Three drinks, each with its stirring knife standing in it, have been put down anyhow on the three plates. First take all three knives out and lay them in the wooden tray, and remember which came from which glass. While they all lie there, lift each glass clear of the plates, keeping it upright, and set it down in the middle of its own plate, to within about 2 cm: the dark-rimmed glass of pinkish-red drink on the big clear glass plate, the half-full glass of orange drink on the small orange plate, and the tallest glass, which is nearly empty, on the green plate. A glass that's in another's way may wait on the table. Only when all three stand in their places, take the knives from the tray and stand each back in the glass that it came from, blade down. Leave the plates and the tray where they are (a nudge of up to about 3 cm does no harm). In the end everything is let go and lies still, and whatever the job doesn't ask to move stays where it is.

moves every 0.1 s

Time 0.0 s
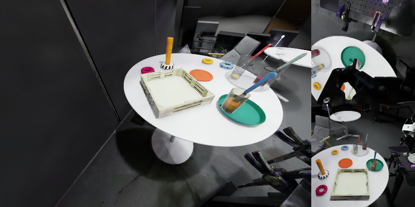C546 R581516272523596518432529433087e661425192

R509501512500500500464
R517503525500500500464
R517502524500500500468
R518502527503508500477
R517502527506515500486
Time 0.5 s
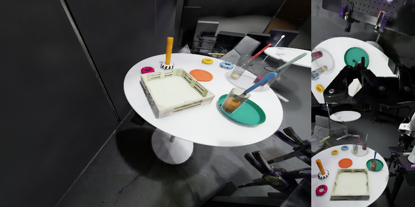C546 R586517278524596517429529436054e660425192

R517502529508521500495
R518503530509524499500
R519504531510526499500
R519504532511527498500
R520504533511527498500
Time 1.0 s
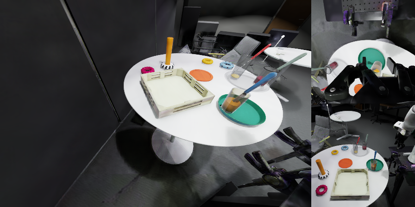C546 R594518288530594518413534464052e653424191

R521503535510527498500
R521503536510527499500
R520502537510527499500
R519501537510526499500
R518501537509525498500
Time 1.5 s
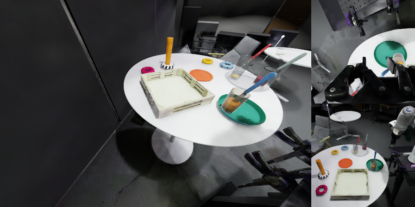C546 R603520299537591517407538499052e644422194

R518501537509525498500
R518501538508524499500
R518502539508524499500
R518502539508524499500
R518503539508523499500
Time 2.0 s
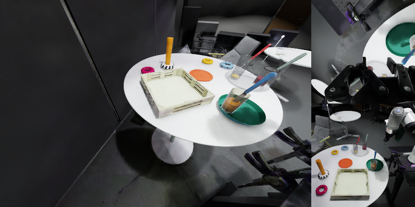C546 R612521311543589514412537530052e637419202

R518503538508523499500
R518503538507523499500
R518503538507523499500
R518504539507522499500
R518504540508522499500
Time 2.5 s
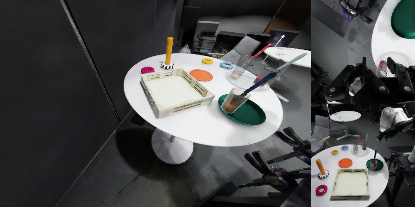C546 R620522323547588510425534557052e632416215

R518505540508522500500
R518505540508523500500
R518505540507523500500
R519505540507523500500
R519505539507523499500
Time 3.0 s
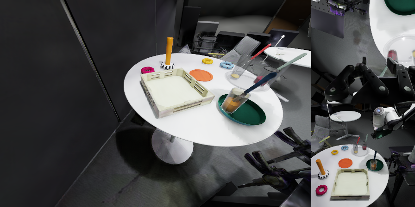C546 R629524336549587505445527579052e633415230

R520505538506523499500
R520505536506524499500
R520504536506524499500
R521504537506525499500
R522505537506525499500
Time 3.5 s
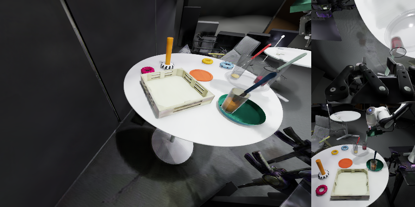C546 R637527347550587499470518593052e637416245

R524505537507526499500
R525506537507527499500
R525506537507527499500
R524507537507528499500
R524507536507528499500
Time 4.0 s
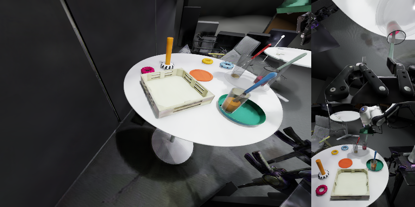C546 R645529359548587492502508600052e643420259

R523507535507528499500
R523507534506525498500
R523507534505522498500
R523508533503515498500
R522509532501509499500
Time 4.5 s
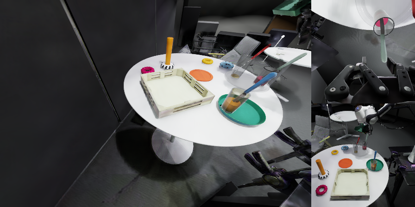C546 R654532370545588487527500596052e648426271

R517507525500505499500
R515506521499503498500
R513505517
R512504515
R511504513
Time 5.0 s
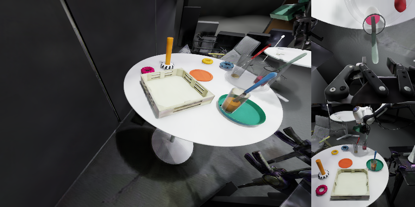C546 R659536376545588486530500595052e650430277

R510503512
R508502510
R508502508
R508503506
R508504505
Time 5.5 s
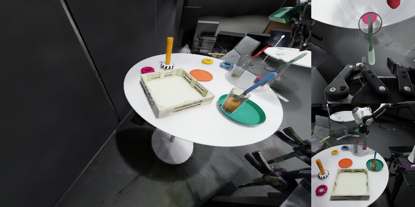C546 R662538378545588485531500595052e651432279

R507503504
R505501504
R503500505
R503498505
R503498505
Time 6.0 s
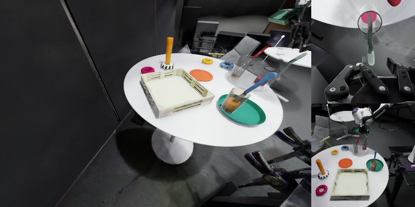C546 R663539379546588485531500595052e651433280

R502498504
R502499502
hold
hold
hold
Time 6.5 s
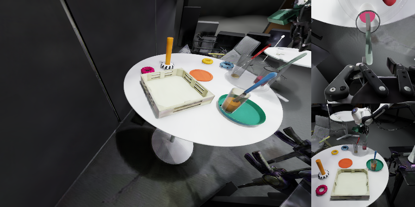C546 R663538380546587485531500595052e651433281

hold
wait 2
R502510495
R504520490
R508530488
R510537487
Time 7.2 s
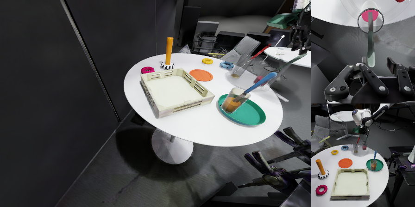C546 R665543378547587483530502595052e651434281

R510533490
R508527492503501501500
R505518494503502501500
R502512496504502501500
R500507497504502501460
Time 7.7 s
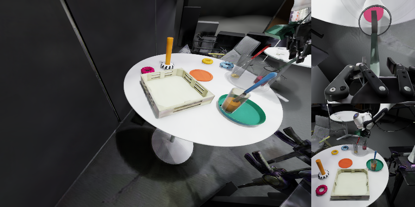C546 R668550376547586482530504595050e652436283

R499505498504501501460
R499505498504501501460
R499505498504501501460
R499504497504501501469
R500503496503501500478
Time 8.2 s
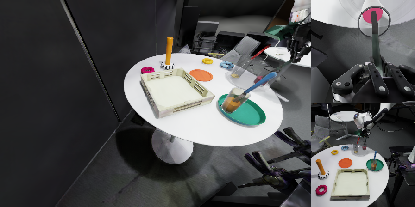C546 R668551376547587483531502595021e652435283

R499503496502501501479
R498502496501501501479
R498502497501501501479
R498502497
R498502497
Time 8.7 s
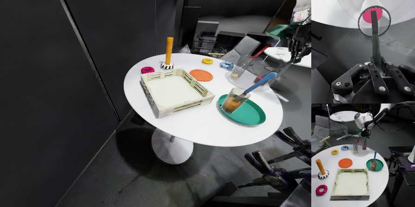C546 R668551376546587485531500595020e653435282

R498502498
R498502498
R504487495
R510472491
R518450487
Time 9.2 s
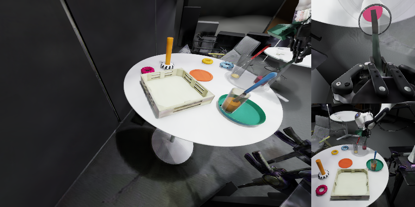C546 R670549375546587485532499595020e653433280

R523430485
R522420483498497504490
R518418482497495506490
R495437481497491513490
R473456481496488518490
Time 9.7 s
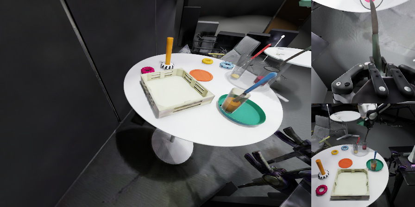C546 R676526373540591488529500596021e652425268

R470475484496490515490
R462489487497491513490
R457498489497491512490
R451503491498491513490
R460501493498492511490
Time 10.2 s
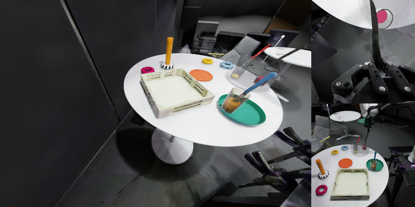C546 R662525368527596489520506598021e649422262

R459500494499492510490
R457501494499492510490
R451503494499492510490
R459501495499493508490
R458502495500494508490
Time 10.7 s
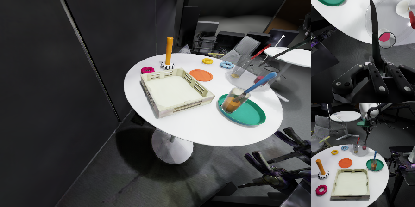C546 R648529367519598490513508599021e648421261

R457503494500494509490
R452505494500493509490
R460502494499494508490
R459503494499494508490
R457504495499494508490
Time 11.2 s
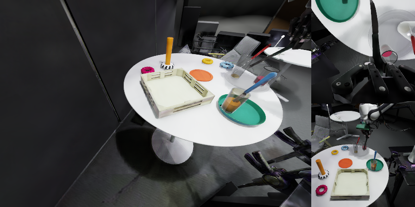C546 R634533364511599490508509599021e646421261

R453507496500493509490
R460505497500494507490
R458507497499494508490
R456508498499494508490
R450511498499494509490
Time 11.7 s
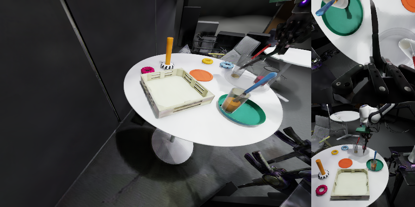C546 R621538362505599491503509600021e644421262

R458509500499494508490
R456511500499494508490
R455512500499494509490
R450514500499494509490
R457510500499494508490
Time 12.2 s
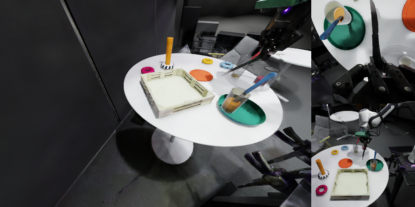C546 R607544360499600492498508600021e643423265

R456511500498494508490
R454512500498495509490
R450514500499494509490
R457511501499495508490
R455513501499495508490
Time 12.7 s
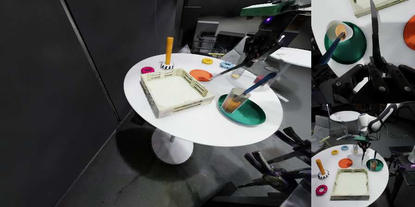C546 R593550358492599491493508599020e641425269

R454513500498495509490
R449515500498494509490
R456512501498495508490
R454513502498494509490
R452513504499495509490
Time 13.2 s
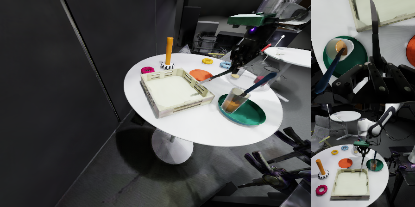C546 R580557355486599491489508599020e639428274

R448515504499494510490
R454511505498495509490
R453513505498494509490
R451514506498494510490
R447517506498493511490
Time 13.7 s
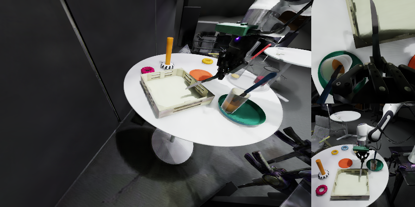C546 R567563353479597490484507598020e637433280

R454514506498494510490
R453516506498494510490
R452517506498493511490
R448520505499493512490
R454516506499494511490
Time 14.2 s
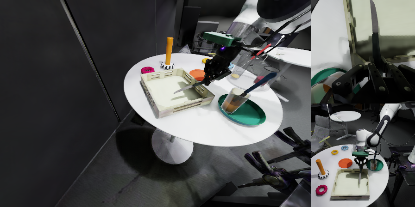C546 R554571352470595488477505597020e635440287

R455519506498493512490
R458519506498492513490
R459519507498492514490
R462518508498492513490
R469512508499494511490
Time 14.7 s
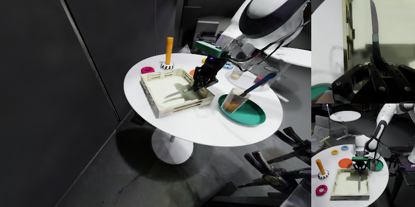C546 R543578350461591485470503595020e635448294

R476511510499495510490
R482509509499496509490
R485508509498496509490
R486507509498496508490
R487505509499497507490
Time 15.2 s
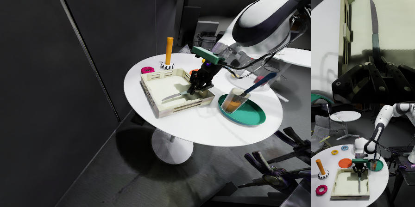C546 R540583350456588483466501594020e636454298

R487505509499497506490
R488505508499498505490
R488505508499498504490
R489504508499498504490
R489502508499498503490
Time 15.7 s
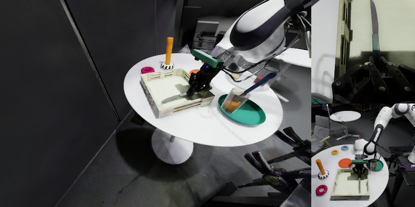C546 R540586350454587482465501594020e637457300

R490500508499499503490
R490499508499499503490
R490498508499499503490
R490498508499498503490
R491498506
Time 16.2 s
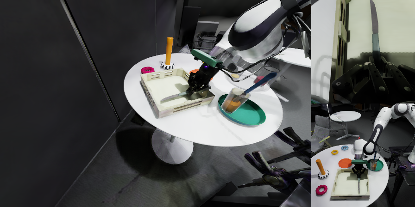C546 R538586352453586483465500594020e637458300

R494499503
R496500500
hold
hold
R502499499
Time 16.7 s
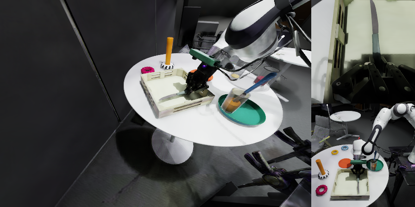C546 R537586353452585481464501593020e636460301

R502499499
R502500499
R502500499
R502500499
R502500499
R502500499
R502500499
R502500499
R502500499
R502500499
R502500499
R502500499
R502500499
R502500500
R502499500
R502499500
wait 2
R501502500
R501507500
R500507500501501500520
R499506500501500500520
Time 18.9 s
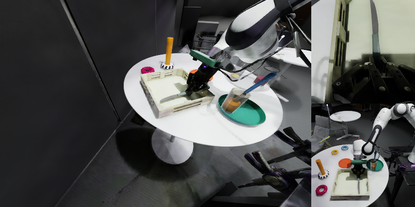C546 R538587352452586480464501593024e636460301

R498504501501500500520
R497503502501500500512
R497503502
R497503502
R497502503
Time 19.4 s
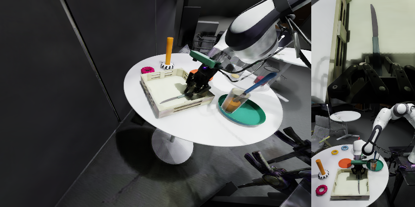C546 R538587352453586480464502593039e636460301

R497502503
R498502503
R498502503
R499502502
R499501502
R502487503
R504473503
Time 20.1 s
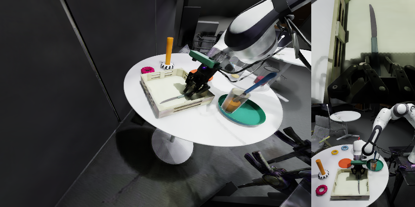C546 R537587353453586481464500593039e635458300

R509461501501503494500
R514452498502504487500
R524446487502506479500
R533444478503507473500
R544442470504508470512
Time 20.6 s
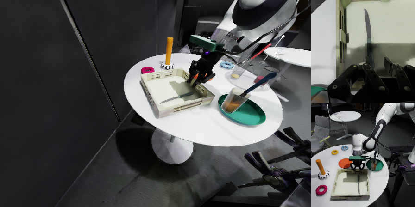C546 R540572354465593487469502595041e630446291

R554441465504509468512
R565442461504510468510
R555460469503508476500
R557462467503508477500
R560467466503508476500
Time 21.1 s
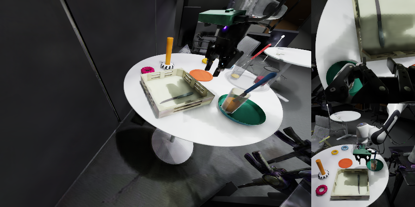C546 R555552346494600494479504598052e626428270

R565466463504508473500
R560469465504508474500
R554472468504507477500
R550478472504507478500
R547485476504506479500
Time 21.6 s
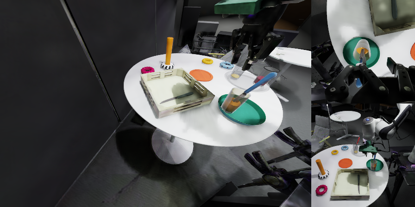C546 R571541336519598498488504599052e628421257

R538492481503505483500
R534496484503505483500
R532499486503505483500
R530500488503504484500
R527501490502503485500
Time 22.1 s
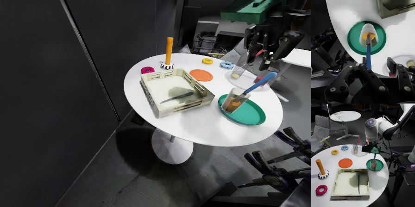C546 R579538332535593499494503600052e628420253

R523501492502503488500
R521503494502503488500
R519505496502503488500
R519507496502503488500
R516509498502502489500
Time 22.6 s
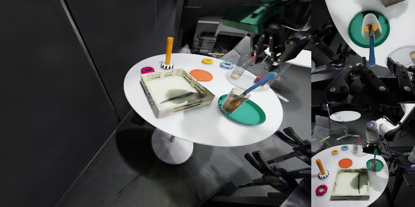C546 R584538330545589500498501600052e627420253

R514511499501502490500
R511510500501501492500
R509509501500501494500
R508506502500500495500
R507505502500500495500
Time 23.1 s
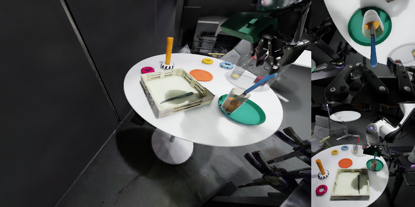C546 R586540329548588500499501600052e626421254

R507504502500500495500
R506504502500500496500
R504504502500500497500
R502503501
hold
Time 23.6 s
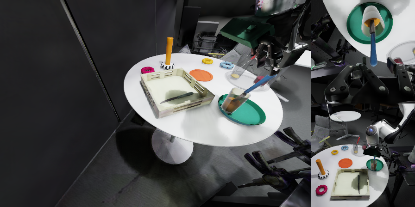C546 R588541330551586500499500600052e626421256

hold
R498499501
R499499501
hold
hold
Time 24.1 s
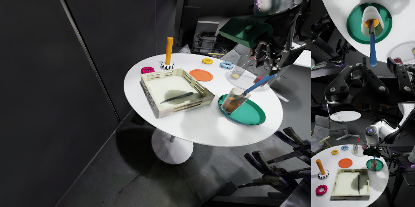C546 R587541330551586500499500600052e625422256

hold
hold
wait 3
R507509500
R513519500
R519528500
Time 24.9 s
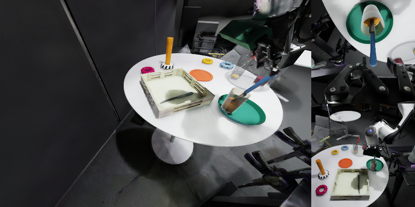C546 R589542330552585500499501600052e625422257

R521535500
R519532500
R515527500
R510518500
R506512500
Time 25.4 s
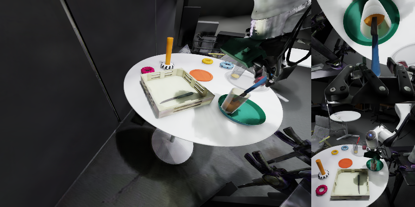C546 R594552330553585499499502600052e626423261

R503507500502500502460
R502504500502500502460
R502503500502500502460
R502503500502500502460
R502503500502500502469
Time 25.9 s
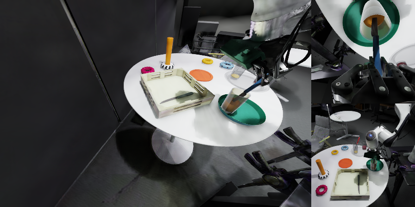C546 R595553330552585499499502600021e626423261

R503502499502500501478
R502502499501500501480
R502502498501500500480
R501501498501500500480
R501501498
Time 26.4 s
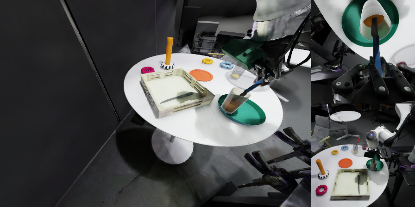C546 R595553330551586500499500600020e626423260

R500501498
R500501498
hold
R507486496
R513471494
R521450493
R526431492
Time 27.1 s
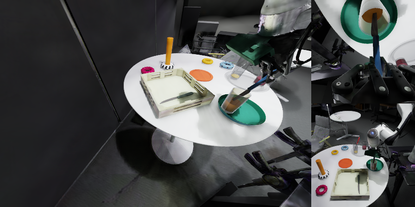C546 R598548331551586502500498600020e628421255

R527421490497499501490
R526418489497499503490
R512439493495496510490
R498461497494494517490
R482486503492493519490
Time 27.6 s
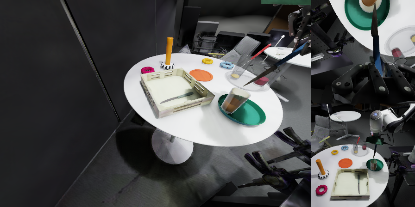C546 R602526332543590502497499600020e634416240

R470503511493492520490
R470510511494494516490
R466515514494494514490
R462518517493494514490
R464516517494495512490
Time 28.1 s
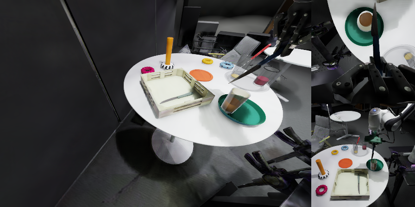C546 R593530335525597502491501600020e634416241

R461518520494495512490
R459520522494495512490
R463516519494496510490
R461518520494496510490
R458520521494495511490
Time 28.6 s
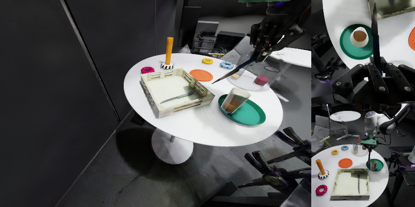C546 R582537341513599500487501599020e632418251

R462517518494495510490
R459520518494495510490
R456521519494495511490
R459518516495495510490
R457520517494495510490
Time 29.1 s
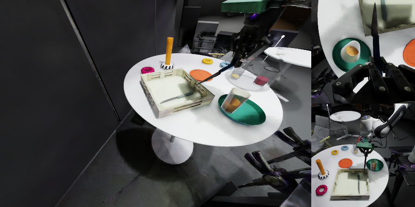C546 R572545347503600498483502599020e628423260

R455522518494495511490
R459519516495496510490
R457521518495495511490
R455524519495495512490
R460519516495495510490
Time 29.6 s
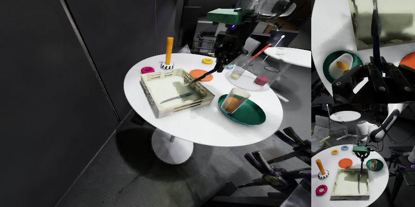C546 R561553352493600496479502598020e625428270

R458522517494495511490
R456524519494495512490
R460520517495496512490
R459523518495496513490
R457525519494495514490
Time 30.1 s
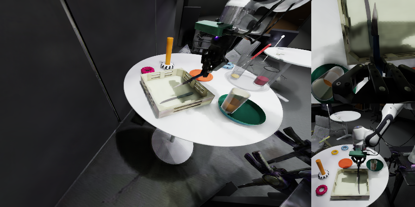C546 R551562357483598494476502597020e622436279

R461521516495495512490
R459524518494495514490
R457526519494495516490
R462521517495496515490
R464523517495495516490
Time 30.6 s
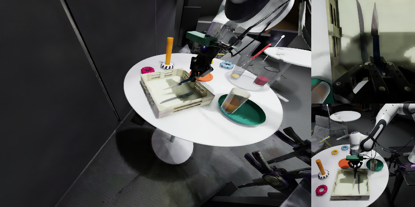C546 R541572361472595490471502596020e621446289

R466522515494495517490
R468520513494495517490
R471515513495496516490
R476513511496497514490
R479510509496497512490
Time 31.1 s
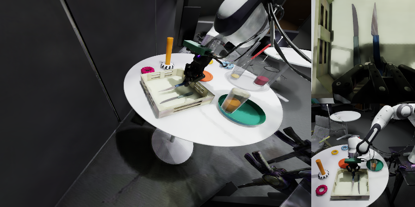C546 R535581364461591486467501594020e623456296

R482507506496497511490
R483505505496498511490
R485501505497498510490
R486501505497499508490
R487501505497499507490
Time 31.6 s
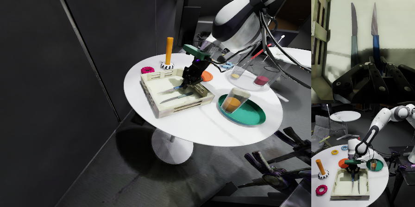C546 R534585364457589484465500594020e624461299

R486502504497499506490
R486500504498499506490
R487498504498499506490
R487496504498499506490
R487494504498499505490
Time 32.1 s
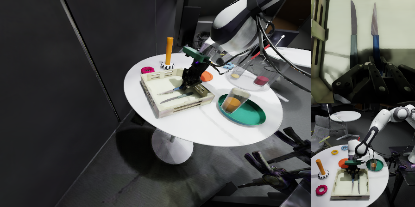C546 R534587364456588483464500593020e624462300

R488494504497500505490
R488494504497500505490
R490495503497499505490
R494497501497499503490
R498498500
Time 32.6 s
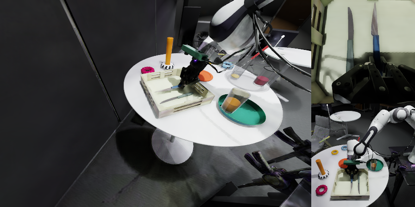C546 R531585366453586482464500593020e624464301

hold
R501499498
R500499498
R500500498
R501500498
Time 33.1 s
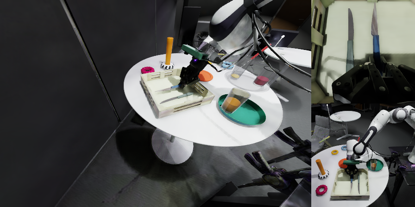C546 R531585366452586481464501593020e624465301

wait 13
R501503501
R501507501
R501507501501500500520
R500506501501500500520
R499505502501500500520
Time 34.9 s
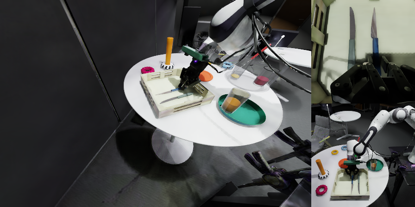C546 R531586365453586480464502593031e624465301

R499504503501500500513
R499504503502500500505
R499504503
R498504503
R498503502
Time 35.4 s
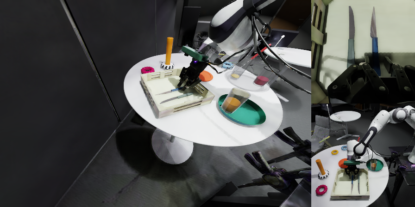C546 R531587365453586481464501593040e624465301

R499502501
R499502501
hold
hold
R502485502
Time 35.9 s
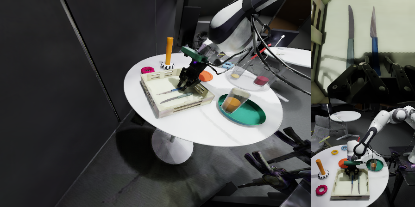C546 R531587365453586482464500593040e624464301

R505470502
R516449505
R528431506500501498500
R539428503501503491500
R546431498503506483500
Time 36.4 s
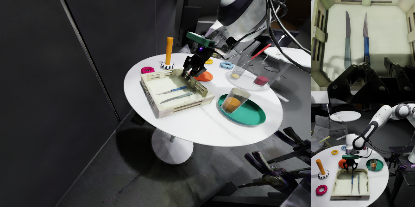C546 R536572372454588486465497594040e626456297

R552438495505508477512
R556443493507509473512
R560446494507510471509
R565447496508511471500
R566452497507511473500
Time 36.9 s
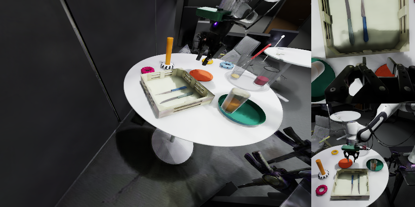C546 R554552375481598500474495596052e624439283

R565457498507510475500
R558465497506509478500
R552472497505508480500
R547477496504508482500
R545480497504508483500
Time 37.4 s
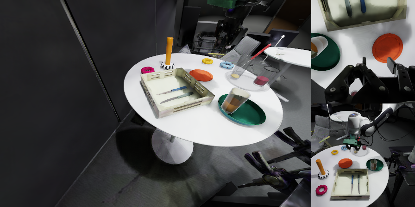C546 R571541378504599510480491598052e624432275

R545481498505507483500
R546481498505507483500
R546481498505507483500
R546482498505508483500
R546483499506508482500
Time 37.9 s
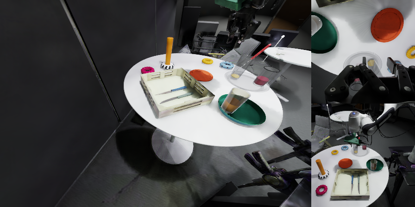C546 R586536381523596516485488598052e624430272

R546485499506508482500
R546487500506508482500
R547489500506508482500
R547490501507508481500
R547492502507508480500
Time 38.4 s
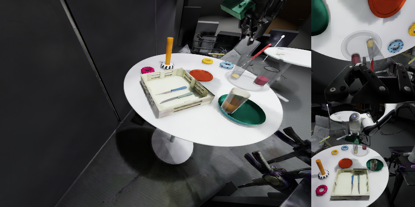C546 R602533384543588520490482598052e623430271

R545495503508508479500
R543498504508508480500
R531500503506506484500
R528503504506506485500
R526503504506506485500
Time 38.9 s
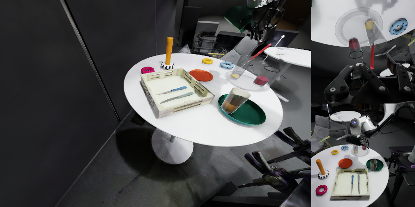C546 R614533386561576523492477597052e621431272

R525503505506506485500
R520502505505505487500
R517501505505505489500
R514500506505504490500
R513499507505504490500
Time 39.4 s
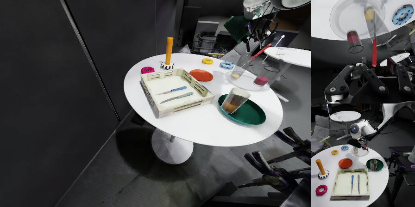C546 R621535386570568523494474596052e619433274

R512499508505504490500
R509498507504503492500
R508498507504503492500
R508498507504503492500
R507497507503502493500
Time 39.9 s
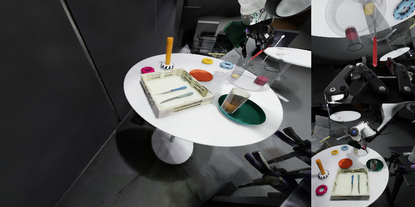C546 R623537387574563523494471596052e617435276

R505497507503502495500
R504496506502502496500
R503494506502501496500
R503494505502501496500
R502495505502501496500
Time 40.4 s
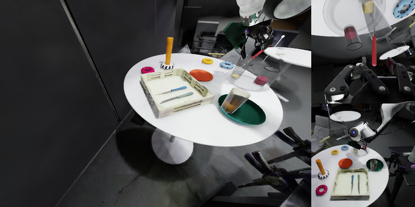C546 R624536387575561523494471595052e616436276

R501496504502501497500
R500499503
hold
hold
hold
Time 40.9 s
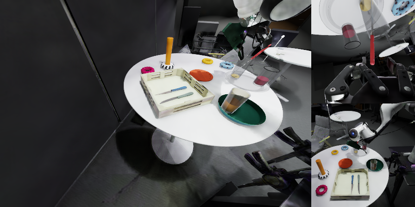C546 R624536389577559524494469595052e616437277

hold
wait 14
R508505501
R517512504500501500500
R525519506
R529525508
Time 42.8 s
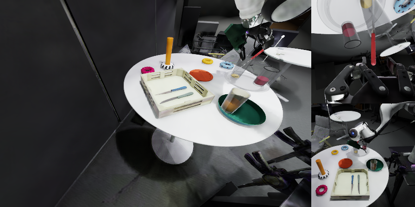C546 R629537389578559522496470595052e617437278

R524526509
R519524508
R512518507
R507514506
R503510505501499501460e492505501
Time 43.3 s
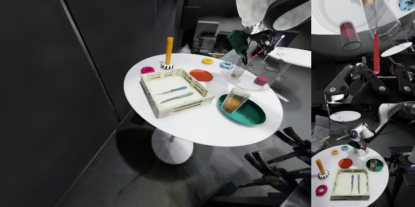C546 R635542390578559521496470595050e618439281

R501508504501499501460e492504500
R500508503501499501460
R498508501500499501460
R498509501500500501469
R499508500500500501478
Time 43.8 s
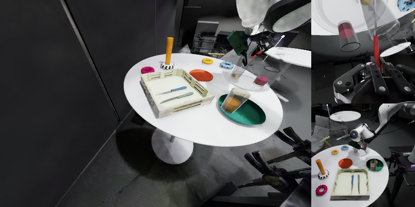C546 R635543391578559523496469595013e617439280

R499506500500500501486
R499506501500500501486
R499506500499500501486
R499505500
R499505500
R499505500
R499505500
R502491494
R505476488
R509453481
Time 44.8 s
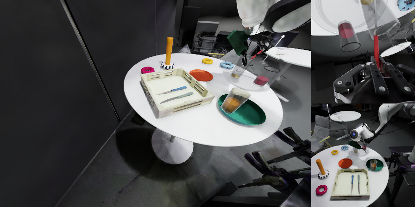C546 R636542391578559522496469595013e617438279

R513431475
R516413471
R513428473
R513428472
R508441474495498504490
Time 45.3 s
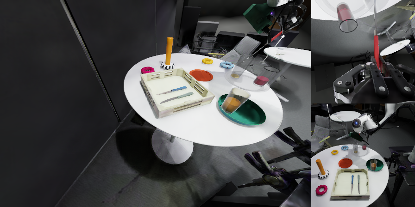C546 R639520387576561523497468595013e623428269

R504447477491497508490
R489457481488496514490
R477466484486494518490
R465476489486494518490
R457483494488493516490
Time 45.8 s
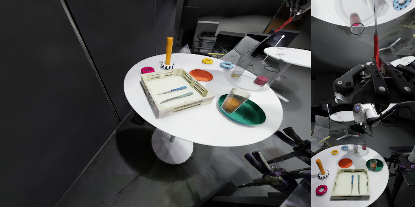C546 R631511382560578518497479598013e628423262

R454488497489493514490
R454492498490494512490
R454495499490495511490
R455497500490495511490
R467497500492496507490
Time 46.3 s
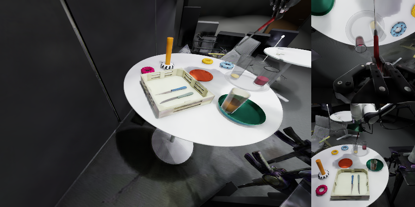C546 R612512381543589514494487599013e627424263

R468499501492496507490
R466501500492496507490
R460502500492496508490
R468500500493496506490
R466501500493496506490
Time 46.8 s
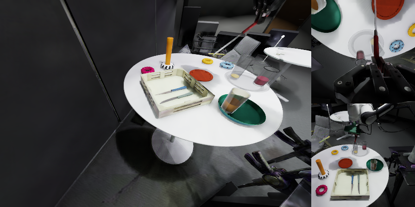C546 R598515381533594511491492599013e624427266

R465503500493496507490
R460505500492495508490
R468503500493496506490
R467505501494496506490
R465507501494496507490
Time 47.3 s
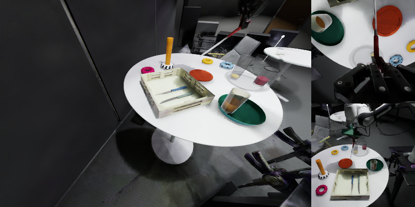C546 R584520380523597507488496599013e620430270

R460509501493495508490
R468506502494495507490
R467509503495495507490
R466511504495495508490
R461514504495494510490
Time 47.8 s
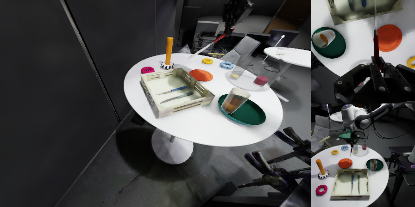C546 R570526380513599502485500599013e617434274

R468510504496495508490
R467512505496495508490
R466514504496495509490
R461518504496494510490
R469514504496495509490
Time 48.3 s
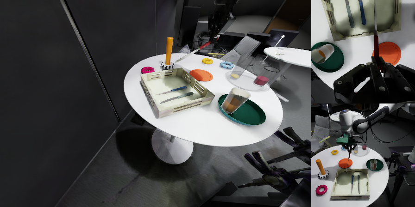C546 R558535379502600499481502598013e614439279

R469517504496495509490
R468519505496495510490
R465522505496494511490
R471517504497495509490
R472520504497494509490
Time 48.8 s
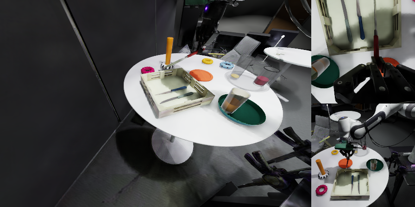C546 R547545380492600495477503597013e612446284

R472522504497494510490
R469526504496494512490
R475520504497495510490
R477523504497495510490
R477526504497494511490
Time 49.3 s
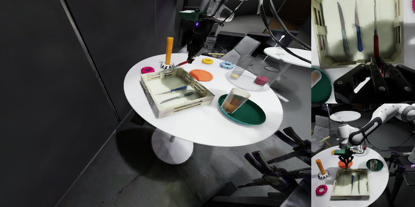C546 R538557380482598492473503596013e611453289

R475530503497494513490
R480523504497495511490
R483526504497495511490
R485527504497495511490
R485527504498494511490
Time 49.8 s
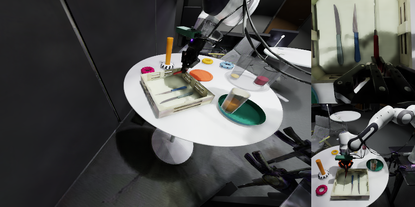C546 R533571379471595488469502595013e611461294

R486525504498495511490e503525514
R488520504498495509490
R489514504499496508490
R491508505499496506490
R492504505499497506490
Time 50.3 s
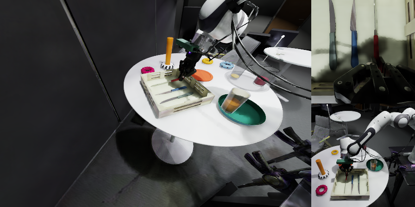C546 R532582379465593486466501594013e611468297

R492500504499497506490
R492498504499497505490
R493498503499497505490
R493498503499498504490
R493498503500498504490
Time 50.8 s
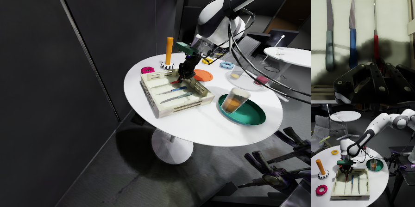C546 R532586380464592486466501594013e611471299

R493496503500498504490
R493494503500497503490
R494493502499497503490
R494492502499498503490
R494492502499498503490
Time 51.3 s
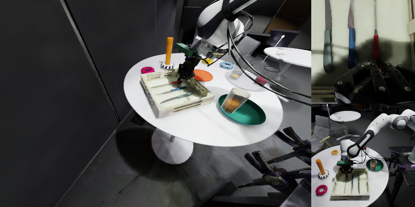C546 R531587380463592486466500594013e611472299

R494492502499498503490
R495492502499498502490
R498494501
R500496499
R501498498
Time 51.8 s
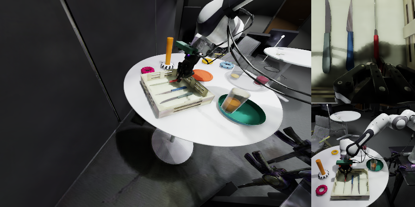C546 R529585381461591485465500594013e612472299

R501500498
R501501498
hold
hold
hold
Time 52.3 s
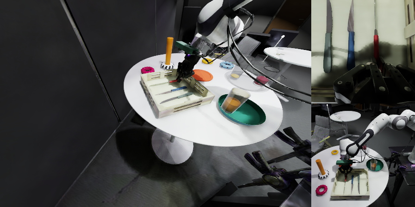C546 R530585380461591485464500593013e612472300

hold
hold
R500503500
R500507500
R500507500500500500527
R500506500500500500527
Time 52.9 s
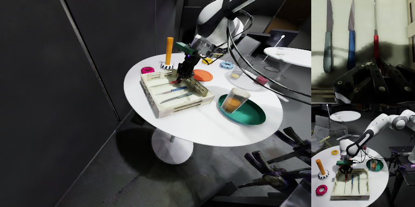C546 R530586380461591484464501593017e612473300

R499503501500500500526
R499501502501500500518
R499501502501500500510
hold
hold
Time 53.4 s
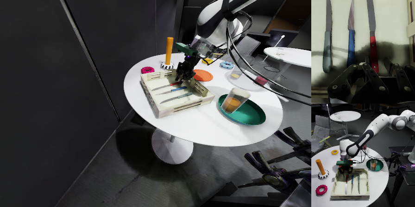C546 R530587380461591484464501593040e612473300

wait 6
R502485502
R504470502
R513455494501498500500
R523444483500496499500
R532448472501489497500
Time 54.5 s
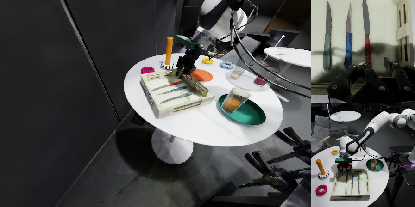C546 R530578383461591487462497592040e613468298

R537456462502482495500
R538466457503478494540
R538473454504477493540
R538477453504478493540
R538478453504478493536
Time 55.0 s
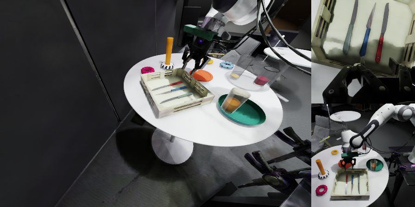C546 R539568375470594486440493579064e617454293

R539478453504479494527
R540478454504479494519
R540479455504480494510
R540479455504480494500
R540480455505481495500
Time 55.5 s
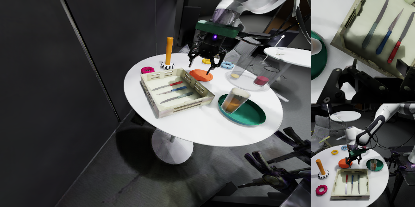C546 R548562364480597485421493561087e620443286

R539481456505481495500
R540482456506481495500
R540483457506481495500
R540484457506480495500
R540484457507480495500
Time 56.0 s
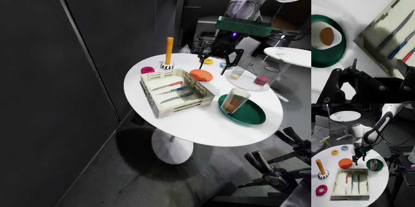C546 R558558353488599488408493539087e624433276

R540485457507480495500
R540486457507479495500
R541487457508478494500
R541488458508477494500
R541490458508478494500
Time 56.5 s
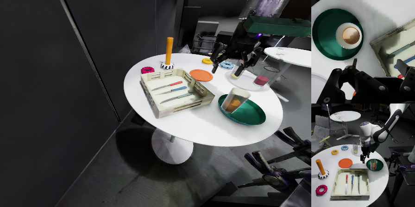C546 R567555343496600494401497511087e627425266

R539491460508479495500
R533493468506485496500
R531496472504491497500
R528498475503495498500
R526500478502498499500
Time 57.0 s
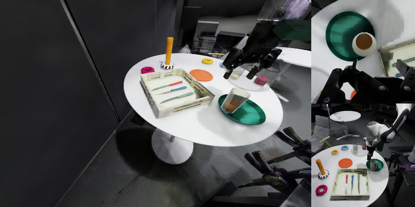C546 R574555335500600499400500496087e630421257

R524501479
R521500481
R519499483
R516500485
R514502487
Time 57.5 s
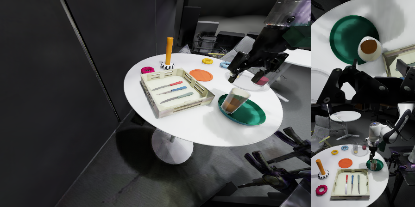C546 R577557332500600499400500495087e631420255

R513504488
R512502489
R512501490
R511499491
R511498492
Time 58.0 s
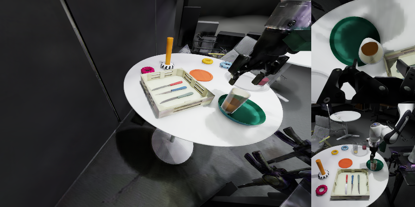C546 R578558331500600500400500495087e631420254

R510498492
R510498492
R509497493
R507496494
R503496496
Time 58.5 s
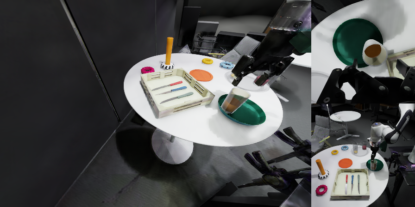C546 R581558329501600500400501495087e631419253

R500497497
R499499499
hold
R498502501
R499502501
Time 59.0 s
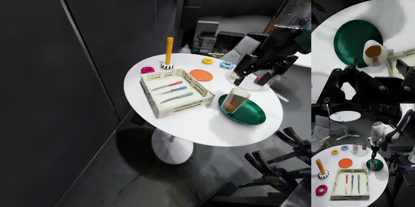C546 R581557329500600500400500495087e632419251

R499502501
R499502501
R499502501
R499502502
R499502502
R499502502
R499502502
R499502502
R499501502
R499500502
R499499502
R499499502
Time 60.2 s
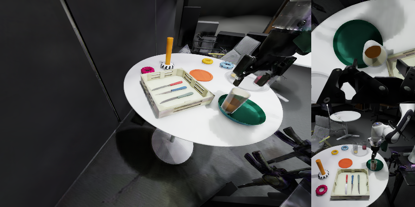C546 R581557329500600500400500495087e632419252

hold
hold
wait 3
R501510499
R500520499
R500530499
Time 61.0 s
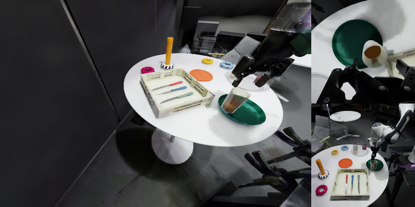C546 R580560329500600499400500495087e631420254

R499537500
R500535500
R499530499
R498521499
R497513500
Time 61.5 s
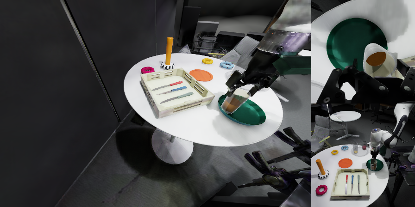C546 R581571329499600498400499494087e629423262

R497507501
R497503501
R497501501502501499495
R497501501502501499495
R498501500502501499492
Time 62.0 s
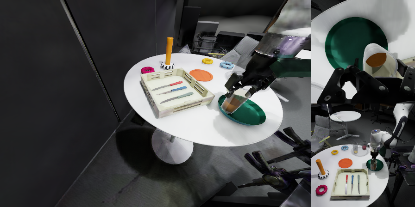C546 R581572329500600499400500494081e629424264

R498501500502501499495
R499501499501501499460
R500501499500500500460
R501500499500500500460
R501500500500500500460
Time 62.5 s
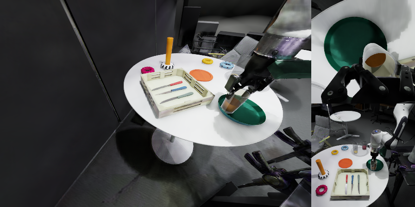C546 R580572329501600500400501495066e629424263

R501500500500500500460
R501500500500500500460
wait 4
R501484500
R501467500
R501449512500498500490
R500432522500496500490
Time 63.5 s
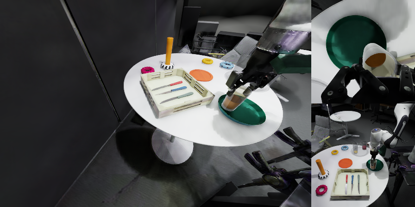C546 R580567331501600501400501495066e629423261

R498436533499495500490
R496448538499495500490
R495466531498496501490
R494480532497496501490
R493488536496496501490
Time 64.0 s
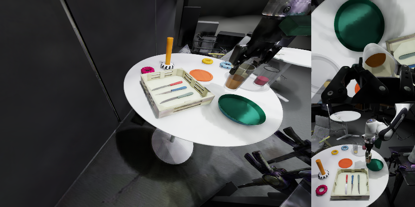C546 R580552345501600503400501492066e631421259

R493492534496497501490
R493495540496497500490
R493496544497496500490
R493497540497496500490
R493498543497496500490
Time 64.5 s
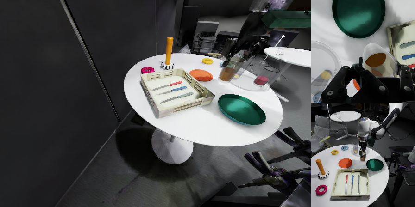C546 R579551358500600502400500491066e630426268

R494499545497496500490
R494499541497496499490
R494500543497495500490
R493501546498495500490
R493501540498496500490
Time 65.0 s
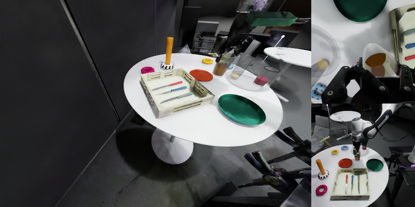C546 R578552373500600502401501489066e629433278

R493503543498496500490
R493504545497496500490
R493503540497496500490
R492505543497496500490
R492508546498495500490
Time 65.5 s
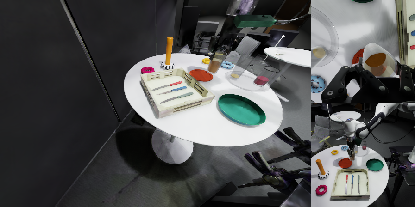C546 R577555387500600502401501487066e627443288

R492507540498495500490
R492511542498495500490
R491513542498495500490
R491511538498495500490
R491514533498495500490
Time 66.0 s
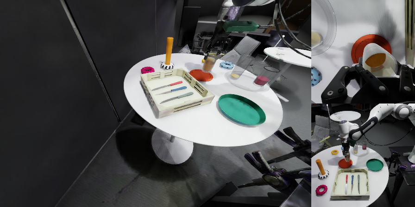C546 R576561400500600501401501484066e625456297

R492515526498495500490
R493515520499496500490
R494512515499496500490
R495509510499497500490
R496505507498497500490
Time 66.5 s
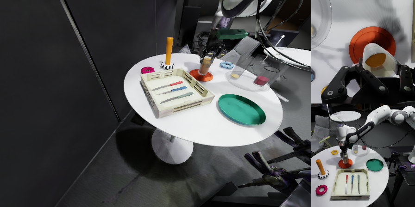C546 R575569406500600501402500482066e623466301

R497503504498497500490
R498502503498497500490
R498501502
R498500501
R498500501
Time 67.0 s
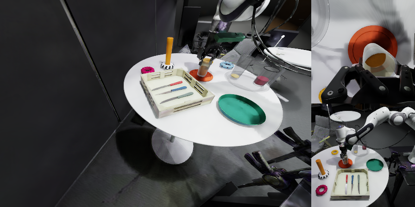C546 R574572407500600501402500481066e622469302

R498498501
R498498501
R498498501
R498498501
R498498501
R498498500
R498498500
R499498500
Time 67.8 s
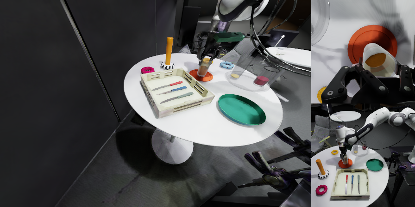C546 R574572407500600500402500480066e622470302

R499498500
R499498500
hold
R500498499
hold
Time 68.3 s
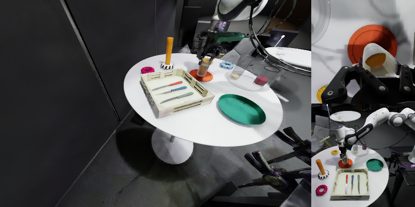C546 R574572407501600500402501479066e622471303

hold
hold
hold
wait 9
R500502499
R500505499
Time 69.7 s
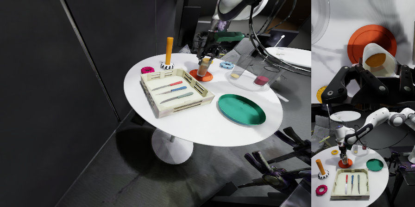C546 R574571407500600500402500479066e622470303

R500505499500500500522
R500505499500500500522
R500504499500500500522
R500504499501500500515
R500504499500500500507
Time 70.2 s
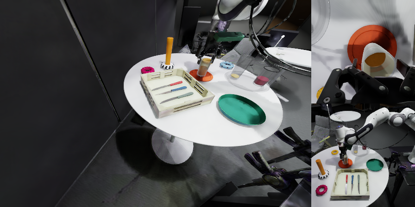C546 R574572407500600499402500479087e622470303

R500504499
R500504500
R500503500
R500502501
R500502501
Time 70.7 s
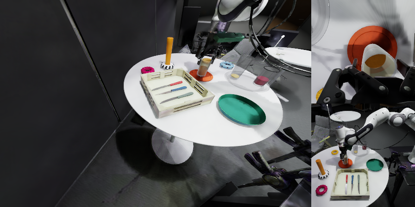C546 R574572407500600499402500479087e622470303

hold
hold
R499486501
R499471501
R509452499
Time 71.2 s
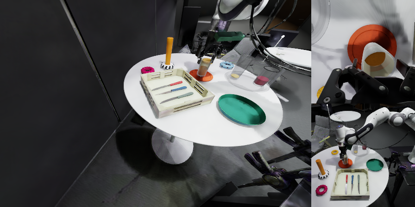C546 R574570408500600501402500479087e622469302

R519439496500499500500
R529444490
R536455485497498499500
R537470482496498499500
R535480481496498499500
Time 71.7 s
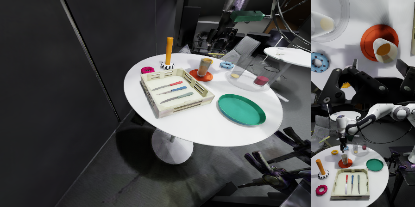C546 R585552409500600503402501478087e627457298

R533485481497498500500
R532485482497498500500
R531485483498498501500
R531484485
R530485486
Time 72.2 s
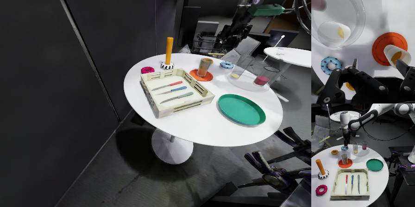C546 R598548405501600500403501477087e633450295

R530486487499498501500
R530488487
R530489488500497501500
R530491489500497501500
R530492489
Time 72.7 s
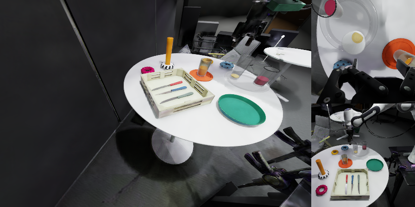C546 R612545403501600500403501476087e639444291

R530494490
R527495490
R519496492
R514500493501497501500
R510502495501497501500
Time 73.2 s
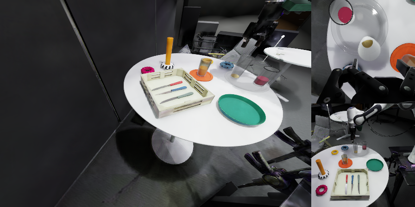C546 R623545401501600500403501475087e643441289

R508503495
R507503496
R506501497
R504499498
R501500499
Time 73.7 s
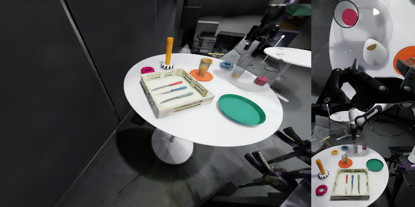C546 R627548399501600500403501474087e644440288

R499502499
R498504499500498501500
R497502500
R497500501
R497499503
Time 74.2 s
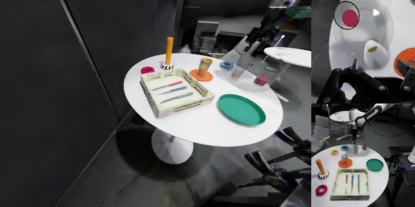C546 R628549398501600499404501473087e645440288

R497498503
R496498503
R496498503
R496498503
R497498502
R497499502
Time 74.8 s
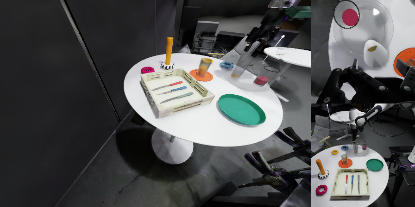C546 R627549399500600500404500473087e645440288

R497499502
R498499502
R499499502
hold
hold
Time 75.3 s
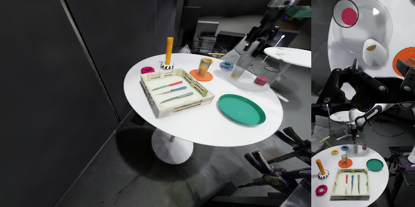C546 R627549399500600500404500472087e645441289

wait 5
R500511499
R499522499
R499532499
R499539500
R500536500
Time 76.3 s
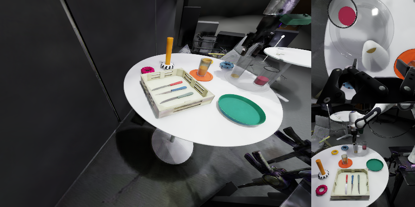C546 R626556399499600499404499472087e645443291

R501531500
R502521500
R503514500502500498500
R504508500502500497500
R504505500502500497500
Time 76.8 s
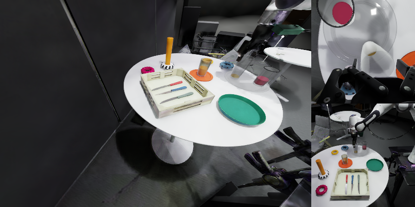C546 R625563399498600498404497473087e645446293

R504504499502500497495
R504504499502500497495
R505504499502500497492
R505504499501500497495
R504504498501500497460
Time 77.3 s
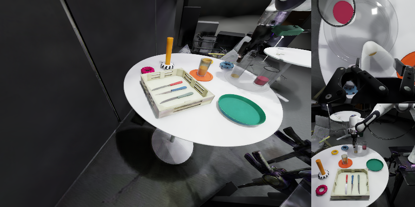C546 R626564399499600499404499472076e645446293

R503502498501500498460
R501501499501501498460
R501499499500501499460
R501498499500500499460
R501499499500500500460
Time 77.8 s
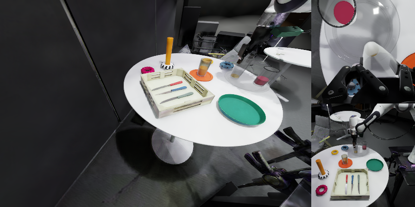C546 R626564399500600500404500472063e645446293

R501499499500500500460
R501499499
R501499499
R501499499
R501499499
R501482499
R501466499
R495448488
R488434475
R481441461
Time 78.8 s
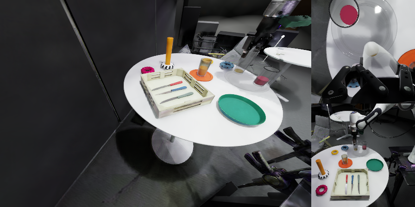C546 R626553398502600502404502472063e644441289

R475453451
R477470454497499502490
R477482452497499502490
R477488452498499502490
R478490459
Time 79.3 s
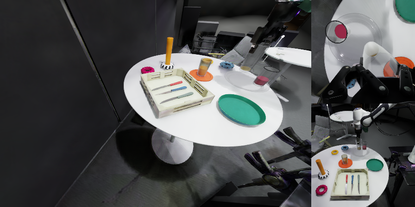C546 R620545383503600500404502471063e642430276

R476491459
R474491458
R476491464
R476492462
R475493460
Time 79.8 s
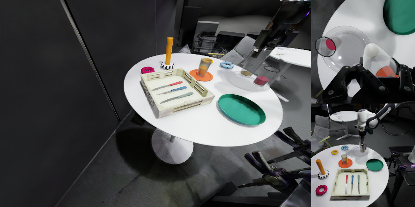C546 R614545369503600500404502471063e640424267

R477493465
R475494462
R474495461
R476495466
R475497464
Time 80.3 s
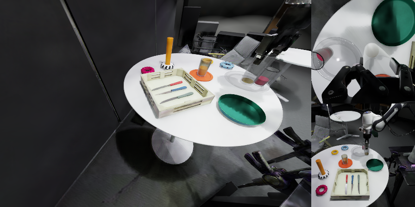C546 R607547355502600499404502471063e638420259

R475498463
R477498468
R476500466
R475501465501499502490
R476500470
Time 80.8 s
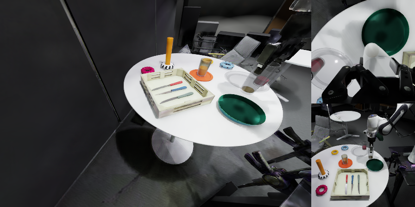C546 R602551342502600499405502470063e637418252

R475504468
R475506469
R477506472
R480509478
R483509485
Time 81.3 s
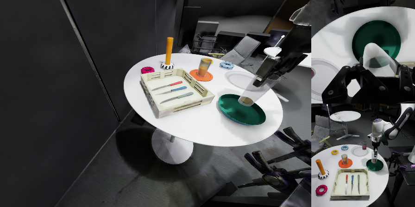C546 R596556330502600499405502470063e635417248

R485509491
R486508495
R486507500
R486507503
R487507505
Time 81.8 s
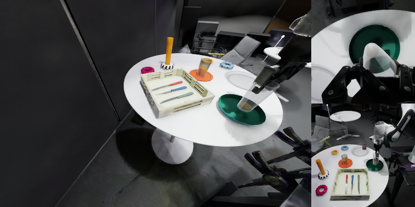C546 R596561326502600500404501471063e635417248

R487508507
R488506507
R488506508
R488506508
R489503508
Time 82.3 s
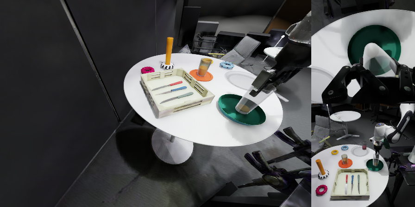C546 R595564326501600500404501471063e634418251

R489501508
R489499509
R489498509
R490498509
R490498508
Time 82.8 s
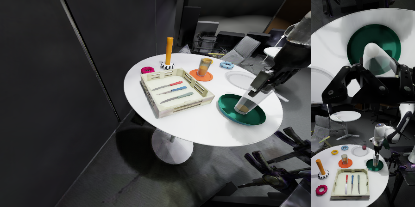C546 R595564326501600500405501470063e634418252

R491498507
R494499505
R497500503
hold
R502500499
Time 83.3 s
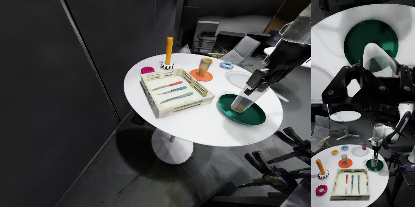C546 R592564328500600501405500470063e634419254

R503500499
R503499499
R502499498
R502499498
R501499498
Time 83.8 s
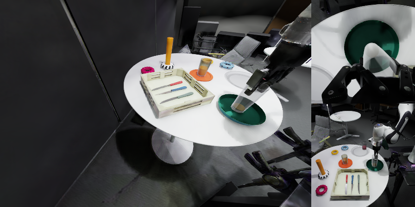C546 R593564328500600500405500470063e634419254

R501498499
R501498500
R501498500
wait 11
R500503499
R500506499
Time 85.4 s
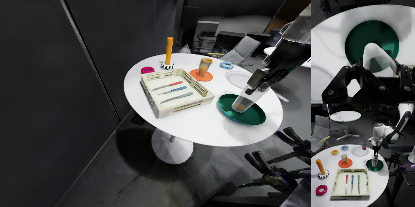C546 R593564328501600500405501470063e634419253

R500506499500499500524
R500506499500499500524
R500506499500499500524
R500506499500500500518
R500506499500500500510
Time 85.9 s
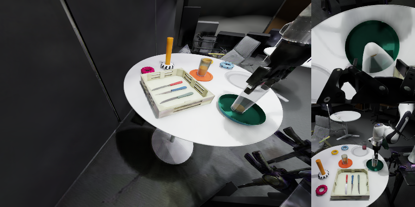C546 R593564328501600500405501469087e634419253

R500506499
R499505499
R499505500
R498504501
R498503501
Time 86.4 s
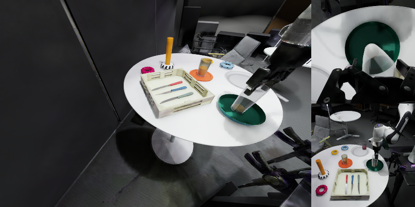C546 R593565328501600500405501469087e634419254

R499501502
R499500501
hold
R500484501
R500468501
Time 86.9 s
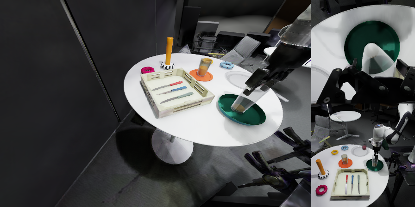C546 R593565328501600500405501470087e634419253

R507447506
R513430509
R522434514
R528445517
R531463517
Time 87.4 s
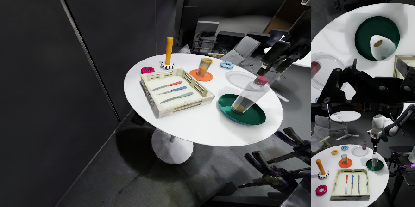C546 R599547335502600503404503471087e636416242

R530477518497498502500
R529486519496498502500
R527489520496498502500
R526491521496498502500
R525494523496498502500
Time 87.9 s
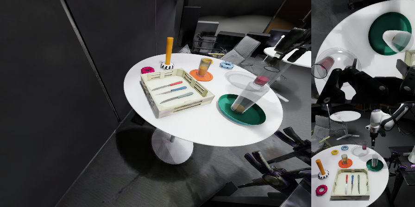C546 R611542343502600503404502472087e638416243

R525496524496498502500
R526498525496498501500
R527500526496497501500
R527501527497497501500
R527502527497497501500
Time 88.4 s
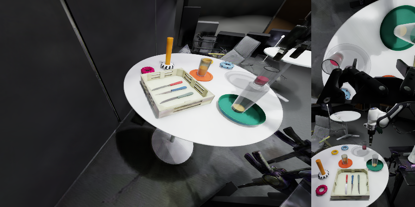C546 R621542352501600503404501473087e640417249

R528503527497497500500
R528504527497497500500
R527504527497497500500
R527505527496497501500
R527506527496497501500
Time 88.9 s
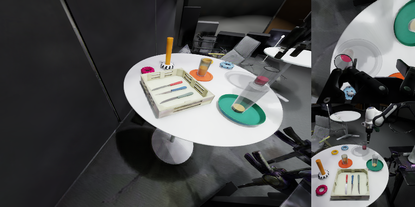C546 R632544361501600503404502473087e643419257

R528507527497497501500
R528508527497497501500
R527510527497497501500
R527511528497497501500
R526513527497497501500
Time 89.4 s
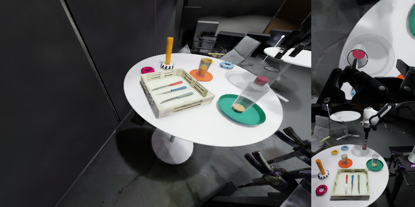C546 R643547370501600503404502473087e646423265

R524513526497497501500
R518510520497497501500
R514510517497497501500
R511510514497497501500
R509509512498497501500
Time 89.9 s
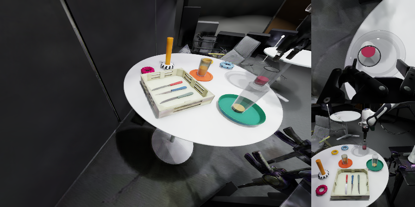C546 R650552376501600502404501473087e649427272

R508508511498497501500
R507507510498497501500
R506505509498497501500
R505505507498497501500
R503506506499497501500
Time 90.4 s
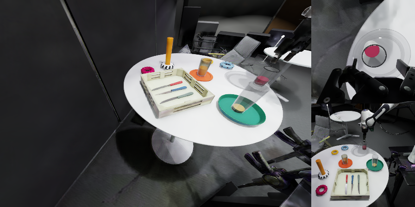C546 R652555379501600501404501473087e650429275

R503507505499497501500
R502506505499497501500
R501503505499497501500
R501501506500497501500
R501500505500497501500
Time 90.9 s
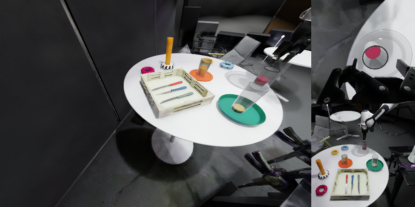C546 R653557379501600500404501473087e650430277

R501499505500497501500
R501499505500497501500
R500499504
R499500502
hold
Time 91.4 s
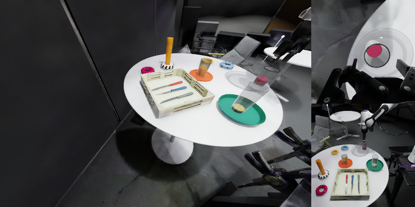C546 R653557380501600501404501471087e650431277

R498500499
R498499499
R498499499
R498499498
R498499498
R498499498
R498499499
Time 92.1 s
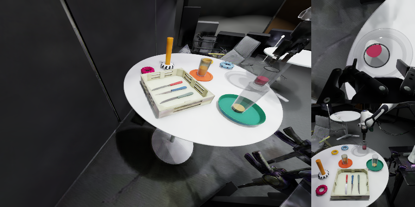C546 R653557380500600500404500470087e650431278

hold
hold
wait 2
R500510499
R499520499
R499530499
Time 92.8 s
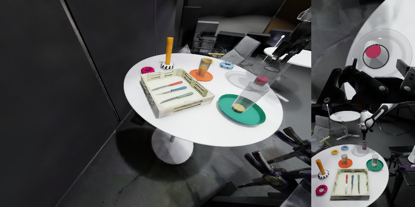C546 R653559379500600499404500471087e650432278

R499538500
R500536502
R500532502
R501522503
R502514503502500498500
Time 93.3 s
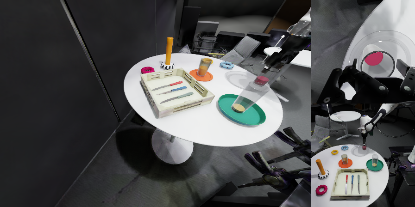C546 R652570378498600498404498471087e651436283

R502508504503500498500
R503505504503500498500
R503504504503500498495
R503504504502500498495
R503505503502500498492
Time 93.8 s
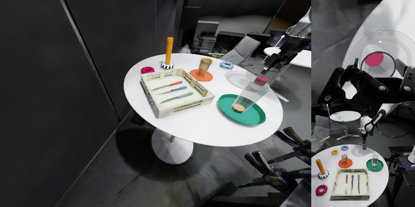C546 R652571379498600498404498471081e651436284

R503505503502500498495
R503504503502500498460
R503503501502500498460
R502501500501500498460
R501500499500501498460
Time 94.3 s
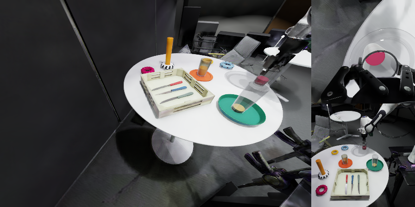C546 R652572380499600500405499470068e651437284

R501500498500501499460
R501500498500501499460
R501500498
R501500498
R501500497
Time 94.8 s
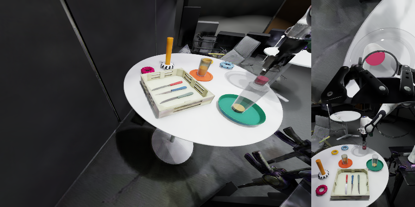C546 R652572380500600500404500471068e651436284

R501500497
R501484498
R502468498
R492449504500498500490
R480431509499495500490
R470440513499494500490
R464457516499494501490
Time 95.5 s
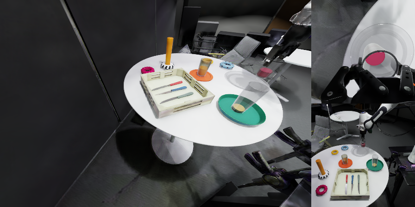C546 R648559384501600502405502468068e649433281

R466486514498494501490
R472509512498495501490
R482512509497497501490
R488517510498498501490
R491516512
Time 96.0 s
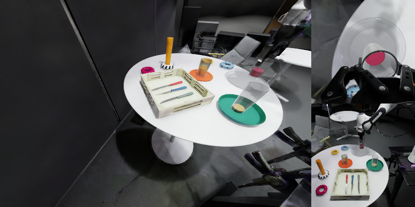C546 R640562385502600500407501463068e647435283

R492515513500498501490
R492513513
R492510512
R493507511
R494504511
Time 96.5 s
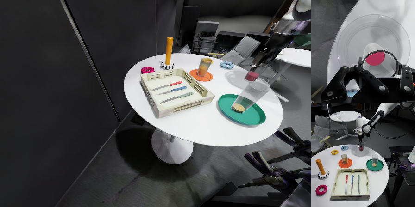C546 R639569386502600499407501462068e647439287

R495503510
R496501510
R496500509
R496500509
R496498509
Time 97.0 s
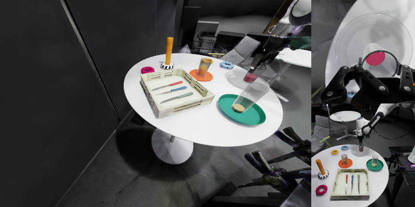C546 R639572386502600499408501462068e647440288

R496497509
R496497509
R496497508
R496497507
R497497505
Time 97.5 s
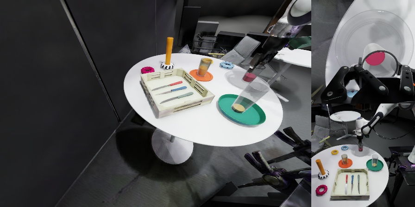C546 R639572388501600500408501462068e647441289

R498497502
R499498500
R501498498
R501499497
R501499497
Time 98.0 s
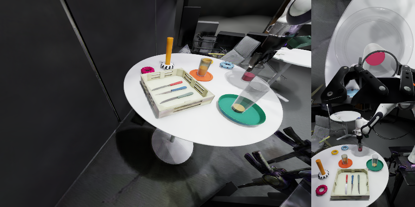C546 R638571389501600501408501462068e647441289

R501499497
R501499498
R500499499
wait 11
R500501499
R500504499
R500504499500500500519
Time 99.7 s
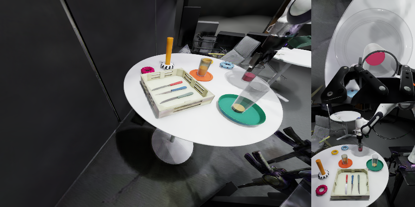C546 R638571388501600500407501462068e647441289

R500504499500500500519
R500504499500500500519
R500504499500500500513
R500504499500500500505
R500504499
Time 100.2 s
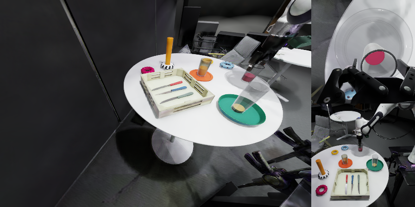C546 R638571388501600500407501462087e647441289

R500504499
R500504499
R500504499
R500503499
R500502500
hold
R500485501
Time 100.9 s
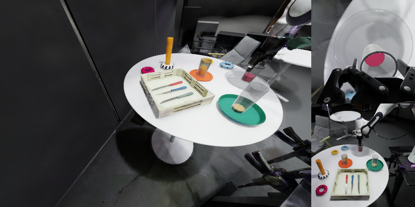C546 R638572388501600499407500462087e647441289

R500469501
R492450499
R482435496
R472441491497506501500
R465453488495512503500
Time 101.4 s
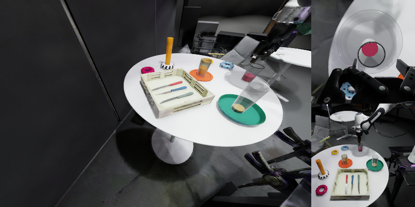C546 R634558388501600500407501464087e646436284

R461470487493519504460
R460482488492523504460
R460489490491524504460
R459491491491525504467
R458493493491524504476
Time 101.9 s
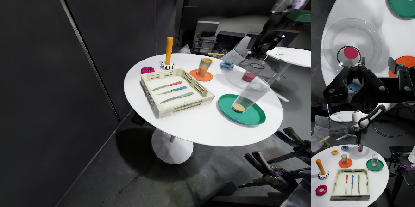C546 R620552384497600493401496489052e642434282

R457495495492523505485
R457498496492522505494
R457500496492522504500
R457501495492521504500
R456501495492521504500
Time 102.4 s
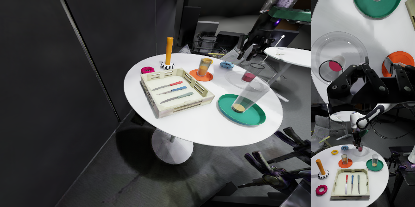C546 R606552381490599487402492516041e638436283

R456502495492520504500
R456502495492520504500
R456503495492520504500
R456503495492520504500
R456503495492519504500
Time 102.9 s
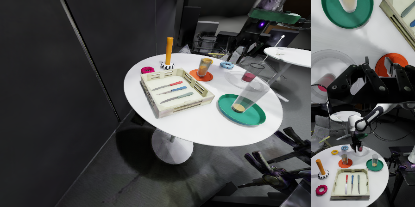C546 R592555377484597483409491540041e634438285

R456504495492519504500
R456504496492519505500
R455505496492519505500
R456506497493520504500
R455507498493520504500
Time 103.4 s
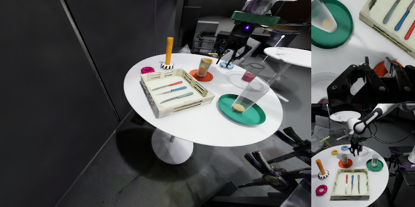C546 R577557374476595480420493559041e631440287

R455508498494520504500
R455508499494521504500
R455509499494521505500
R455509499493521505500
R456510498493522505500
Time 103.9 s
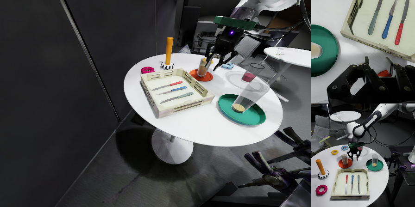C546 R563561371468593480437495577041e626443288

R456510498493523504500
R456511498493523504500
R456512498493523504500
R457513497495517504500
R461514497496511503500
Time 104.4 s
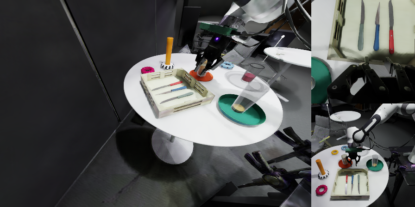C546 R549566368461590482457500590041e622446289

R469510499497507503500
R473509501498505503500
R476508503499504503500
R478507504499503502500
R479507504499503502500
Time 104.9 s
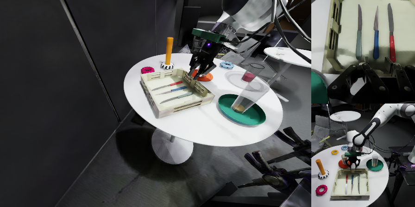C546 R543571367461590482459500591041e619449290

R480506504499502502500
R483505504499502502500
R485505504499502502500
R487506504499503502500
R487506504499503502500
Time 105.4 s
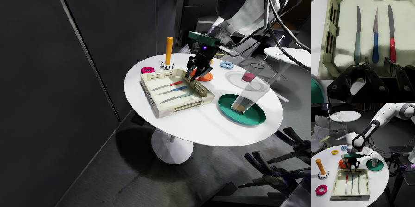C546 R540573366460590482459501591041e617451291

R488505504499503502500
R489502504499502502500
R490500505499502502500
R490498505500502502500
R491498505500502502500
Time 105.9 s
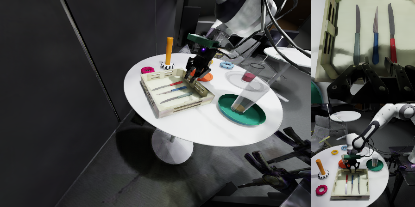C546 R539575366460590482459501591041e617452292

R491498504
R492498503
R494499502
R497500501
hold
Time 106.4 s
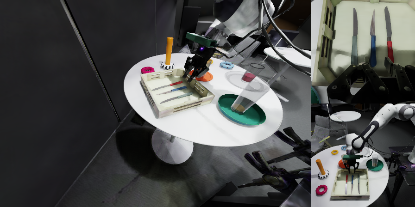C546 R537574367459589482461500592041e616454292

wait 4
R496514499
R492528497
R490534497499501500500
R490534497
R491529499
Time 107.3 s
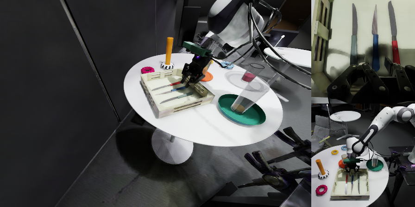C546 R535583366459589482462501592041e615458294

R494520501
R495513502
R497507503
R497505502
R498505501
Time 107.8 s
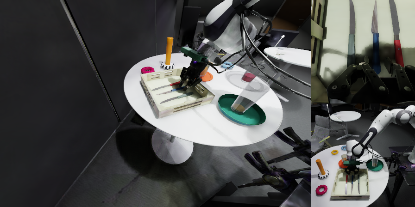C546 R533587366458589482462501593041e613462296

R499507500
R499508500501499500495
R500510500501499500495
R500510499500499500460
R501510497500499500463
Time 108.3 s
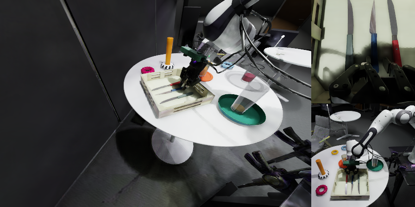C546 R533587367458589483463500593029e613462296

R501510497500499500466
R502511496500499500475
R502510496500498499480
R503510496500498499480
R503510496500498499480
R503510496
R503510496
R503510496
R503510496
R504490496
R505471496
R507449497
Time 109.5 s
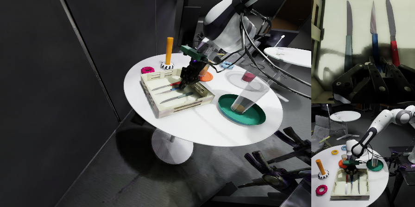C546 R532585368457589484463499593020e614461295

R509429497
R520423502500498495490
R532427508502497490490
R544437513506496483490
R548446517508495478490
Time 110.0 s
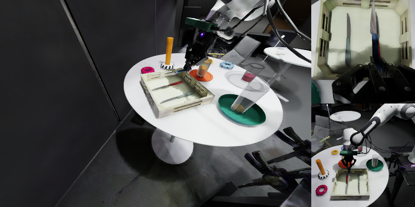C546 R537561374463592488461497592020e616450289

R548450521510495475490
R547450525511495474490
R548449530511495474490
R551448533511496474490
R554449536511496474490
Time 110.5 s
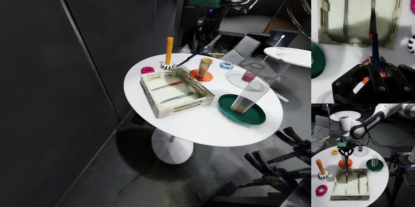C546 R551543386491600502455494589020e614445284

R555450538511496474490
R554452538511496474490
R553453538511496474490
R546461534510497476490
R540469530509498478490
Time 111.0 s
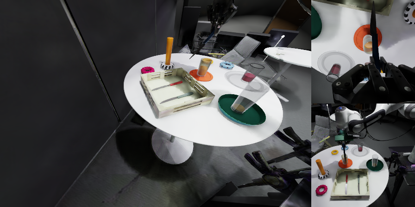C546 R568526400517597517448494585020e612445283

R535477528508498480490
R533480526508498480490
R532483525508498480490
R530484522508498480490
R527486519507498482490
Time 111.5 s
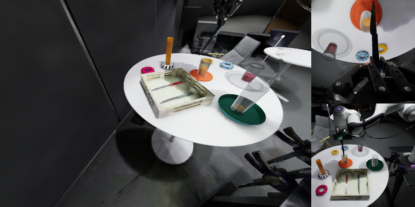C546 R576520409535589529444495583020e609448284

R524489516507498482490
R522491513507499482490
R520493512507499483490
R518494510506499485490
R517497509506499485490
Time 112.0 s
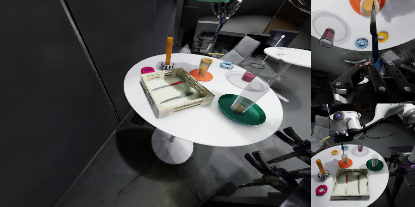C546 R580519413548580537442498581020e605450283

R516498508507498485490
R514500507506498487490
R512502504505498489490
R511501503503499492490
R512499502502499494490
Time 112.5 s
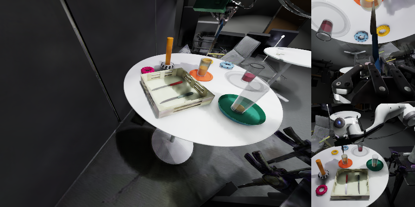C546 R581520414555572541441499580020e603452283

R512497502501499496490
R512495502501499496490
R511496501501499496490
R511496501501499496490
R509497500
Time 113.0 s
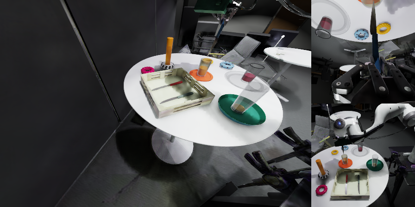C546 R583520415557570543440500580020e602452283

R506498499
R503498497
R501498497
R500497497
R500497497
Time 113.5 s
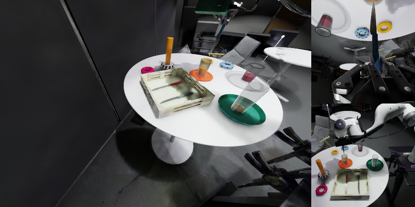C546 R584519415558569543440501580020e602452283

R500498498
hold
hold
hold
hold
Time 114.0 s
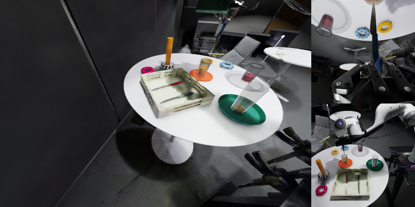C546 R584519415558569543440501580020e603451282

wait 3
R499510500500501502490
R498519499500502503490
R497534498499502503490
R495545498499502503490
R494550498499502503490
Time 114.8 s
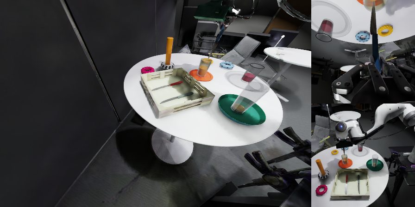C546 R584526413557570542441499581020e602452283

R494543500499501503490
R495538501
R495531501
R496527501
R496523501
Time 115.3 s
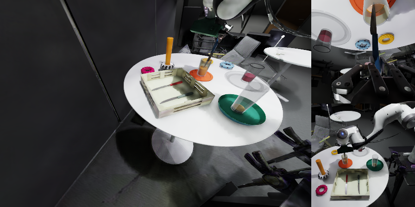C546 R583538413556571542441499581020e601455284

R496520501
R496518502
R496516502
R496516502
R497514502
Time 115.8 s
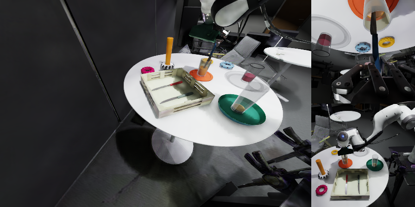C546 R583543412556572542441499581020e600457285

R497514502
R497513502
R497511503
R497509503
R498507503
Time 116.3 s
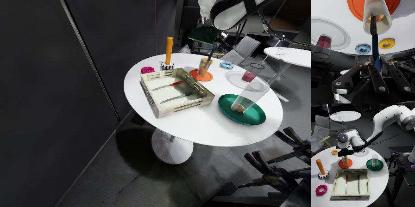C546 R582545412556572542441499581020e600458285

R498506503
R498506503
R498505503
R498504503
R498502503
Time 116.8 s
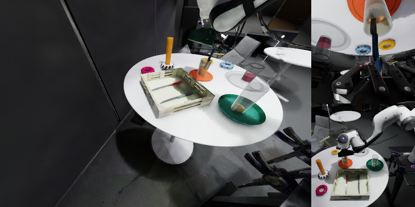C546 R582547412556572541441499581020e600458285

R498500503
R498500503
R500500502
hold
hold
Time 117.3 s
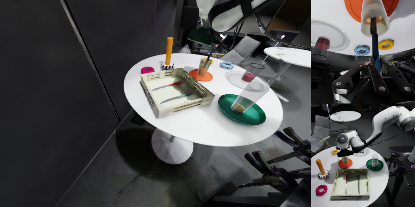C546 R582547413555572542442498581020e599459286

hold
hold
hold
hold
hold
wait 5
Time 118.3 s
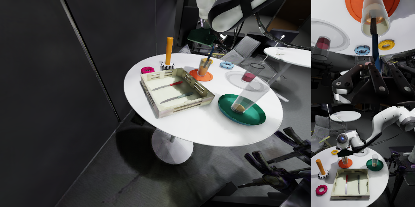C546 R582547413556572541442498581020e600459286

hold
hold
R499499499500501500525
R499499499500501500525
R499499500500500500525
R500500500500500500517
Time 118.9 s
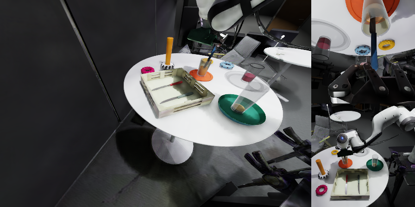C546 R582546413556572541442499582040e599459286

R500501500500500500509
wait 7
R493488495
R487475490
R477468484
R470463477
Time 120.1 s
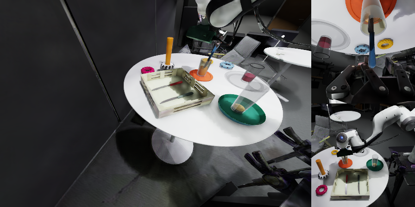C546 R578542411556572541442498582045e599459285

R468474474496501506500
R469486474492501513500
R473499476489502518500
R476505479488502520500
R478510481488503520500
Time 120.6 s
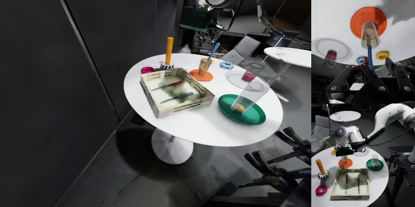C546 R565541402543585531444498583045e600455283

R476512481489502520500
R474514482490502519500
R473516483491502519500
R473517483491502518500
R473518484492502518500
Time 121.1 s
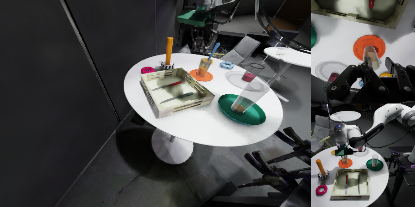C546 R555547394523596516448498585045e603455286

R475521485492502517500
R476524485492502517500
R477527486492502517500
R477529487492502517500
R478529487492503518500
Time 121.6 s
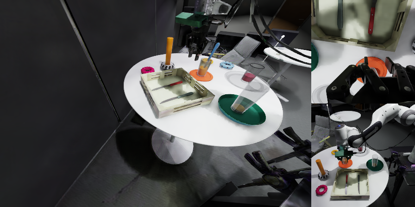C546 R545556388502600502450499587045e607456289

R478529487492503518500
R479530488491503519500
R481529489491503518500
R487522493494503514500
R490520495495503513500
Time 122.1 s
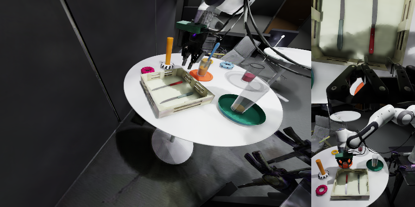C546 R537565383481598490453500588045e611460294

R491518495495503512500
R491516495495503511500
R494515496496503510500
R496512498497503507500
R497511499498503506500
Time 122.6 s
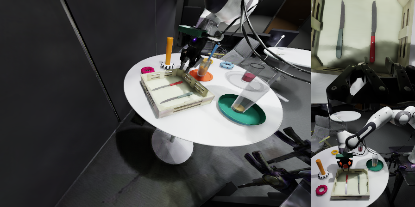C546 R534570381468593483454501589045e614464297

R497511499498503506500
R497512499497502507500
R499510500498502505500
R500510501499502504500
R499510502499503504500
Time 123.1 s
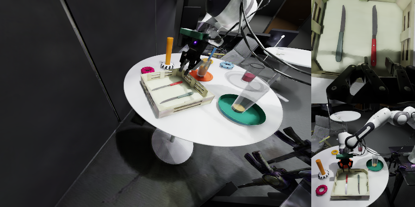C546 R533572380461590479455501589045e616466299

R498508502500502503500
R499507503
R500505503
R500504504
R500503504
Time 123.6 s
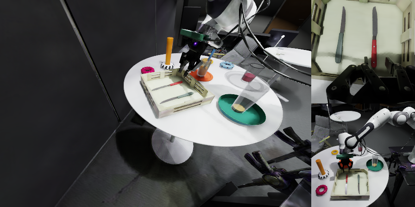C546 R533573380459589478455501589045e617467299

R500504504
R501504503
R501503501
R501502500
hold
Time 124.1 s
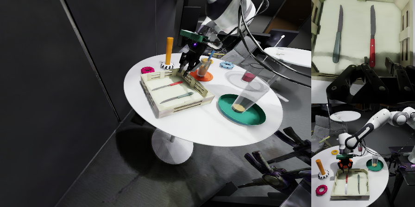C546 R533574381459589480456500590045e617467300

hold
hold
hold
hold
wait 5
R496513498
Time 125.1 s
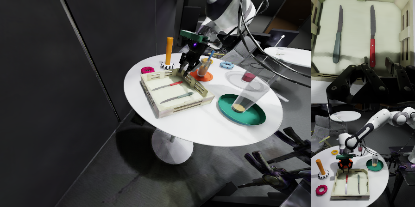C546 R533574381459589480456500590045e616468300

R492528496
R490533496
R489535497
R489531499
R491523503
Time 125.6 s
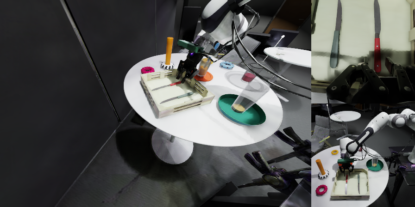C546 R531584378459589479457501590045e615471301

R492516505
R493511507
R494508508
R494508508
R495508508
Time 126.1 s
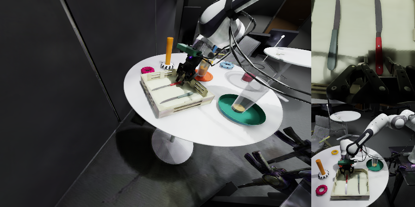C546 R531587377459589479457501590045e614473301

R495509507501499500492
R495509507501499500492
R495508507501499500460
R495509505501499500463
R495509505501499499466
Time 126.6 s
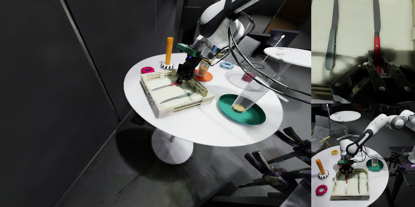C546 R530587378459589480458501591020e614474301

R496510503501499499475
R496510503500499499483
R496510503500499499484
R497510503500499499484
R498510502
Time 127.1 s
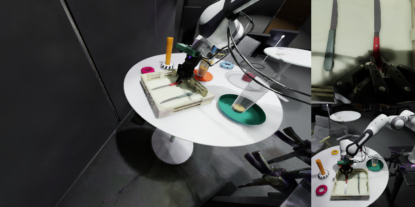C546 R530587379458589480458500591016e614474301

R499510502
R499510502
R499510502
R500490502
R502470501
R504448500
R507428497
R519422487502497496490
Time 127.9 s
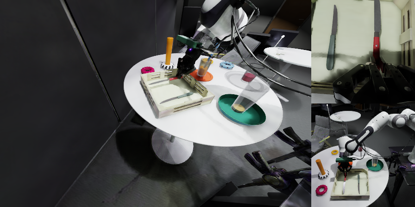C546 R529576381458589482458498591016e615469299

R532425477504496492490
R544434467507494487490
R552442462510492481490
R559445459513491478490
R547460466510494483490
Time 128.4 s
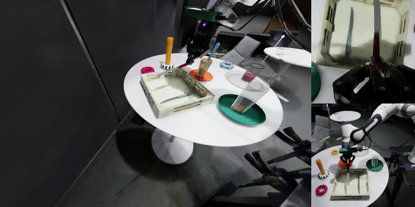C546 R539554374471595489450495587016e618447288

R548459466512494483490
R552457467514494483490
R558453466516493481490
R561446462516492481490
R547457468512494486490
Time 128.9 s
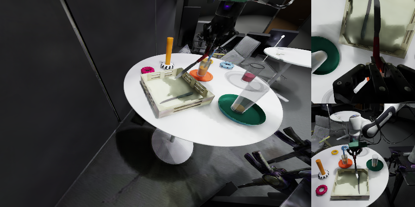C546 R554539365491600503442492581016e622430271

R548457467512494486490
R551457467514494485490
R557454465515493483490
R559449462517492482490
R561447460518491481490
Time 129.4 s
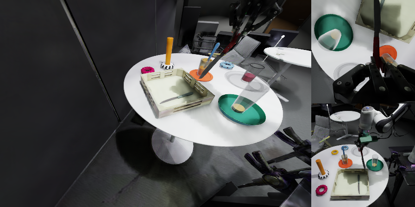C546 R570524356509598519434491574016e629420252

R559450460517491481490
R557454461516492481490
R551461465515493483490
R545467469514493484490
R539473473513493484490
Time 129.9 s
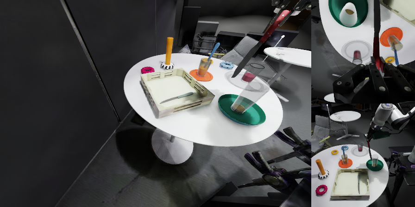C546 R586511346524589539425492565016e639415231

R534478476512494485490
R529481480511495486490
R522484486508497490490
R520486490509496490490
R519487492509496489490
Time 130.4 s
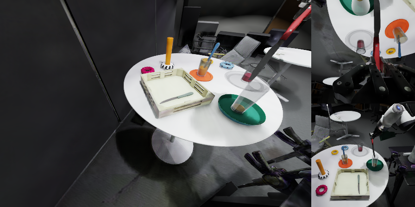C546 R593508341532581550420495560016e643415221

R518488493510496488490
R517489493509496489490
R516491494510496488490
R515492496511496487490
R513494498510496489490
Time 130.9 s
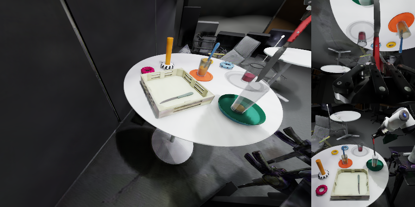C546 R596508339538571559417498555016e643415217

R510495499508497491490
R509492500506498494490
R507490501504499496490
R506488502503500497490
R506488502503500497490
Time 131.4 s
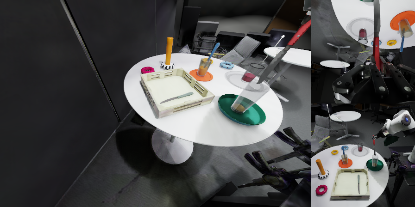C546 R597510338540568562416500554016e643415216

R506488502503500497490
R506488502503499497490
R505489502503499497490
R504492501502500498490
R503496500
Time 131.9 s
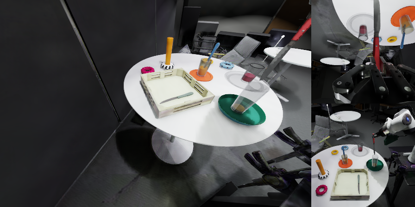C546 R598506339541565564416500554016e643416214

hold
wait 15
R498509500
R498518500498499500490
R497532499
R496544498
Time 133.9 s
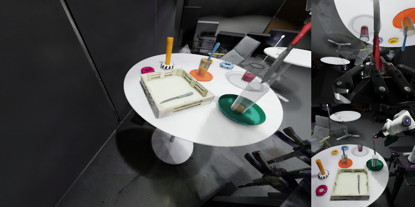C546 R599510338542565563415502553016e642415216

R495548498499499502490
R495551497
R494550497499500503490
R494546497500501503490
R494535498500501503490
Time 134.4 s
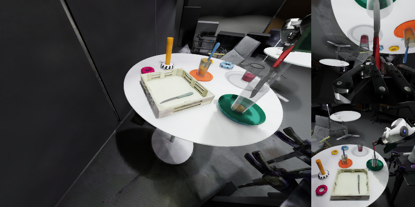C546 R599527337542566563415504552016e638415225

R494530498500501503490
R494526499501501503490
R494523499501500503490
R494520499501500503490
R495518499501501504490
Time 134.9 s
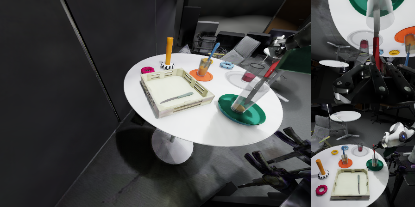C546 R598535336542566563415504552016e635415232

R495515499501501504490
R495514499501501503490
R495513499500500503490
R495511500500500503490
R495510500501501503490
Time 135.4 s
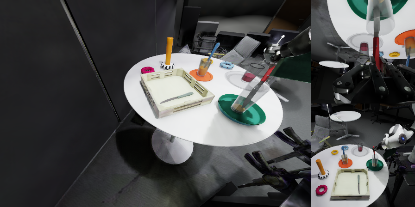C546 R598539336542566562415504552016e634415235

R495509500501501503490
R495507500501501503490
R495505501501501503490
R495504501501501503490
R495503501501501503490
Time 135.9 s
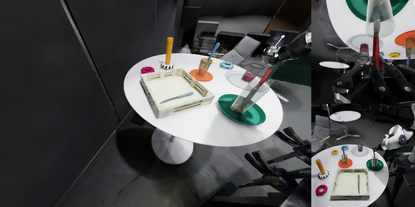C546 R598540335541566562415503553016e633415236

R496502501
R497502502
R498501502
hold
hold
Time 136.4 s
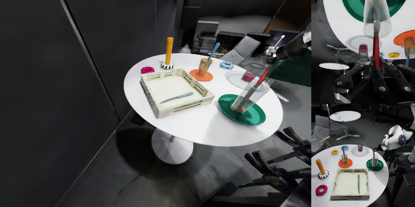C546 R597541336540567562415501553016e633416236

hold
hold
hold
R500499499500499500529
R500500499500499500529
R501499499500500500528
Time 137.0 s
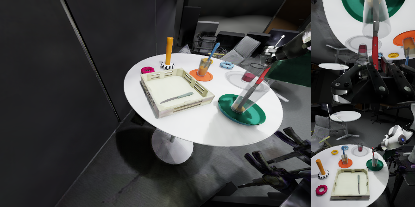C546 R596541336540567563415501553029e633416237

R501500499500500500520
R501500499500500500512
hold
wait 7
R496487491
R491475483
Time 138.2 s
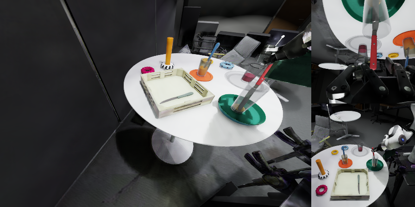C546 R596541336540567562415501553045e633415236

R481469481
R473466480499500500500
R472477488494504505500
R472489497489507510500
R472502507485509513500
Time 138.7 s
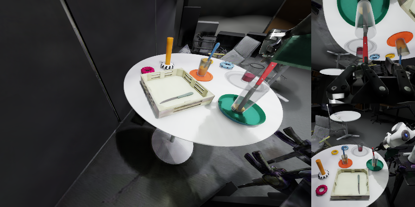C546 R587533331536573558418496556045e634415230

R469511514483509516500
R467520519482508516500
R466526521482508516500
R465529522483507515500
R464531522483507515500
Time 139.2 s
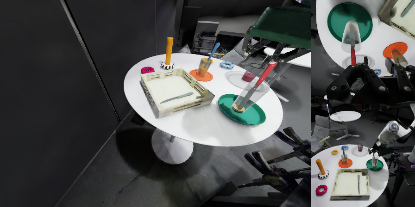C546 R577538336524588540426490566045e632416240

R464531522484507514500
R465531522484507514500
R465531522485506514500
R466531522485506514500
R466532522485506514500
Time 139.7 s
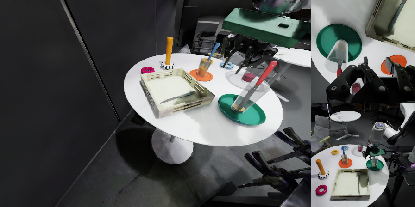C546 R566547342510597524434489574045e628420254

R466533521485506514500
R465533521485506514500
R465534519485506515500
R464534518484506515500
R464535517484506516500
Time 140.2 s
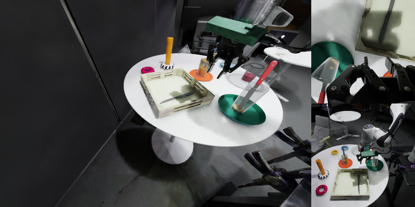C546 R557557349494600508444490582045e626428269

R464535516483506517500
R466534515484506517500
R471528512486505515500
R474525509487505514500
R476522505488504513500
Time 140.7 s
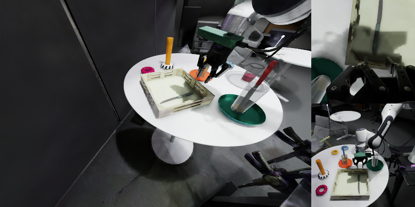C546 R550566354477597494452494588045e627437282

R477519503489504512500
R480517502490503511500
R482513501492502509500
R484512500492502509500
R484511498491502509500
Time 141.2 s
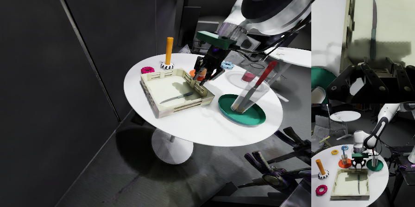C546 R547570355468594488457497590045e630442288

R485511498491502510500
R487511497492502509500
R488511497493501507500
R489509496494500505500
R488506496495500504500
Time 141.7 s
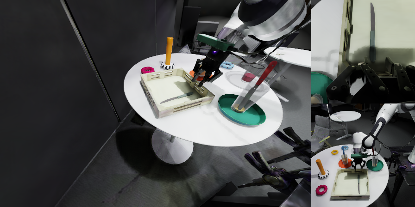C546 R546573356461591484460499592045e632445292

R488504495496499504500
R489503495496499503500
R490503495497499503500
R491503496497499503500
R493503496497499502500
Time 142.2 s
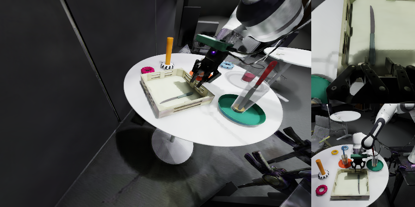C546 R544573355459590483460499592045e632446292

R495503497
R497502498
R499500498
hold
hold
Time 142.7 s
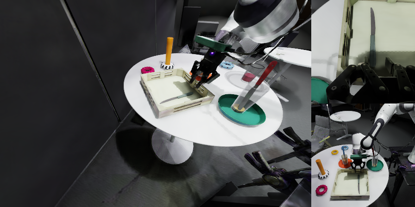C546 R543574354458589481459500591045e632448293

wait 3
R502499500
R502499500
R498514499
R494528498
R492535497
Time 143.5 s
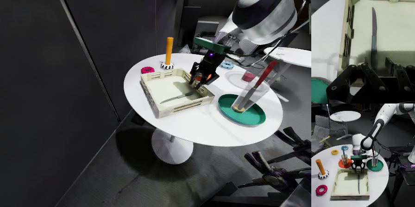C546 R542577353459589480459502591045e631449294

R490536499
R490534503
R492526506
R494520507
R496515508
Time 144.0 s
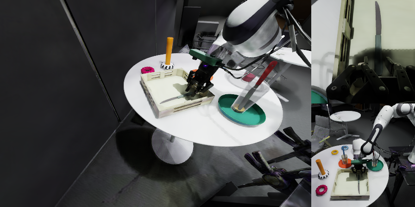C546 R540585351459589479459503591045e628454297

R498513508
R498512507
R498512507503500500500
R498512506503500500492
R498512506503500500492
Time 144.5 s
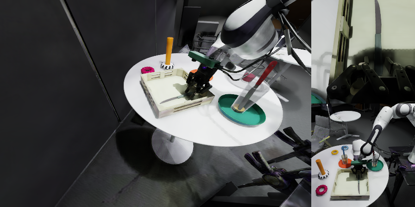C546 R540587352459589479459503591039e628456298

R499511506503500500460
R499511505503500500463
R500511504502500500466
R500511503502500500475
R500511502502500500480
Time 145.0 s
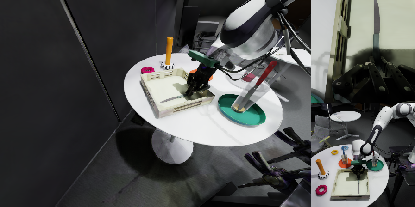C546 R539587352459589480460502591019e628455297

R500511502502500500480
R500511502502500500480
R500511502
R500511502
R500511502
R500511502
R501486502
R502461502
R510438506
R518419507
R532417508504495497490
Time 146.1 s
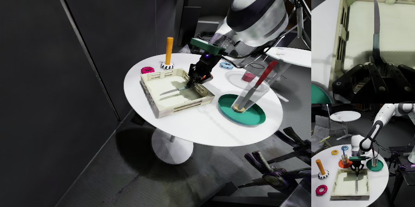C546 R540573357458589482458499591019e630449294

R542425508508491495490
R548438506513486494490
R550449505516482493490
R552455505517480492490
R554456507518479491490
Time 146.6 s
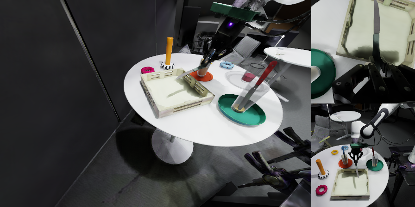C546 R554551365464593491443486581019e635436283

R557455509518479491490
R560453511518479491490
R562452512519479491490
R564452513519479491490
R564454513519479491490
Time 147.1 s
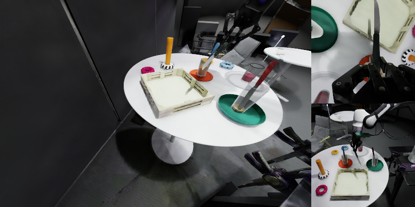C546 R572534374471596506424473559019e640427272

R564456513519479490490
R564458513518479490490
R563460513519479490490
R557466512517481491490
R550471511516483493490
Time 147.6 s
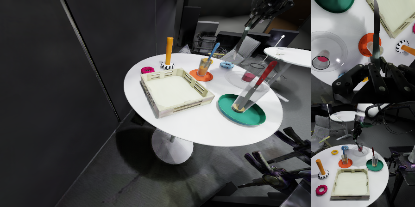C546 R594518383476595520410471531019e643421262

R541477509514485494490
R540480510515485495490
R541481511516485494490
R537484509514487495490
R540485509515486494490
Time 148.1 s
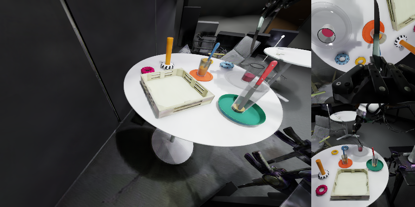C546 R607510390475592532405471509019e644419257

R542485510516485493490
R534489507513488494490
R535492507514487494490
R536494509516485493490
R538498510518482493490
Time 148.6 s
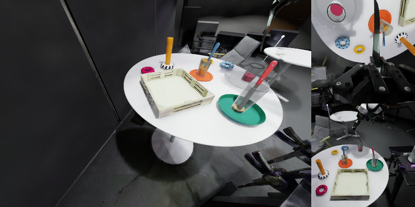C546 R618506396472586542404476486019e645419256

R539503509519481492490
R536511507520481492490
R530517506519482491490
R520516504514487493490
R513519503512489494490
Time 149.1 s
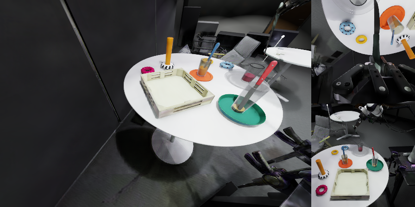C546 R629509399467578553409488461019e648419257

R508518502511491495490
R507518502510492495490
R508518501508493495490
R508516501507494495490
R508512500506496496490
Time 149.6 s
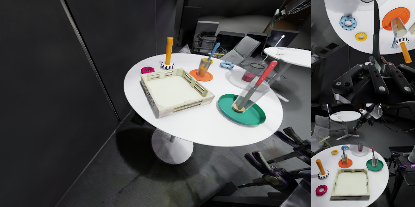C546 R630514400463573557413495450019e650420259

R507511500505497496490
R506511499504498497490
R506512499504498497490
R506511499504499497490
R506509499503499497490e499501502
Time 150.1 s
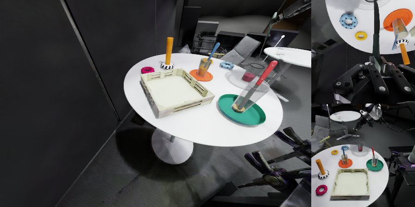C546 R630517401461571558415498447019e651421261

R506506498502500497490e497500501
R505504498501501497490
R504502498
R505501498
R505501498
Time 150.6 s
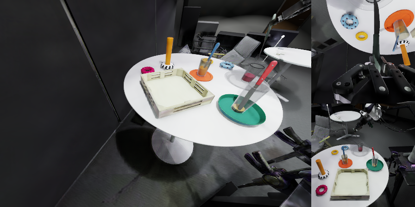C546 R631518401462571559415499447019e651421261

R505501498
R503501497
R501501497
R500500498
R500499498
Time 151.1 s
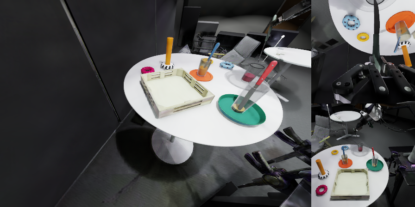C546 R632518401463571560415500447019e651421261

R500498498
R500498499
hold
hold
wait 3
R500509498
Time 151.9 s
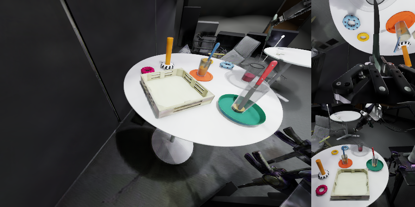C546 R632518400464572560415501447019e651421261

R501518497499499500490
R502532496
R503543496
R503549499499499499490
R501542502
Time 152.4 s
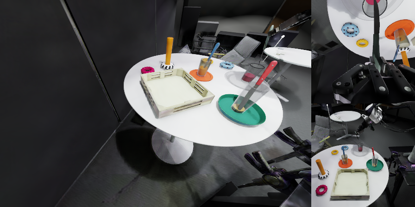C546 R633529397464573558415500447019e652423264

R500536505
R499529506
R499524507
R499520508
R500517509
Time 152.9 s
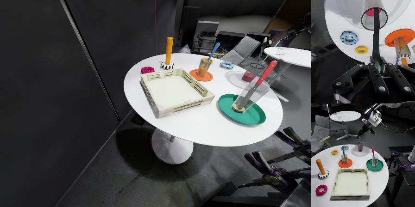C546 R633539395465574557416501446019e655426269

R500514510
R500512511
R500510511
R499509512
R499508512
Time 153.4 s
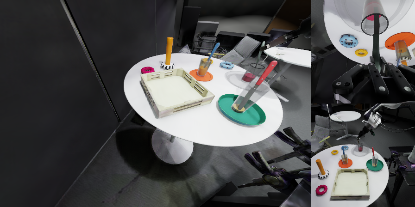C546 R634543394465574557416501446019e657427271

R499508512
R500506512
R500504512
R500502512
R499501512
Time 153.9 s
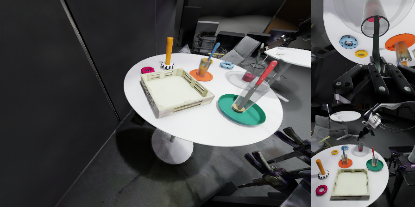C546 R634545394464574557416501446019e658428272

R499500512
R499500512
R499501511
R500501509
R500501505
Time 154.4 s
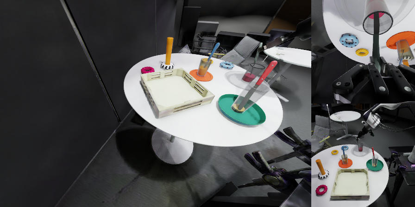C546 R634545397464573558416500446019e660430274

R500500502
hold
R499499498
R499499498
R500499498
R500500498
R500500498
R500500498
R500500498
R500500498
R500500498
R500500498
R500500498
R500500498
R500500498
R500500498
R501499498
R501499498
R501499498
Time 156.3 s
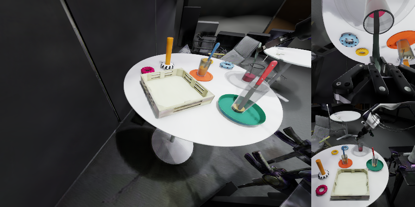C546 R633545397463573558416500446019e660430274

hold
hold
hold
hold
hold
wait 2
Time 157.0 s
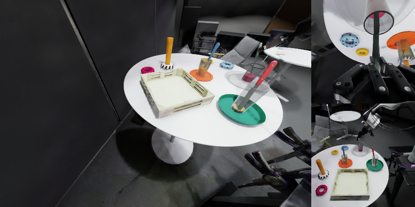C546 R634545397464573558416501446019e660430274

R499500500500500500525
R499500501500500500525
R499500501500500500525
R500500501500500500518
R500500501500500500509
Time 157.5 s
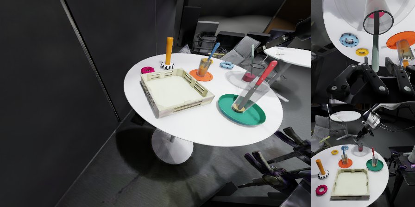C546 R633545397464573558416501446044e660430274

hold
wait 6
R503490496
R506480491
R509464485
R510453478
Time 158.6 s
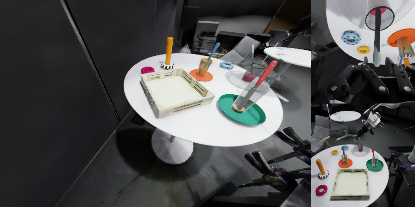C546 R635539397464572559415501447045e658427270

R511446473499499500540
R512444470499499500540
R510452471498499500539
R509461473498499499531
R506476477498499499522
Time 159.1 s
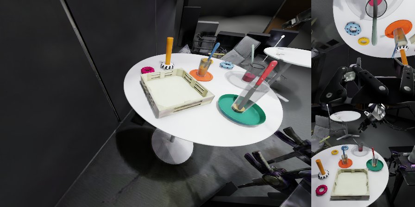C546 R638519392464571560415502447077e649419255

R504487482498499499514
R503497486498499500505
R503503490
R503505493
R502506494
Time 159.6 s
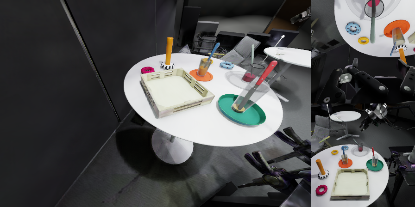C546 R639516389464572560415502447087e645417250

R501505495
R501504495
R501503496
R500502497
hold
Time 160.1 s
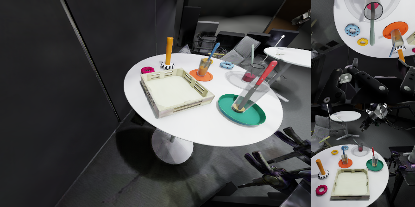C546 R640517388463572558416500447087e646417250

R498500499
hold
hold
hold
hold
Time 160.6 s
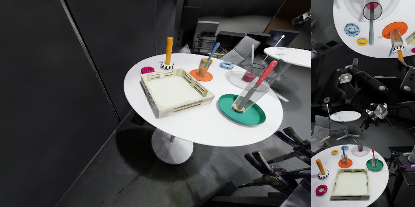C546 R639517387463573558416501446087e645417250

hold
hold
hold
hold
hold
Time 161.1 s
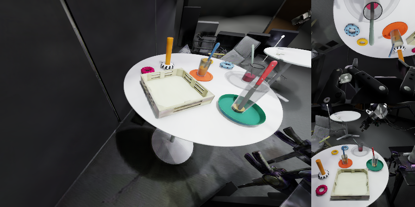C546 R639517387463573558416501446087e645417250

hold
hold
hold
hold
hold
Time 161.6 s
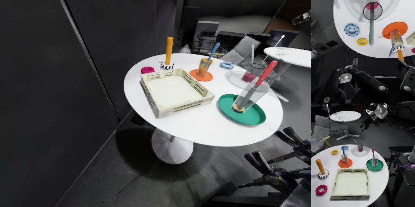C546 R639517387463573558416501446087e645417250

done
